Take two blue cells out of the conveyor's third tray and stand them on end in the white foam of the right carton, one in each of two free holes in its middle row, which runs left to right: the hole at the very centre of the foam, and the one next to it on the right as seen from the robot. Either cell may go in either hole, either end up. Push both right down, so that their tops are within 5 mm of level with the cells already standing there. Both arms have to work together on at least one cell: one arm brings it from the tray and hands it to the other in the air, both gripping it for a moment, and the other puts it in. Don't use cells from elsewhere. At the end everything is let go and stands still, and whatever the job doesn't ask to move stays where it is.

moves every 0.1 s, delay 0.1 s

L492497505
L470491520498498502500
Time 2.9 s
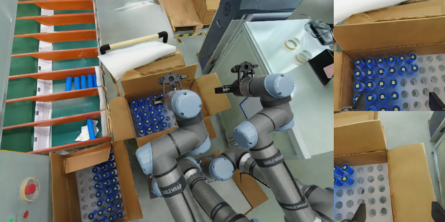C568 R589666343489589544597501524088 L517665324491589546597498524088

L437483540496497503500
L399478560494495505500
L409481553494495505500
L382484561493494505500
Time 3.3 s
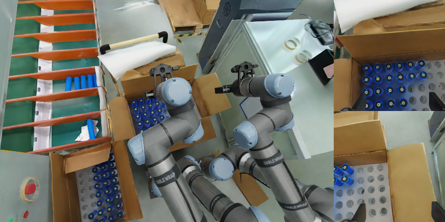C568 R589666343489589544597501524087 L501661334487590542596502527088

L409490544495496504500
L384495549493495504500
L368502548493495504500
L391503538494495504500
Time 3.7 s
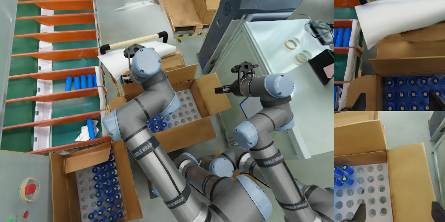C568 R589666343489589544597501524087 L476659346482591537595506530088

L389508533494496503500
L410509524495496503500
L435508516496498502500
L459505509498498501500
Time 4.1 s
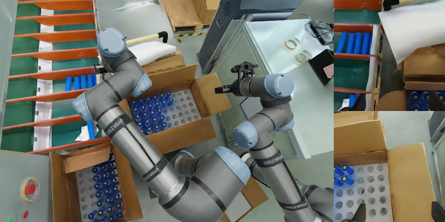C568 R589666343489589544597501524087 L453660353479592532594510533088

L477503505
L489501502
L494500501
L497500501
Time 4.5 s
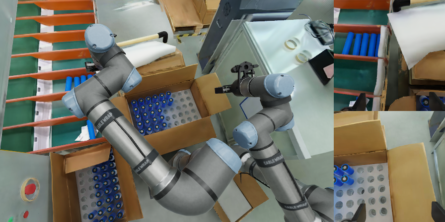C568 R589666343489589544597501524087 L446661354478593530593511534088

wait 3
L495501503499501500500
L483505509
L464513519497502501500
L442524531495503501500
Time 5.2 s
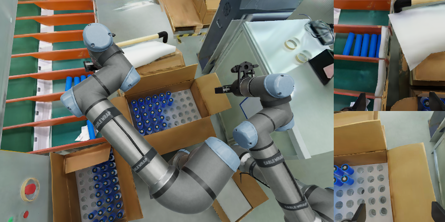C568 R589666343489589544597501524087 L443662356478593530594511534088

L419537542492505501500
L399553550491506501500
L416546540492505501500
L405561542491505501500
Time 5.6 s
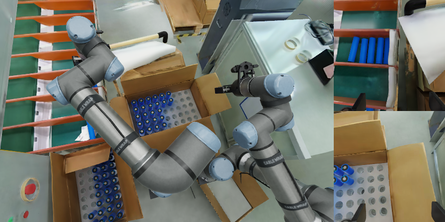C568 R589666343489589544597501524087 L424671366478594525595514529088

L396577543490506501500
L415565533492505500500
L405582534491506500500
L400598532491506500500
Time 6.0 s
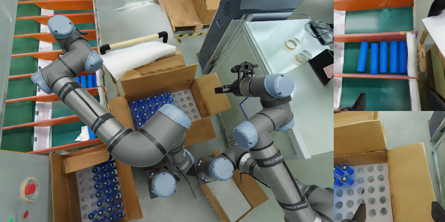C568 R589666343489589544597501524087 L404685374479596520596516524088

L420581524493505500500
L415596522492506499500
L416605517491506499500
L435585512493505499500
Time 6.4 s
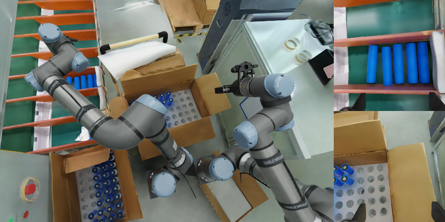C568 R589666343489589544597501524087 L380708381480597514597517518088

L436592509493505499500
L443590505493505499500
L449586503494505499500
L459571501495504499500
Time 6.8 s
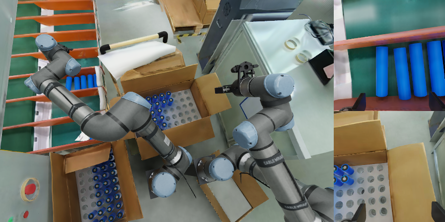C568 R589666343489589544597501524087 L365730383481598509598517513088

L473549500497503499500
L484529499
L492515499
L496508499
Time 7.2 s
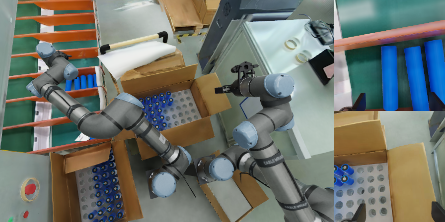C568 R589666343489589544597501524087 L359741383482598507598517510088

L498504499
L499502500
hold
hold
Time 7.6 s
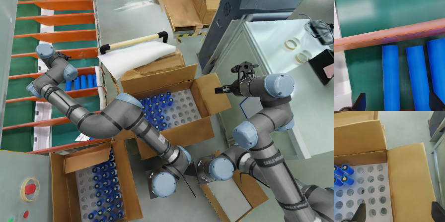C568 R589666343489589544597501524087 L358743383482598507598517510088

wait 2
R497498501500499500500
R489493503499494500500
R476486506498488499500
R460477510497479499500
R443468514496471499500
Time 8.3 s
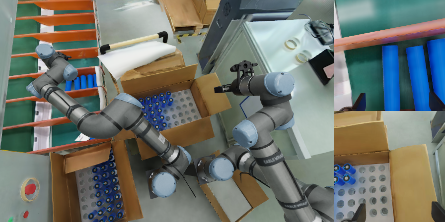C568 R586664344486589543596501529087 L358743383483598507598517510088

R427461517496463499500
R413455520496456499500
R400450521497451500500
R391448521497447502500
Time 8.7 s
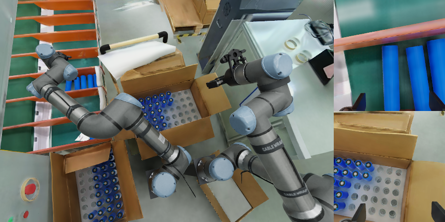C568 R569654348475591533582501557087 L358743383483598506598517510088

R383448519499444503500
R379449517500442505500
R407462512500456505500
R407464510501456506500
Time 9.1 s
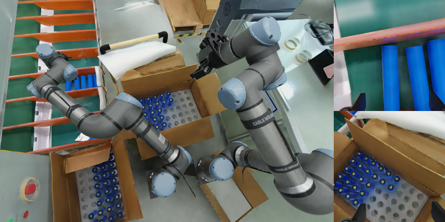C568 R541642353461590517548504588087 L358743383483598506598517510088

R407467508502457508500
R403468506503455509500
R402469504504455511500
R408473502504457511500
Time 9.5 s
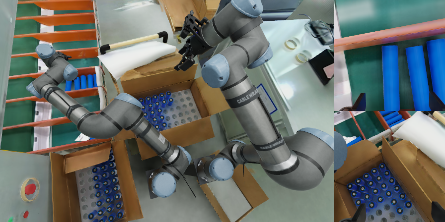C568 R522635354453588505518504598087 L358742383483598507598517510088

R418477501504463511500
R433482500503469509500
R451488499502478507500
R468492499501486505500
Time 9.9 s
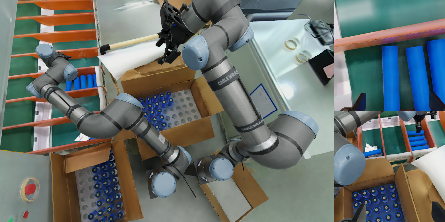C568 R501629355446583490484501599087 L358742383482598507598517510088

R482496499501492503500
R490498499500496502500
R495499499
R497500499
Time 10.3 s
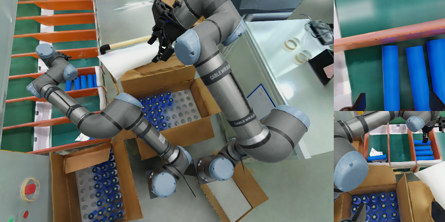C568 R496628354444582487477500597087 L358742383482598507598517510088

hold
hold
hold
L498505501501500499461
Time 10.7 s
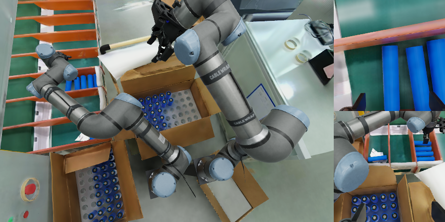C568 R496628354444582486477500597087 L358742383482598507598517510088

L495511502503500499461
L493516503504500498461
L490521504505500497490
L490524504506500496475
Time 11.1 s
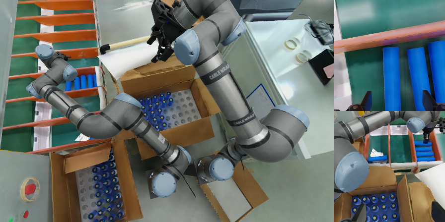C568 R496628354444582486477500597087 L357744384483598509598516510060

L490525504506500496489
L489524504506500496500
L489524504506500496500
L489523504506500497500
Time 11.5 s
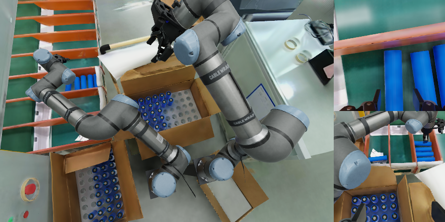C568 R496628354444582486477500597087 L354749385486598514599512511048

L490522504506500497500
L491519504505500497500
L494518503503500498500
L496517502
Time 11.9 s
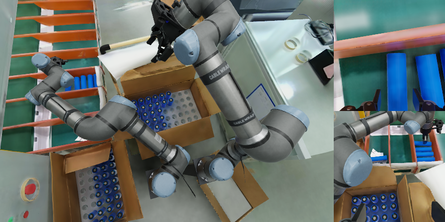C568 R496628354444582486477500597087 L352754386489598519599509511048

L498517501
L499516500
L500516500
L500515499
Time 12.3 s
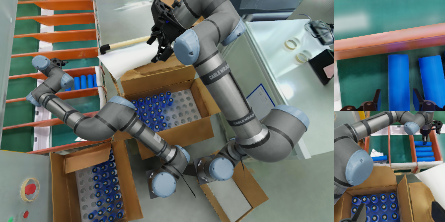C568 R496628354444582486477500597087 L351757386489597519599509512048

L501515499
L501514499
L501513499
L500512499
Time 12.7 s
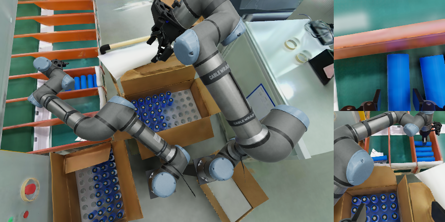C568 R496628354444582486477500597087 L351759386489597519599509512048

L500511499
L500510499
L500509499
L501509499
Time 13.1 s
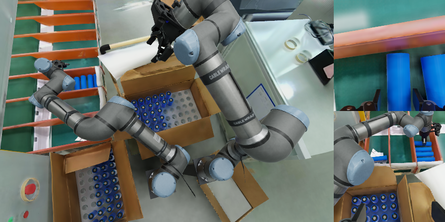C568 R496628354444582486477500597087 L351761386489597519599509512048

L501509499
L501509499
L501508499
L501508500
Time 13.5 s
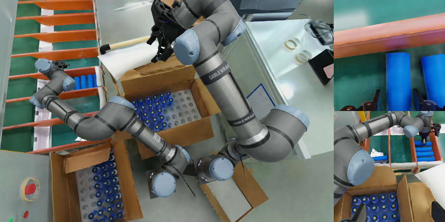C568 R496628354444582486477500597087 L351762386489597519599509512048

L501508500
L501507500
L501505500
L501503499
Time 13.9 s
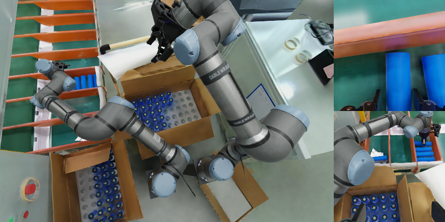C568 R496628354444582486477500597087 L351763386489597519599509512048

L501502499
L501502499
L501502499500500499460
L501501500500500499460
L500501500500500500460
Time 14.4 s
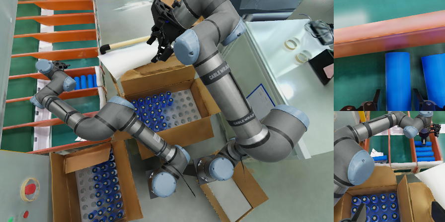C568 R496628354444582486477500597087 L352763386489598519599509512048

hold
L499501500500500500466
L499501500500500500466
L500501500500500500466
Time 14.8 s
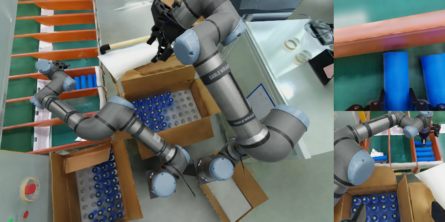C568 R496628354444582486477500597087 L352763386489598519599509512035

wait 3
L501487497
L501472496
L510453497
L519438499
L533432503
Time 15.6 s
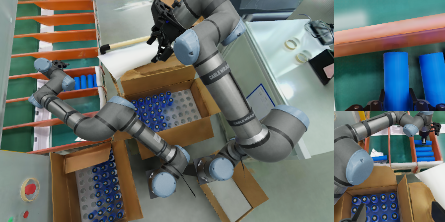C568 R496628354444582486477500597087 L353756386489598519599509511034

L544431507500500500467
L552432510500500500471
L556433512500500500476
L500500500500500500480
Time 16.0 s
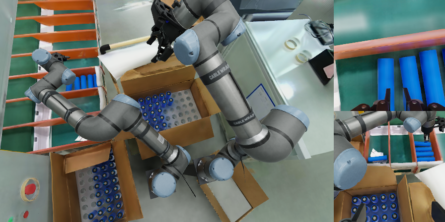C568 R496628354444582486477500597087 L363740387489598519599509511016

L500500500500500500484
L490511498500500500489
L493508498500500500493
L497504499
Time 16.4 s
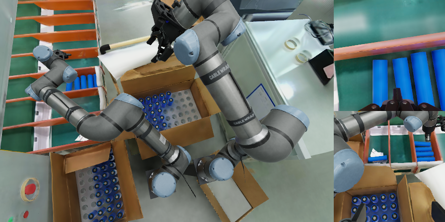C568 R496628354444582486477500597087 L363739388489598519599509511000

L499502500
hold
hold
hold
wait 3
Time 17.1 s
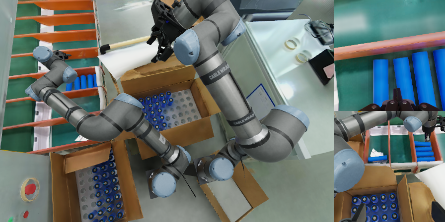C568 R496628354444582486477500597087 L363740388489598519599509511000

hold
L496505499500500500540
L493510498500500500540
L490514497500500500540
L488517496500500500540
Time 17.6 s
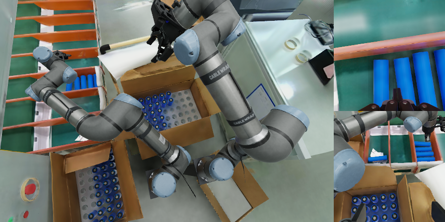C568 R496628354444582486477500597087 L362741387489598519599509511015

L487519496500500500529
L487520496500500500514
L487519497
L487519497
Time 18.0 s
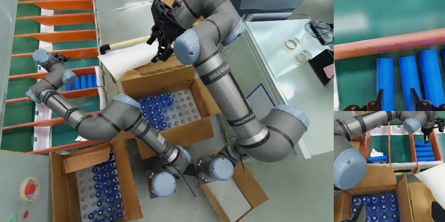C568 R496628354444582486477500597087 L359746386489598519599509511043

L487519496
L487520496
L486520496
L487520496
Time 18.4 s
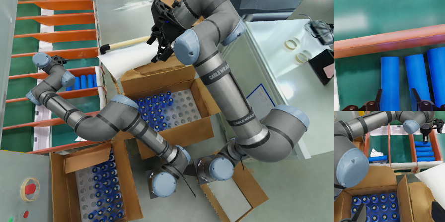C568 R496628354444582486477500597087 L357750386489598519599509511043

L487519496
L488518496
L490514497
L493514498
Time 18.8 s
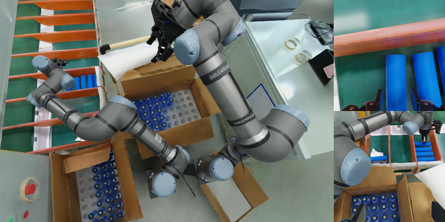C568 R496628354444582486477500597087 L353755385489598519599509511043

L496513499
L497513499
L499513499
L499513499
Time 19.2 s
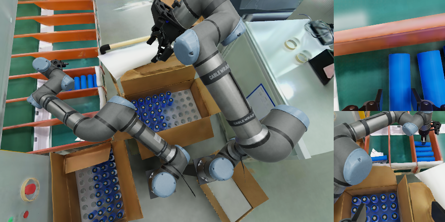C568 R496628354444582486477500597087 L352758385489597519599509511043

L500513499
L500512499
L500511499
L500510499
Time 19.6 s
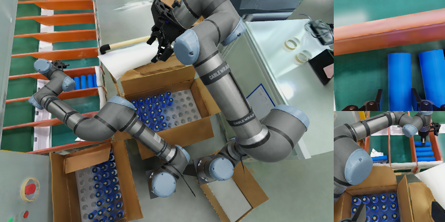C568 R496628354444582486477500597087 L352761385489597520599509511044

L500509499
L500508499
L500507499
L500507499
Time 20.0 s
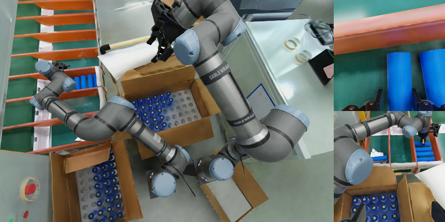C568 R496628354444582486477500597087 L352763385489597520599509511044

L500506499
L500506499
L500506499
L501506499
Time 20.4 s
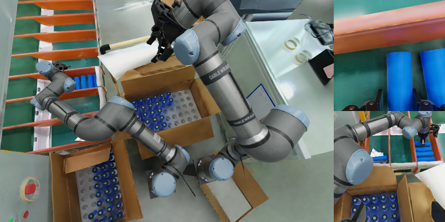C568 R496628354444582486477500597087 L352764385489597520599509511043

L501505499
L501505499
L500504499
L500502499
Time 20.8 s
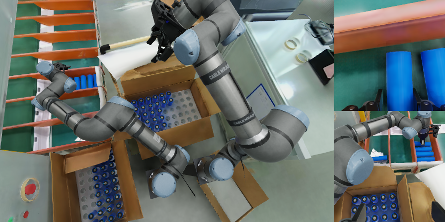C568 R496628354444582486477500597087 L352765385489597520599509511043

L500500499
hold
hold
L500499499500500500460
L500498499500500500460
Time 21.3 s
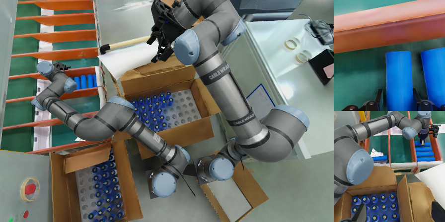C568 R496628354444582486477500597087 L352765385489597520599509511043

L500498499500500500460
hold
L501496498500500500465
L501496499500500500465
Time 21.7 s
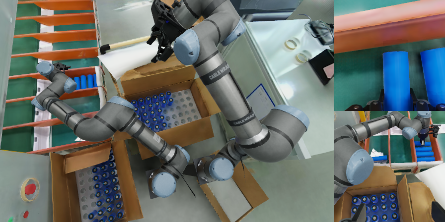C568 R496628354444582486477500597087 L352765385489597520599508511035

L501496499500500500465
L500496499
L500496499
L500496500
L500497500
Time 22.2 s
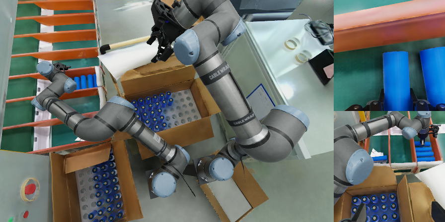C568 R496628354444582486477500597087 L352765384490598519599508511035

L500498500
hold
hold
L500498500
L500498500
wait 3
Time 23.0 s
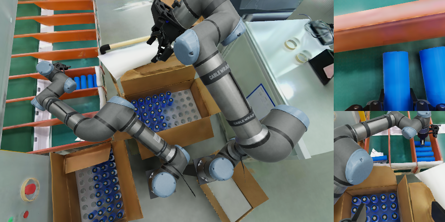C568 R496628354444582486477500597087 L353764384489597520599508511035

L500485500
L500470501
L509453503
L518439505
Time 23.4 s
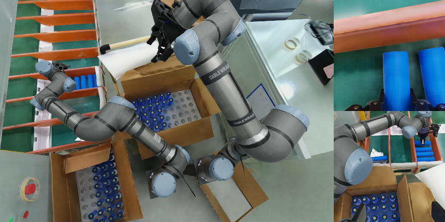C568 R496628354444582486477500597087 L353760384489597520599508511035

L531434508
L542432511
L550433511
L554434512
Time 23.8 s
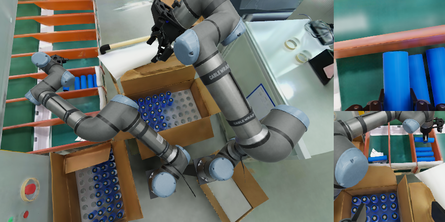C568 R496628354444582486477500597087 L360744387489597520599509511035

L558436508498494497490
L561438504496489493490
L565442495494482489490
L568445487492478487490
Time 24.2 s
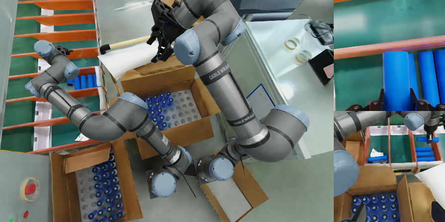C568 R496628354444582486477500597087 L374728388492598518598505517035

L569447482491475485490
L570448478490473485490
L570450476490473484490
L570450475490472484490
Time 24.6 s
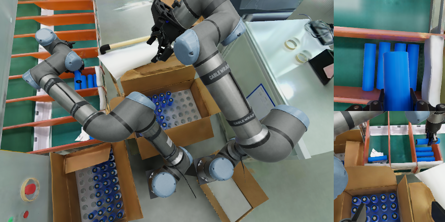C568 R496628354444582486477500597087 L388717385500599511594497534036

L571450475490472484490
L571450475490472484490
L571450475490472483490
L571450475490472483490
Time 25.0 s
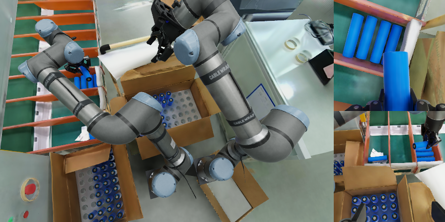C568 R496628354444582486477500597087 L407704378513599503581487558036

L571450475490472483490
L571450475490472483490
L571450476490472484490
L571450476490472484490
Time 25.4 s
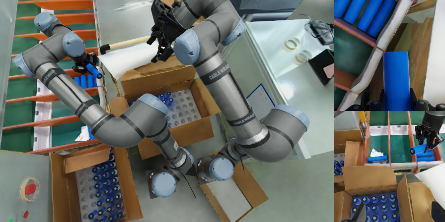C568 R496628354444582486477500597087 L424692372527596500563483576036

L571450476490472484490
L571450476490472483490
L571451476490472483490
L571451476490472483490
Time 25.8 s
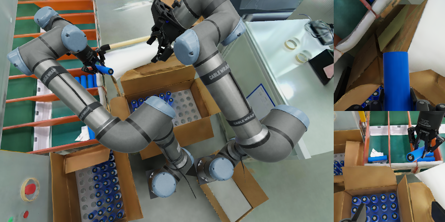C568 R496628354444582486477500597087 L441679367539592501541482590036

L571451476490472483490
L571451476490472483490
L571450475489472483490
L570450475489472483490
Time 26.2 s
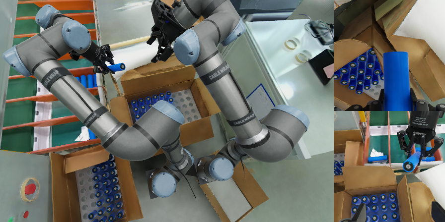C568 R496628354444582486477500597087 L458667361551586504516485598036

L570450476489472483490
L570450476490472483490
L565454478491474484490
L560458480491476486490
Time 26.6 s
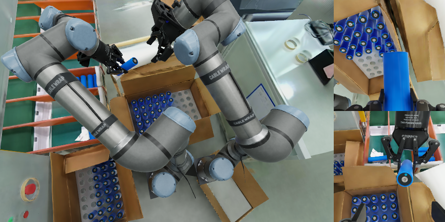C568 R496628354444582486477500597087 L475655355561579510492493599036

L543470485493482489490
L528481490495488493490
L516490495497493496490
L508495498499497498490
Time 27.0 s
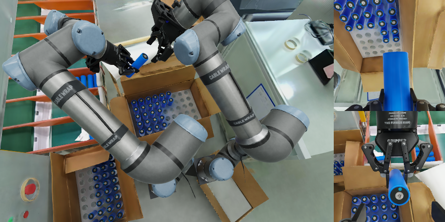C568 R496628354444582486477500597087 L485648352565574516478499597035

L504498499
hold
hold
hold
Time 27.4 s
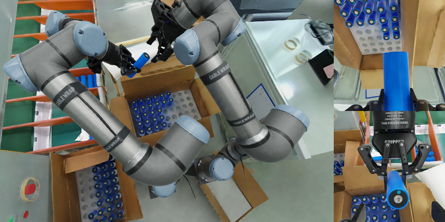C568 R496628354444582486477500597087 L486648351566574516477500597035

hold
L509493503
L517486505
L521480506
L523476506
L517480505
L512486503
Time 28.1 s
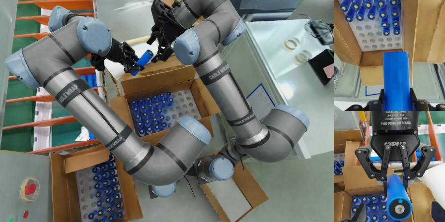C568 R496628354444582486477500597087 L490643353566573516477500597035

L507492502
L503496501
L501498501
hold
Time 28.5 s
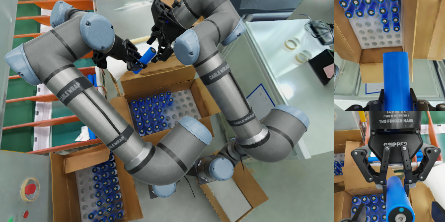C568 R496628354444582486477500597087 L492641353566573516477500597035

hold
hold
R500500501500500500460
R500500500500500500460
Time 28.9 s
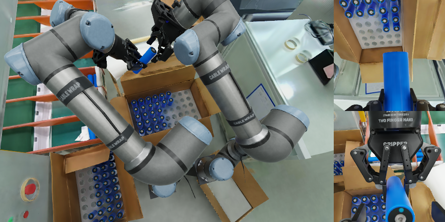C568 R496628354444582486477500597087 L492641353566573516477500597035

R500499500500500500460
hold
R500499501500500500460
R500499501500500500460
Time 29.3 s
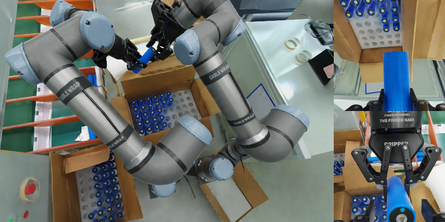C568 R496628354444582486477500597052 L492641353566573516477500597035

R500500501500500500460
R500500501500500500460
R500500501500500500460
R499500500500500500465
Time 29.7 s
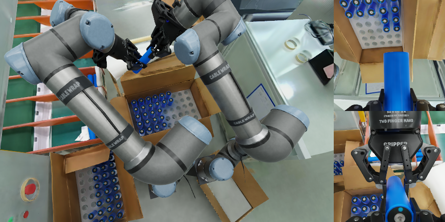C568 R496627354444582487477500597035 L492641353566574516477500597035

R499500500500500500465
R499500500500500500465 L500500500500500500525
L500500500500500500525
L500500500500500500525
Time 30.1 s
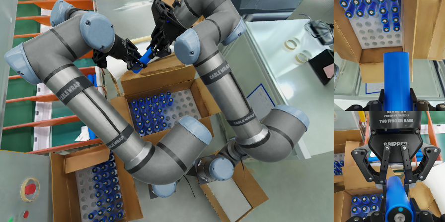C568 R496627354444582487477500597035 L492641353566573516477500597035

L500500500500500500525
L495494498500500500519
L490488497
L482480495
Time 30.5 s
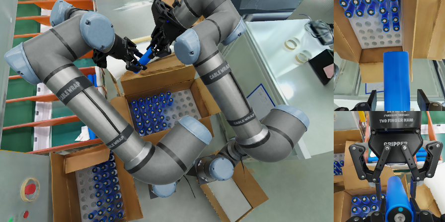C568 R496627354444582487477500597035 L492640353566573516477500597060

L475474494
L479478495
L484484496
L491491497
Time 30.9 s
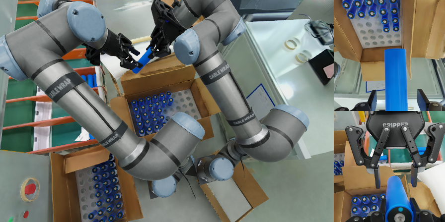C568 R496627354444582486477500597035 L487635352566573516477500597060

L495496498
L497498499
hold
hold
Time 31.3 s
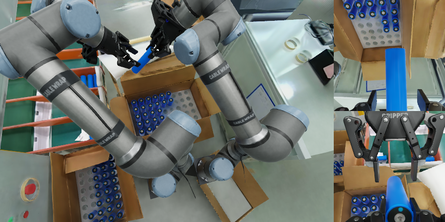C568 R496627354444582487477500597035 L486633352566573516477500597060

hold
hold
L496503501
L487510505502503503500
L473521511505508506500
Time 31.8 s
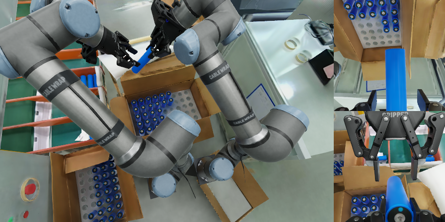C568 R496627354444582487477500597035 L485634352566573516477500597060

L455535519509513511500
L436551527513519515500
L418566534516524519500
L401580540518529522500
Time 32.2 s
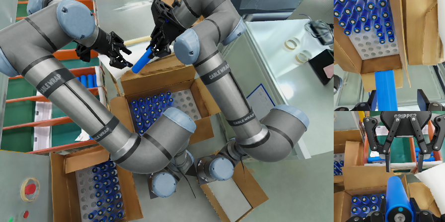C568 R496627354444582487477500597035 L473643357560578515489490599060

L420565532514524518500
L410574535515527520500
L400583536515531523500
L419568529512525519500
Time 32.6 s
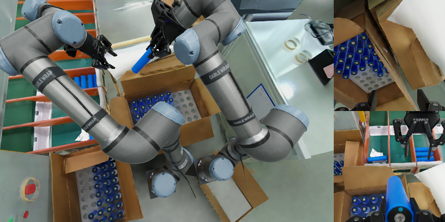C568 R496627354444582487477500597035 L452660365550586513514477596060

L406580532512530522500
L396590533512533524500
L416574527509527520500
L404585528509531523500
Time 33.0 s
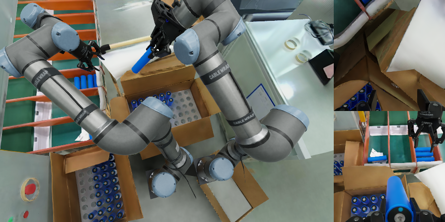C568 R496627354444582487477500597035 L428680373536593512542473587060

L397592528508534525500
L417575522506528520500
L410584521505531522500
L407588520504533523500
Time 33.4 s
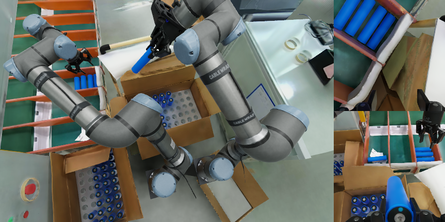C568 R496627354444582487477500597035 L406699379521597510567478571060

L426570515503526518500
L422575514502528520500
L423577512500528520500
L421579510499529521500
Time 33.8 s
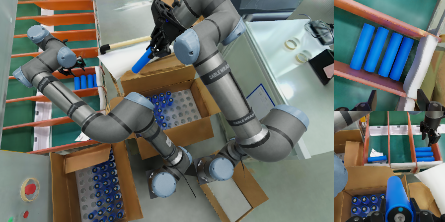C568 R496627354444582487477500597035 L387718383506599510585490552060

L424578508498528521500
L433570506497526519500
L446558504497521516500
L461543502497515511500
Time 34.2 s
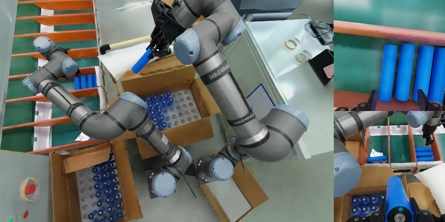C568 R496627354444582486477500597035 L369735384491599508595506532060

L476528501498510507500
L487516500499505504500
L493508500499503502500
L497504500
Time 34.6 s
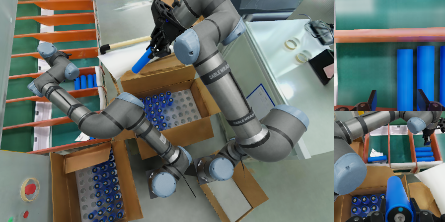C568 R496627354444582486477500597035 L363742385486599507596512524060

L499503500
hold
hold
hold
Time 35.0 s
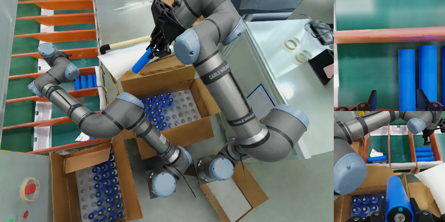C568 R496627354444582486477500597035 L363742384486599507597512523060

hold
R501507499499501498490
R504524498497505494490
R509549495495511488490
R516578491492518480490
R525605486491525474490
R536626481491531469490
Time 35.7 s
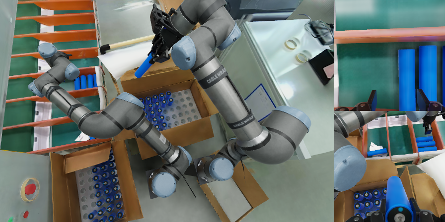C568 R498640353453587487487507599035 L363742385486599507597512523060

R531602484494525475490
R540609480496527473490
R548612477499528472490
R557618475501530471490
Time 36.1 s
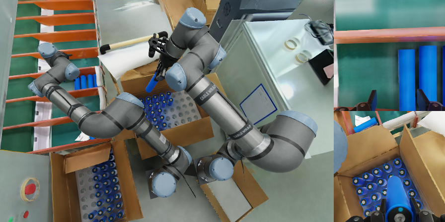C568 R507668349472596491513513598035 L363742385486599507597512523060

R547593480502524477490
R548586480503523479490
R544572483504519482490
R537558486504516485490
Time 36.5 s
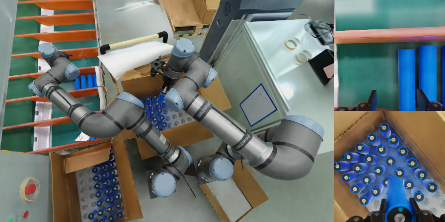C568 R519691343490599497536507593035 L363743385486599507597512523060

R527540490503511490490
R516524494502507494490
R509513497501503497490
R504506499
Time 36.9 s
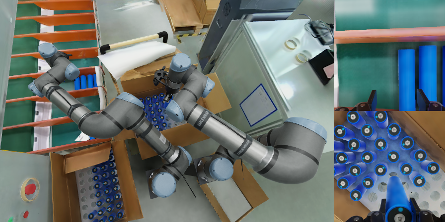C568 R526701341498600499544501590035 L363743385486599507597512523060

R501503500
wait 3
R498513500
R497541499501500499490
R497568498
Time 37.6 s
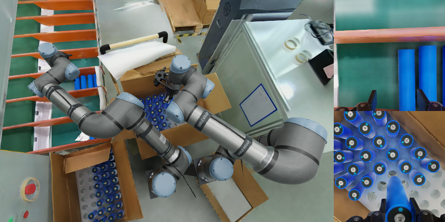C568 R526703341499600500544501590035 L363743385486599507597512523060

R498574496
R500560497
R501540497
R501522498
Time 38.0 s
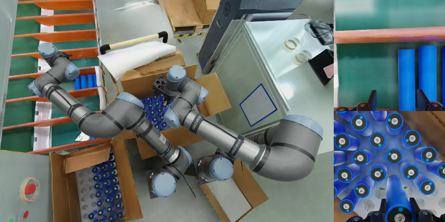C568 R525718340500600500544500590035 L363743385486599507597512523060

R500511499
R500505499
R500502500
hold
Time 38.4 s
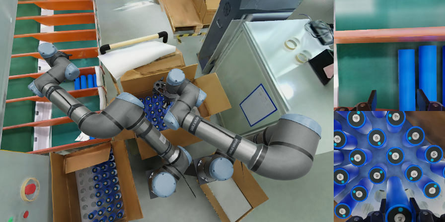C568 R525721340500600500544500590035 L363743385486599507597512523060

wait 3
R500500500
R501500500
R501501500
R501502500
R501503500
R501504500
R500504501
R500504501
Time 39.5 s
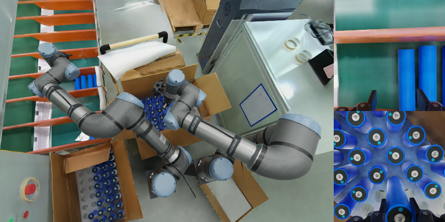C568 R526722340500600500544500590035 L363743385486599507597512523060

R500504501
R501504500
R500500500
hold
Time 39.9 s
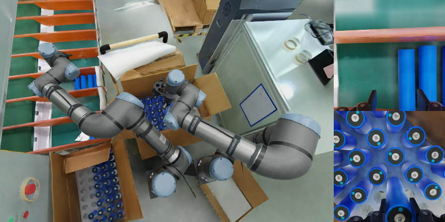C568 R525723340500600501544500590035 L363743385486599507597512523060

R499498500
R499498500
R499497501
R499497501
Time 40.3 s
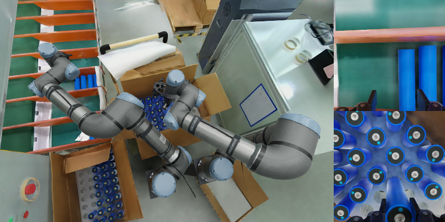C568 R525723340500600500544500590035 L363743385486599507597512523060

R499496501
R499496501
R499495501
R499495501
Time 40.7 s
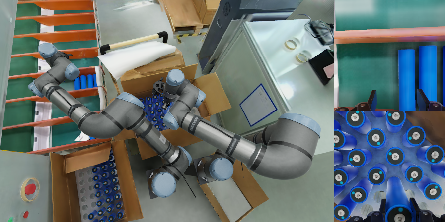C568 R525722340500600500544500590035 L363743385486599507597512523060

R499497501
R499499501
R500501500
R500502500
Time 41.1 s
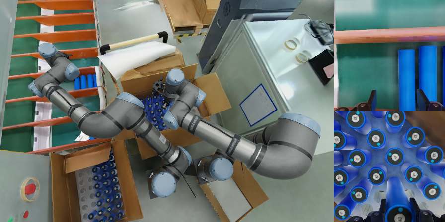C568 R525722340500600500544500590035 L363743385486599507597512523060

R500502500
R500503500
R500503500
R500504500
R500504500
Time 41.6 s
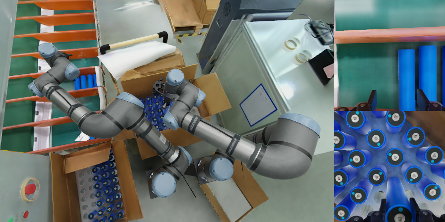C568 R525722340500600500544500590035 L363743385486599507597512523060

R500504500
R500500500
hold
R500499500
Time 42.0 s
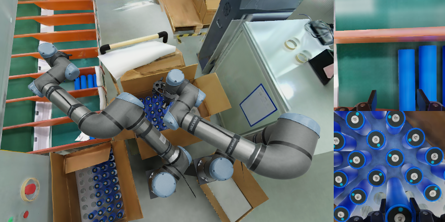C568 R525722340499600501544500590035 L363743385486599507597512523060

R500498499
R500498499
R501497499
R500496500
R501496500
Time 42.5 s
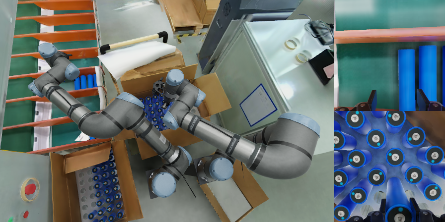C568 R525722340500600500544500590035 L363743385486599507597512523060

R500500500
hold
hold
hold
hold
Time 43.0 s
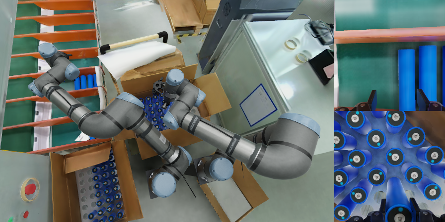C568 R525722340500600500544500590035 L363743385486599507597512523060

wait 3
R500498500
R500497500
R500496500
R500496500
R500497501
R499498501
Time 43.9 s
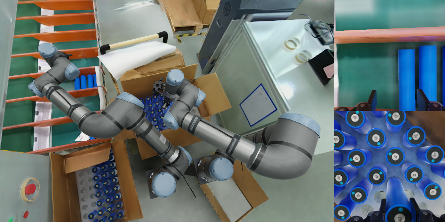C568 R525722340500600500544500590035 L363743385486599507597512523060

R499500501
R499501501
R500501501
R500502500
R500503500
R500504500
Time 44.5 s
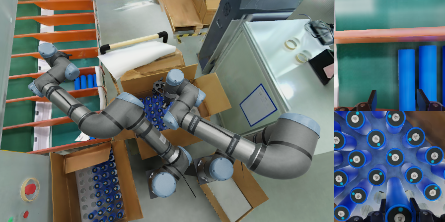C568 R525722340500600500544500590035 L363743385486599507597512523060

R500504500
R500504500
R500503500
hold
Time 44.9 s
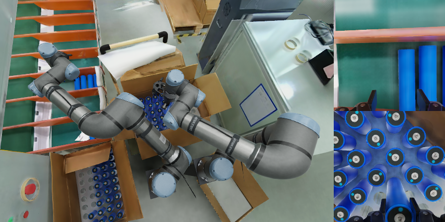C568 R525723340500600500544500590035 L363743385486599507597512523060

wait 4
R500505500
R500511500
R500517500
R500521500
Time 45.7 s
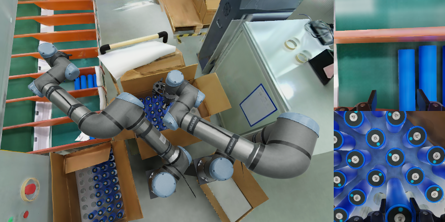C568 R525725340500600500544500590035 L363743385486599507597512523060

R500523500
R500521500
R500521500
R500522500
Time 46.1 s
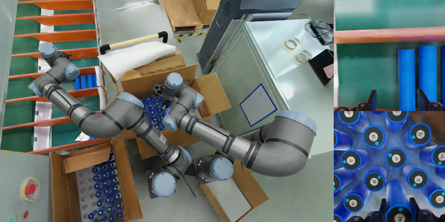C568 R525730340500600500544500590035 L363743385486599507597512523060

R500523500
R500524500
R500524500
R500521500
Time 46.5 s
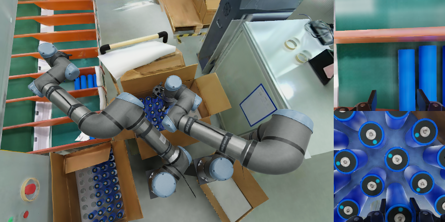C568 R525736340500600500544500590035 L363743385486599507597512523060

R500518500
R500516500
R500512500
R500509500
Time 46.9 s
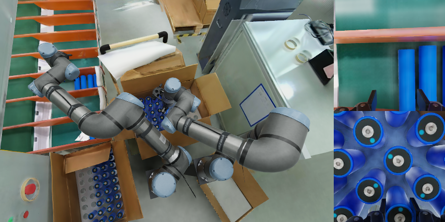C568 R525740340500600500544500590035 L363743385486599507597512523060

R500505500500500500520
R500502500500500500520
R500501500500500500521
R500501500500500500521
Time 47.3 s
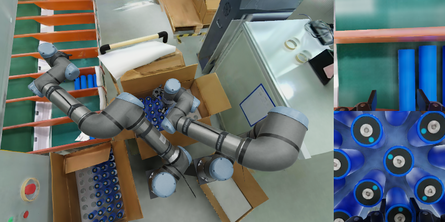C568 R525741340500600500544500590035 L363743385486599507597512523060

R500492500500500500521
R501483500500500500508
R501464500
R500447500
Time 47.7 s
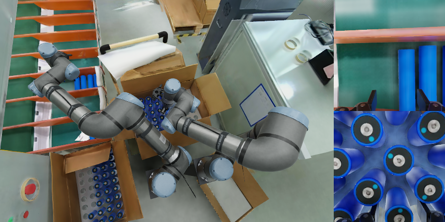C568 R525740340500600500544500590056 L363743385486599507597512523060

R500431500
R500420500
R500435500
R500453500
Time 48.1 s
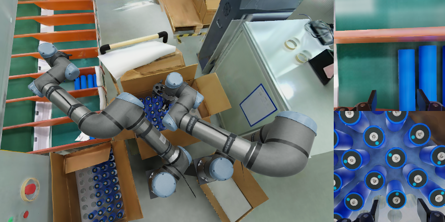C568 R525726340500600500544500590056 L363743385486599507597512523060

R500472500
R500485500
R500493500
hold
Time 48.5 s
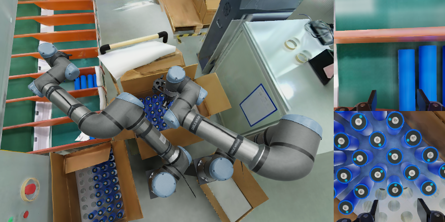C568 R525716340500600500544500590056 L363743385486599507597512523060

R500503500
R500505500
R500505500
R500505500
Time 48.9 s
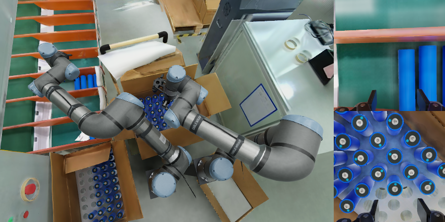C568 R525716340500600501544500590056 L363743385486599507597512523060

R500504500
R500503500
hold
hold
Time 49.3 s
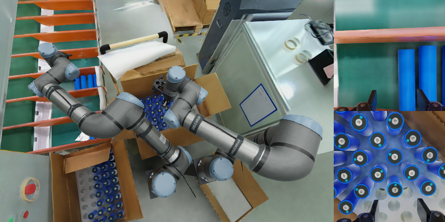C568 R525717340500600501544500590056 L363743385486599507597512523060

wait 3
R498495501500499501500
R490484504499497503500
R478466509498493507500
R466445515496488511500
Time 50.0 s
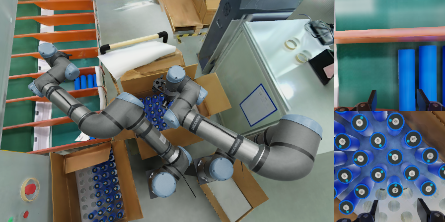C568 R524715341498600500543501590056 L363743385486599507597512523060

R455423521496483516500
R448402525496478520500
R444383527497475524500
R457405521498480520500
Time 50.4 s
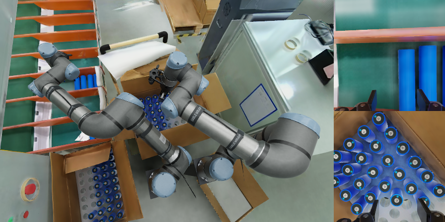C568 R514699345488599496531508595056 L363743385486599507597512523060

R459395521500478522500
R463387520502477524500
R466374519504474526500
R475399514504479521500
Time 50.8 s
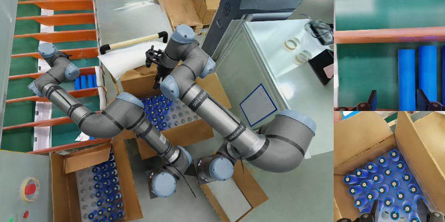C568 R502670351468594490508513599056 L363743385486599507597512523060

R479396512506479521500
R484400509507480521500
R487402507508481521500
R491411505508483519500
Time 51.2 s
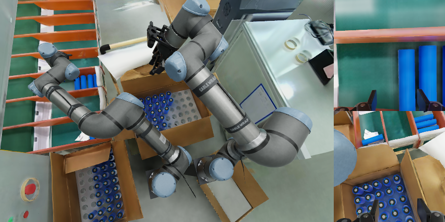C568 R498648353455589488491509599056 L363743385486599507597512523060

R495431503507487515500
R497453501505491510500
R499472500503495506500
R500485500501497503500
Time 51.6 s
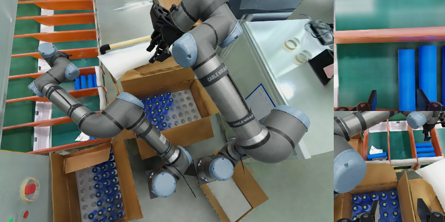C568 R496629354445582487478501597056 L363743385486599507597512523060

R500493500
R500497500
hold
hold
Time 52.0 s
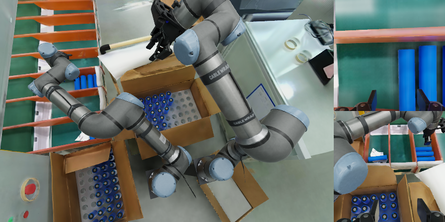C568 R496628354444582486476500597056 L363743385486599507597512523060

hold
L501506501502500499480
L502511502504500498480
L504517503505500497480
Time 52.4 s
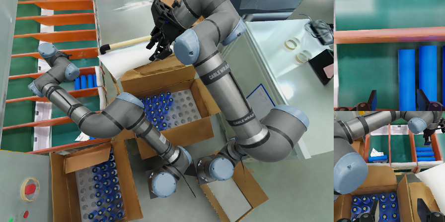C568 R496628354444582486476500597056 L363743385486599508597511523060

L504520503506500496490
L505520503506500496494
L505521504506500496500
L505521504506501496500
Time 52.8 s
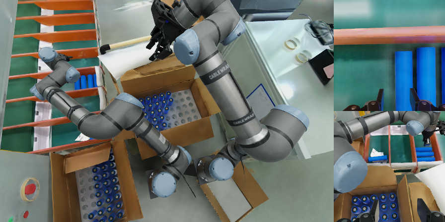C568 R496628354444582486476500597056 L364748385490599512597507524040

L505522504506501495500
L505522504506501495500
L505522503506500495500
L504520503504500496500
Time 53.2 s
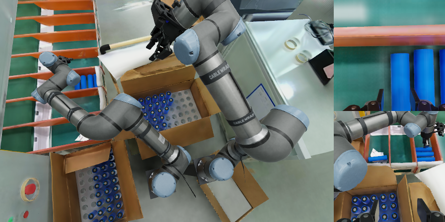C568 R496628354444582486476500597056 L365752387493598517597503523040

L503518502503500498500
L502517501
L501517500
L501516500
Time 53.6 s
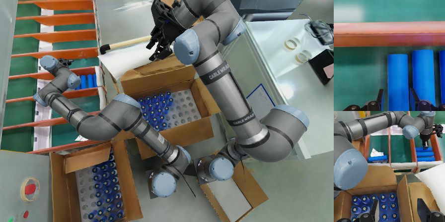C568 R496628354444582486476500597056 L366756387495598520597501524040

L501516500
L501515500
L501514500
L501511500
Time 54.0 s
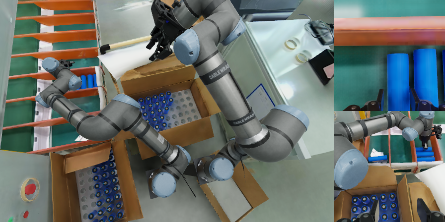C568 R496628354444582486476500597056 L366759387494598520597501524040

L500510500
L500510499
L500510499
L500509499
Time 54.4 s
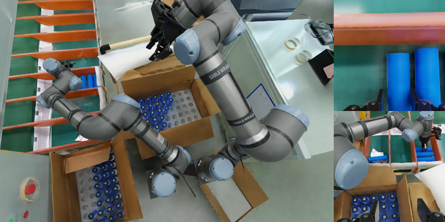C568 R496628354444582486476500597056 L366761387494598520597501524040

L500509499
L500509499
L500509499
L500508499
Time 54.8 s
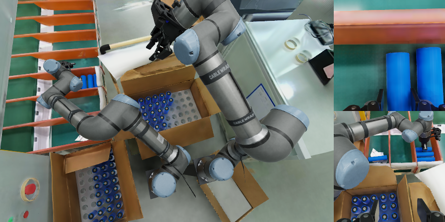C568 R496628354444582486476500597056 L366762387495598520597500524040

L500507499
L500507499
L500507499
L500507499
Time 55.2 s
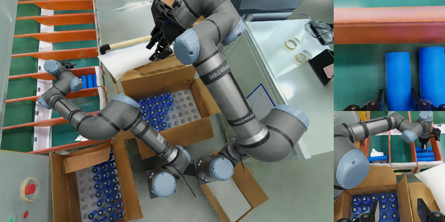C568 R496628354444582486476500597056 L366763387495598520597500524041

L500506499
L500504500
L501502500
L501501500
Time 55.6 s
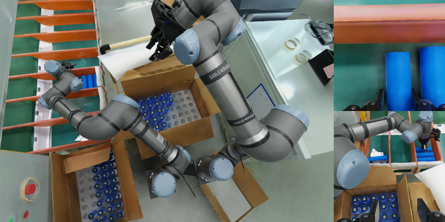C568 R496628354444582486476500597056 L366764387495598520597500524041

hold
L501500500500500499460
L500500500500500499460
L500500500500500499460
hold
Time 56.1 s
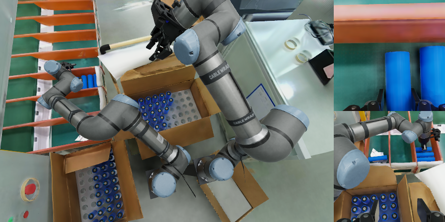C568 R496628354444582486476500597056 L366764387495598520597500524035

L500501500500500500466
L500501500500500500466
L500501500500500500466
hold
L500487501
L499473502
L504452504
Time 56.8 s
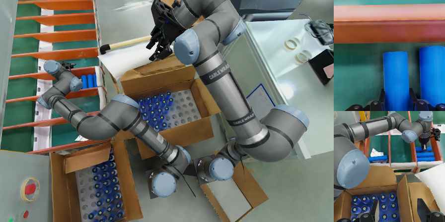C568 R496628354444582486476500597056 L366763387496598520597499524035

L508433506
L516422508
L522416508
L529415506499498499490
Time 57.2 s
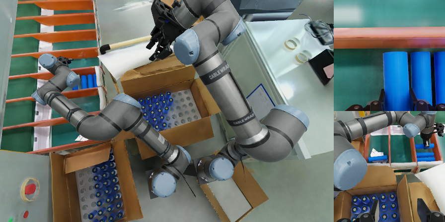C568 R496628354444582486476500597056 L368748388496598520597499524035

L525435504
L529436502498495497490
L538441495496490494490
L549441489494484491490
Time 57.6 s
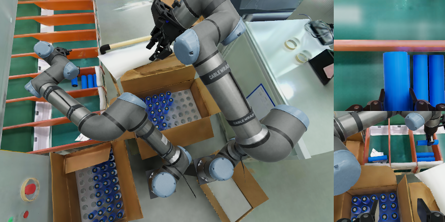C568 R496628354444582486476500597056 L375731389497598518596498526035

L559442483492479488490
L565443479491476486490
L569444477491475485490
L571445475490474484490
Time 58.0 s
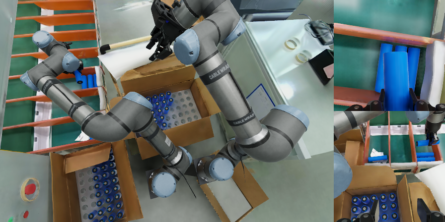C568 R496628354444582486476500597056 L389718385505599512590491543035

L555459481493480488490
L555460480492480488490
L557459480492480487490
L562455478491478486490
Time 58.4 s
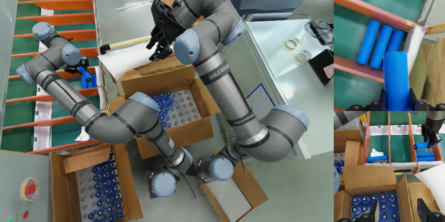C568 R496628354444582486476500597056 L403707380514599507579485559035

L567451476491476485490
L570448476491475485490
L571447475490474484490
L555460481492480488490
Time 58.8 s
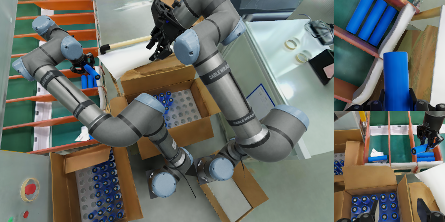C568 R496628354444582486476500597056 L419696375525597504563481575035

L556460481492480487490
L557459480492480487490
L562455479492478486490
L568451477491476485490
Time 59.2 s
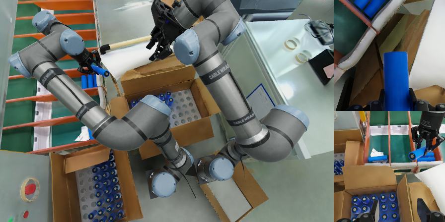C568 R496628354444582486476500597056 L432686370535594502547480586035

L570449476490475484490
L572448475490474484490
L573448475490474484490
L556460481492480488490
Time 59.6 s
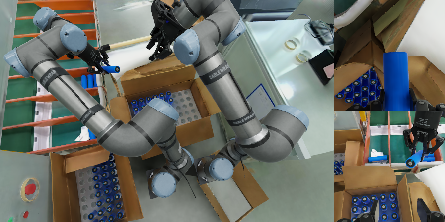C568 R496628354444582486476500597056 L449674364547588504525483595035

L556460481492480488490
L557459481492479487490
L562455479491477486490
L567451477491476485490
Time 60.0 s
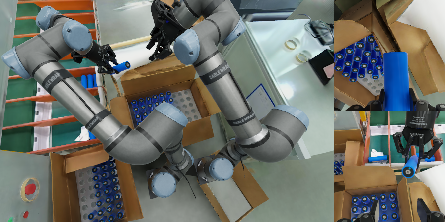C568 R496628354444582486476500597056 L463664360555583507507487599035

L569449476490475484490
L565453477491476485490
L559457479492478486490
L543469485494484490490
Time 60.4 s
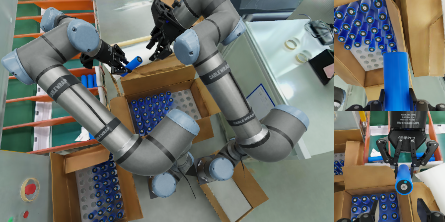C568 R496628354444582486476500597056 L479652354563577513486496599035

L528480490496489493490
L516488495498494496490
L508494497499497498490
L504497499
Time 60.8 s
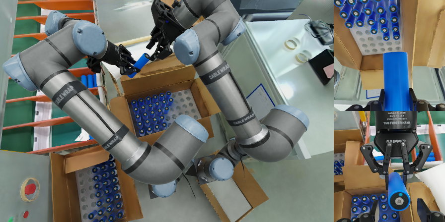C568 R496628354444582486476500597056 L485648352566573516477500597035

L502498499
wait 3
L507491502
L513482504
L517476505
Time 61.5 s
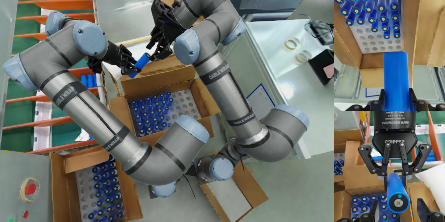C568 R496628354444582486476500597056 L486646352566573516476500597035

L519473505
L515479504
L510486503
L506492502
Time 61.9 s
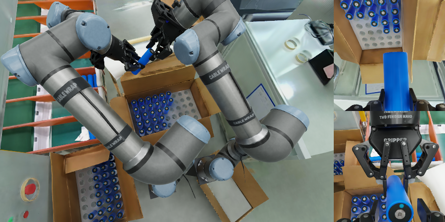C568 R496628354444582486476500597056 L490641353566573516476500597035

L503497502
hold
hold
L499502500
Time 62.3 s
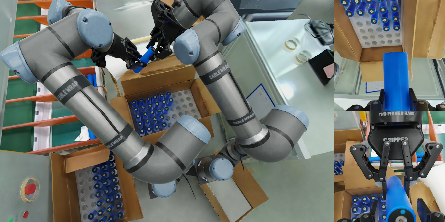C568 R496628354444582486476500597056 L492639353566573516476500597035

L498502500
L498502500
R500500500500500500460 L498502500
R500500500500500500460 L498502500
R500499500500500500460 L498502500
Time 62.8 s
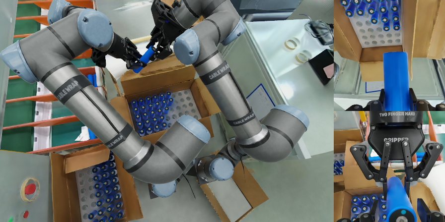C568 R496628354444582486476500597056 L492639353566573516476500597035

L499502500
R500499500500500500460 L499502500
R500499500500500500465
R500499500500500500465
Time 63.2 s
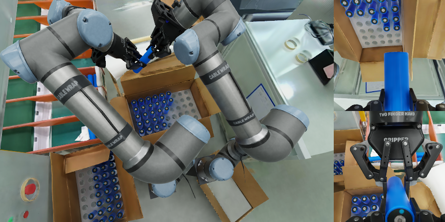C568 R496628354444582486476500597035 L491640353566573516476500597035

R500499500500500500465
hold
L499500500500500500526
L499500500500500500526
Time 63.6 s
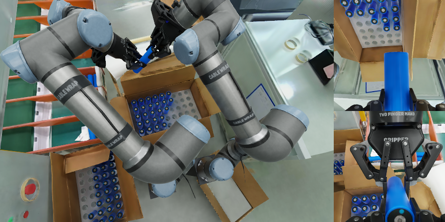C568 R496628354444582486476500597035 L491640353566573516476500597035

L499500500500500500526
L499500500500500500526
L494494499500500500519
L490488497
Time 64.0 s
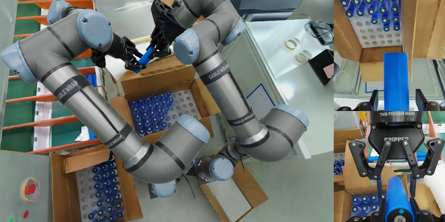C568 R496628354444582486476501597035 L491640353566573516476500597058

L482480495
L476473494
L480478495
L485484496
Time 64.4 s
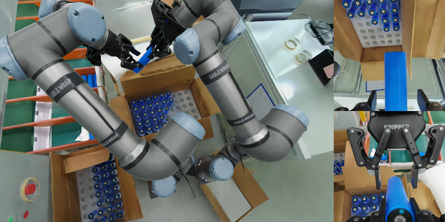C568 R496628354444582486476500597035 L487635352566573516476500597061

L492491497
L496495498
L498498499
hold
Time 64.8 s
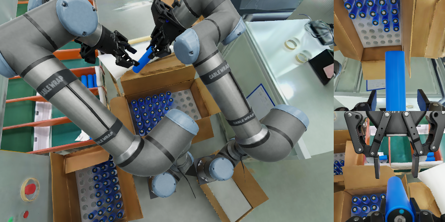C568 R496628354444582486476500597035 L485632352566573516476500597061

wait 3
L497502501501501501500
L488510505503504503500
L473521512506508506500
L455536519509513511500
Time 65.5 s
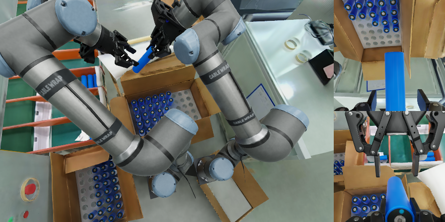C568 R496628354444582486476500597035 L483633352566574516478498598061

L436551527512518515500
L418567534515524519500
L402581540518529522500
L420566532514524518500
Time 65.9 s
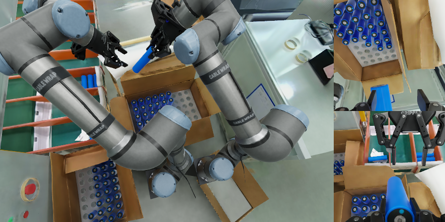C568 R496628354444582486476500597035 L467646359558580514495486599061

L410575534515527520500
L400585536515531523500
L419570529512525519500
L406582532512530522500
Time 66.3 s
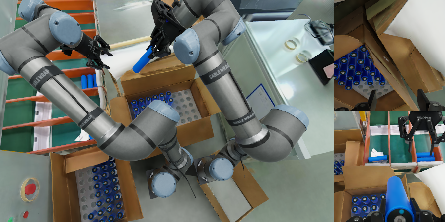C568 R496628354444582486476500597035 L448662366548587513518476595061

L397592533512533524500
L416575527509527520500
L405586528509531522500
L398594528508534525500
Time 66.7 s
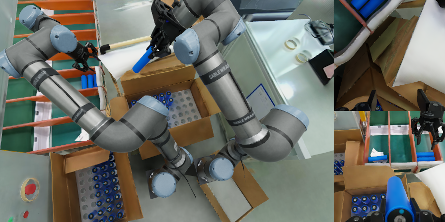C568 R496628354444582486476500597035 L423684374533594511548473584061

L418576522506528520500
L411584522505531522500
L408589520504533523500
L427571515503526518500
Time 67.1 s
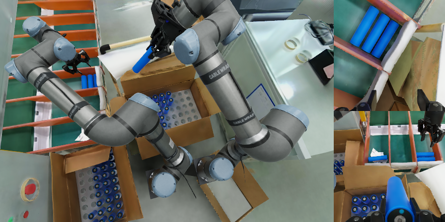C568 R496628354444582486476500597035 L401704380517598510572481566061

L423576514502528520500
L424577512500528520500
L422580510499529521500
L425578508498528521500
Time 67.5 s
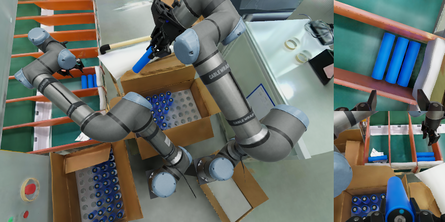C568 R496628354444582486476500597035 L384720383505599509586491550061

L434570506497525519500
L447558504497521516500
L462543502497515512500
L476528501498510507500
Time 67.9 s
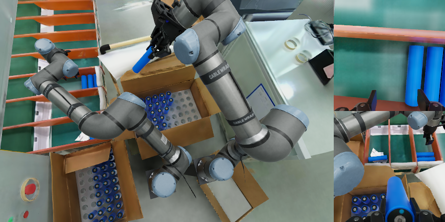C568 R496628354444582486476500597035 L366738385489599508596508528061

L487517500499506504500
L493509500499503502500
L497505500
L499503500
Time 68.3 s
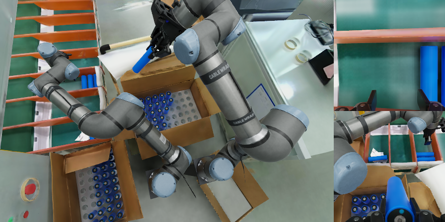C568 R496628354444582486476500597035 L363742385486599507596512524061

hold
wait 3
R501505500500501499490
R506520500498505495490
R513542499496510490490
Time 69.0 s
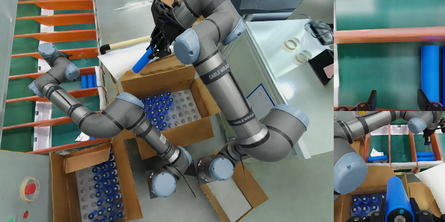C568 R496629354445582486477501597035 L363742385486599507596512523061

R523567497494516484490
R535592494493523478490
R548612490493528473490
R560627485494532469490
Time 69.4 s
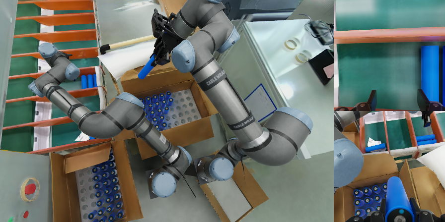C568 R502646354455589489492508599035 L363742385486599507596512523061

R550600487495525476490
R557604484497526475490
R563604481499526475490
R570607479501527474490
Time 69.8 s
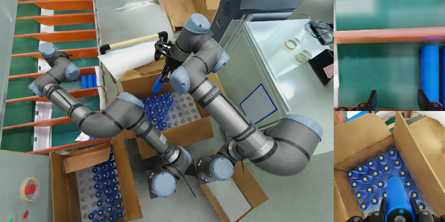C568 R515672350474596493517511598035 L363742385486599507596512523061

R557583482501521480490
R557577482502520481490
R551564484503517484490
R542551487503514487490
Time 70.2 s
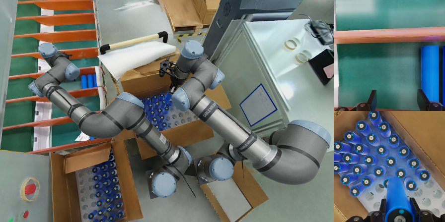C568 R530694346491600498537505593035 L363742385486599507596512523061

R530535491502509491490
R518521494502506495490
R509511497501503498490
R504505499
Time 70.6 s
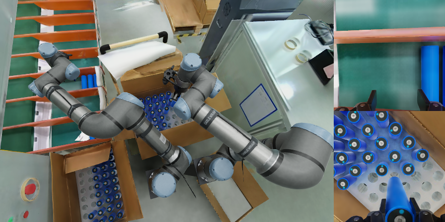C568 R537702344498600500544501590035 L363742385486599507596512523061

R502502499
hold
hold
hold
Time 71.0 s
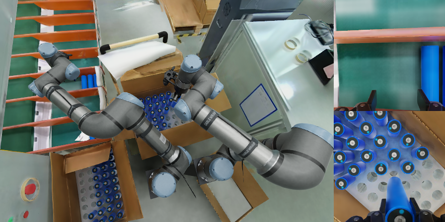C568 R537703344498600500544501590035 L363742385486599507596512523061

R499513501
R498540502500500499490
R498566502
R500573501
R500559500
R501540499
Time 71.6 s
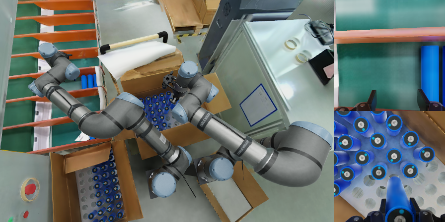C568 R537717344499600500545500590035 L363742385486599507596512523061

R501522499
R500511499
R500506500
R500503500
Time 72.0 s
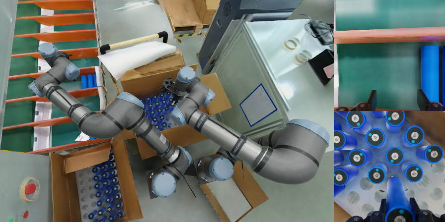C568 R537722344499600500545500590035 L363742385486599507596512523061

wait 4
R501501499
R501502499
R501502499
R501503500
R500503500
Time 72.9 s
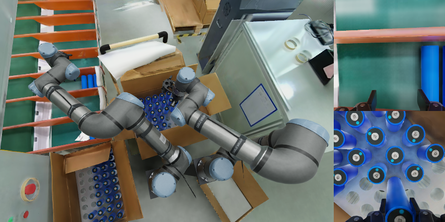C568 R537723344499600500545500590035 L363742385486599507596512523061

R500503500
R500503500
R500503500
R500504500
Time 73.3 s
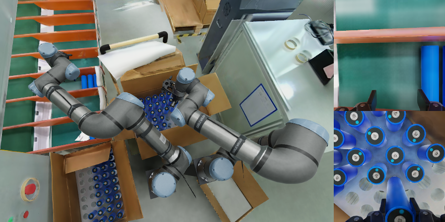C568 R537724344499600500544500590035 L363742385486599507596512523061

R500504500
R500503500
R500502500
hold
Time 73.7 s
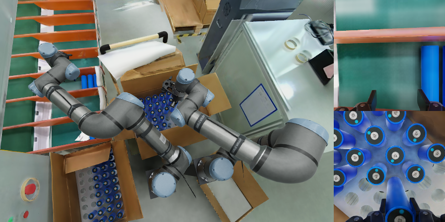C568 R537724344499600500544500590035 L363742385486599507596512523061

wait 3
R500506500
R500512500
R500518500
R500521500
R500523500
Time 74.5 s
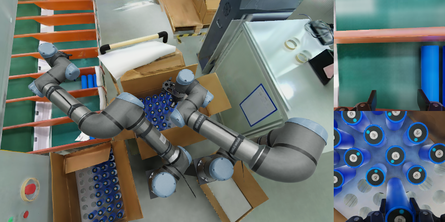C568 R537728344499600500544500590035 L363742385486599507596512523061

R500521500
R500521500
R500522500
R500523500
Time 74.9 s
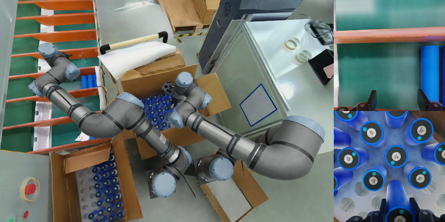C568 R537732344499600500544500590035 L363742385486599507596512523061

R500524500
R500524500
R500520500
R500518500
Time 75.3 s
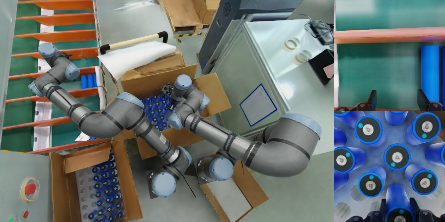C568 R537738344499600500544500590035 L363742385486599507596512523061

R500516500
R500512500
R500509500
R500505500500500500520
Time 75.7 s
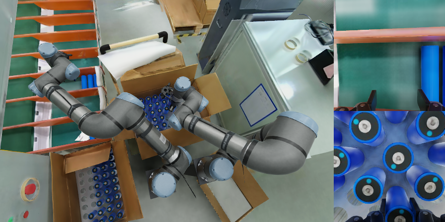C568 R537742344499600500544500590035 L363742385486599507596512523061

R500503500500500500520
R500501500500500500520
R500500500500500500520
R500491500500500500520
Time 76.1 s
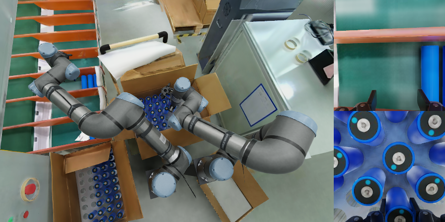C568 R537743344499600500544500590048 L363742385486599507596512523061

R501482500500500500508
R501464500
R500448501
R500432500
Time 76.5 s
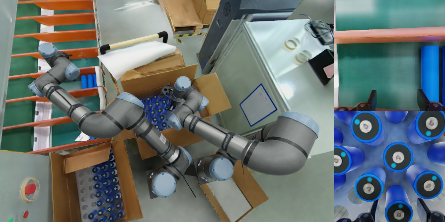C568 R537738344499600500544500590055 L363742385486599507596512523061

R500420500
R500435500
R500453500
R501472500
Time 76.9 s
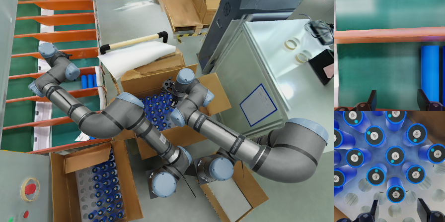C568 R537721344499600500544500590056 L363742385486599507596512523061

R500485500
R500492500
R500495500
R500497500
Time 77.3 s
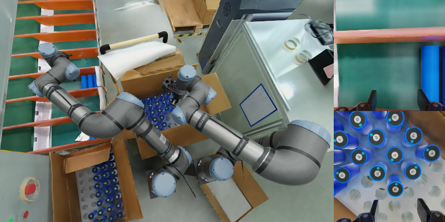C568 R537718344499600500544500590056 L363742385486599507596512523061

R500498500
hold
hold
hold
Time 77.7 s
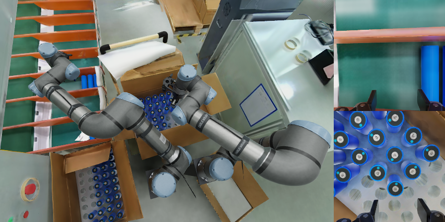C568 R537718344499600500544500590056 L363742385486599507596512523061

hold
hold
hold
hold
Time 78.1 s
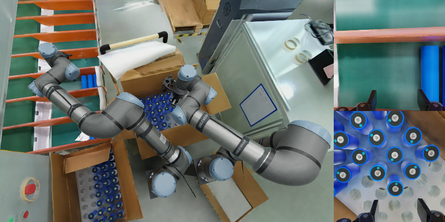C568 R537718344499600500544500590056 L363742385486599507596512523061

hold
hold
hold
hold
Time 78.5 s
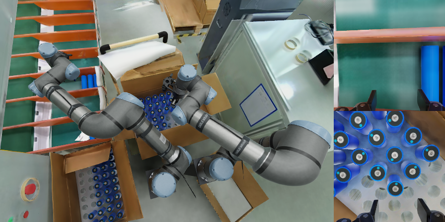C568 R537718344499600500544500590056 L363742385486599507596512523061

hold
hold
hold
hold
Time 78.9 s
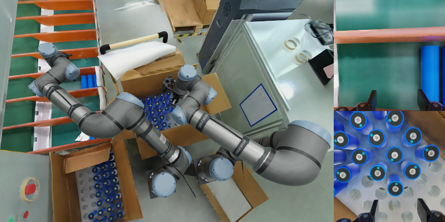C568 R537718344499600500544500590056 L363742385486599507596512523061

done
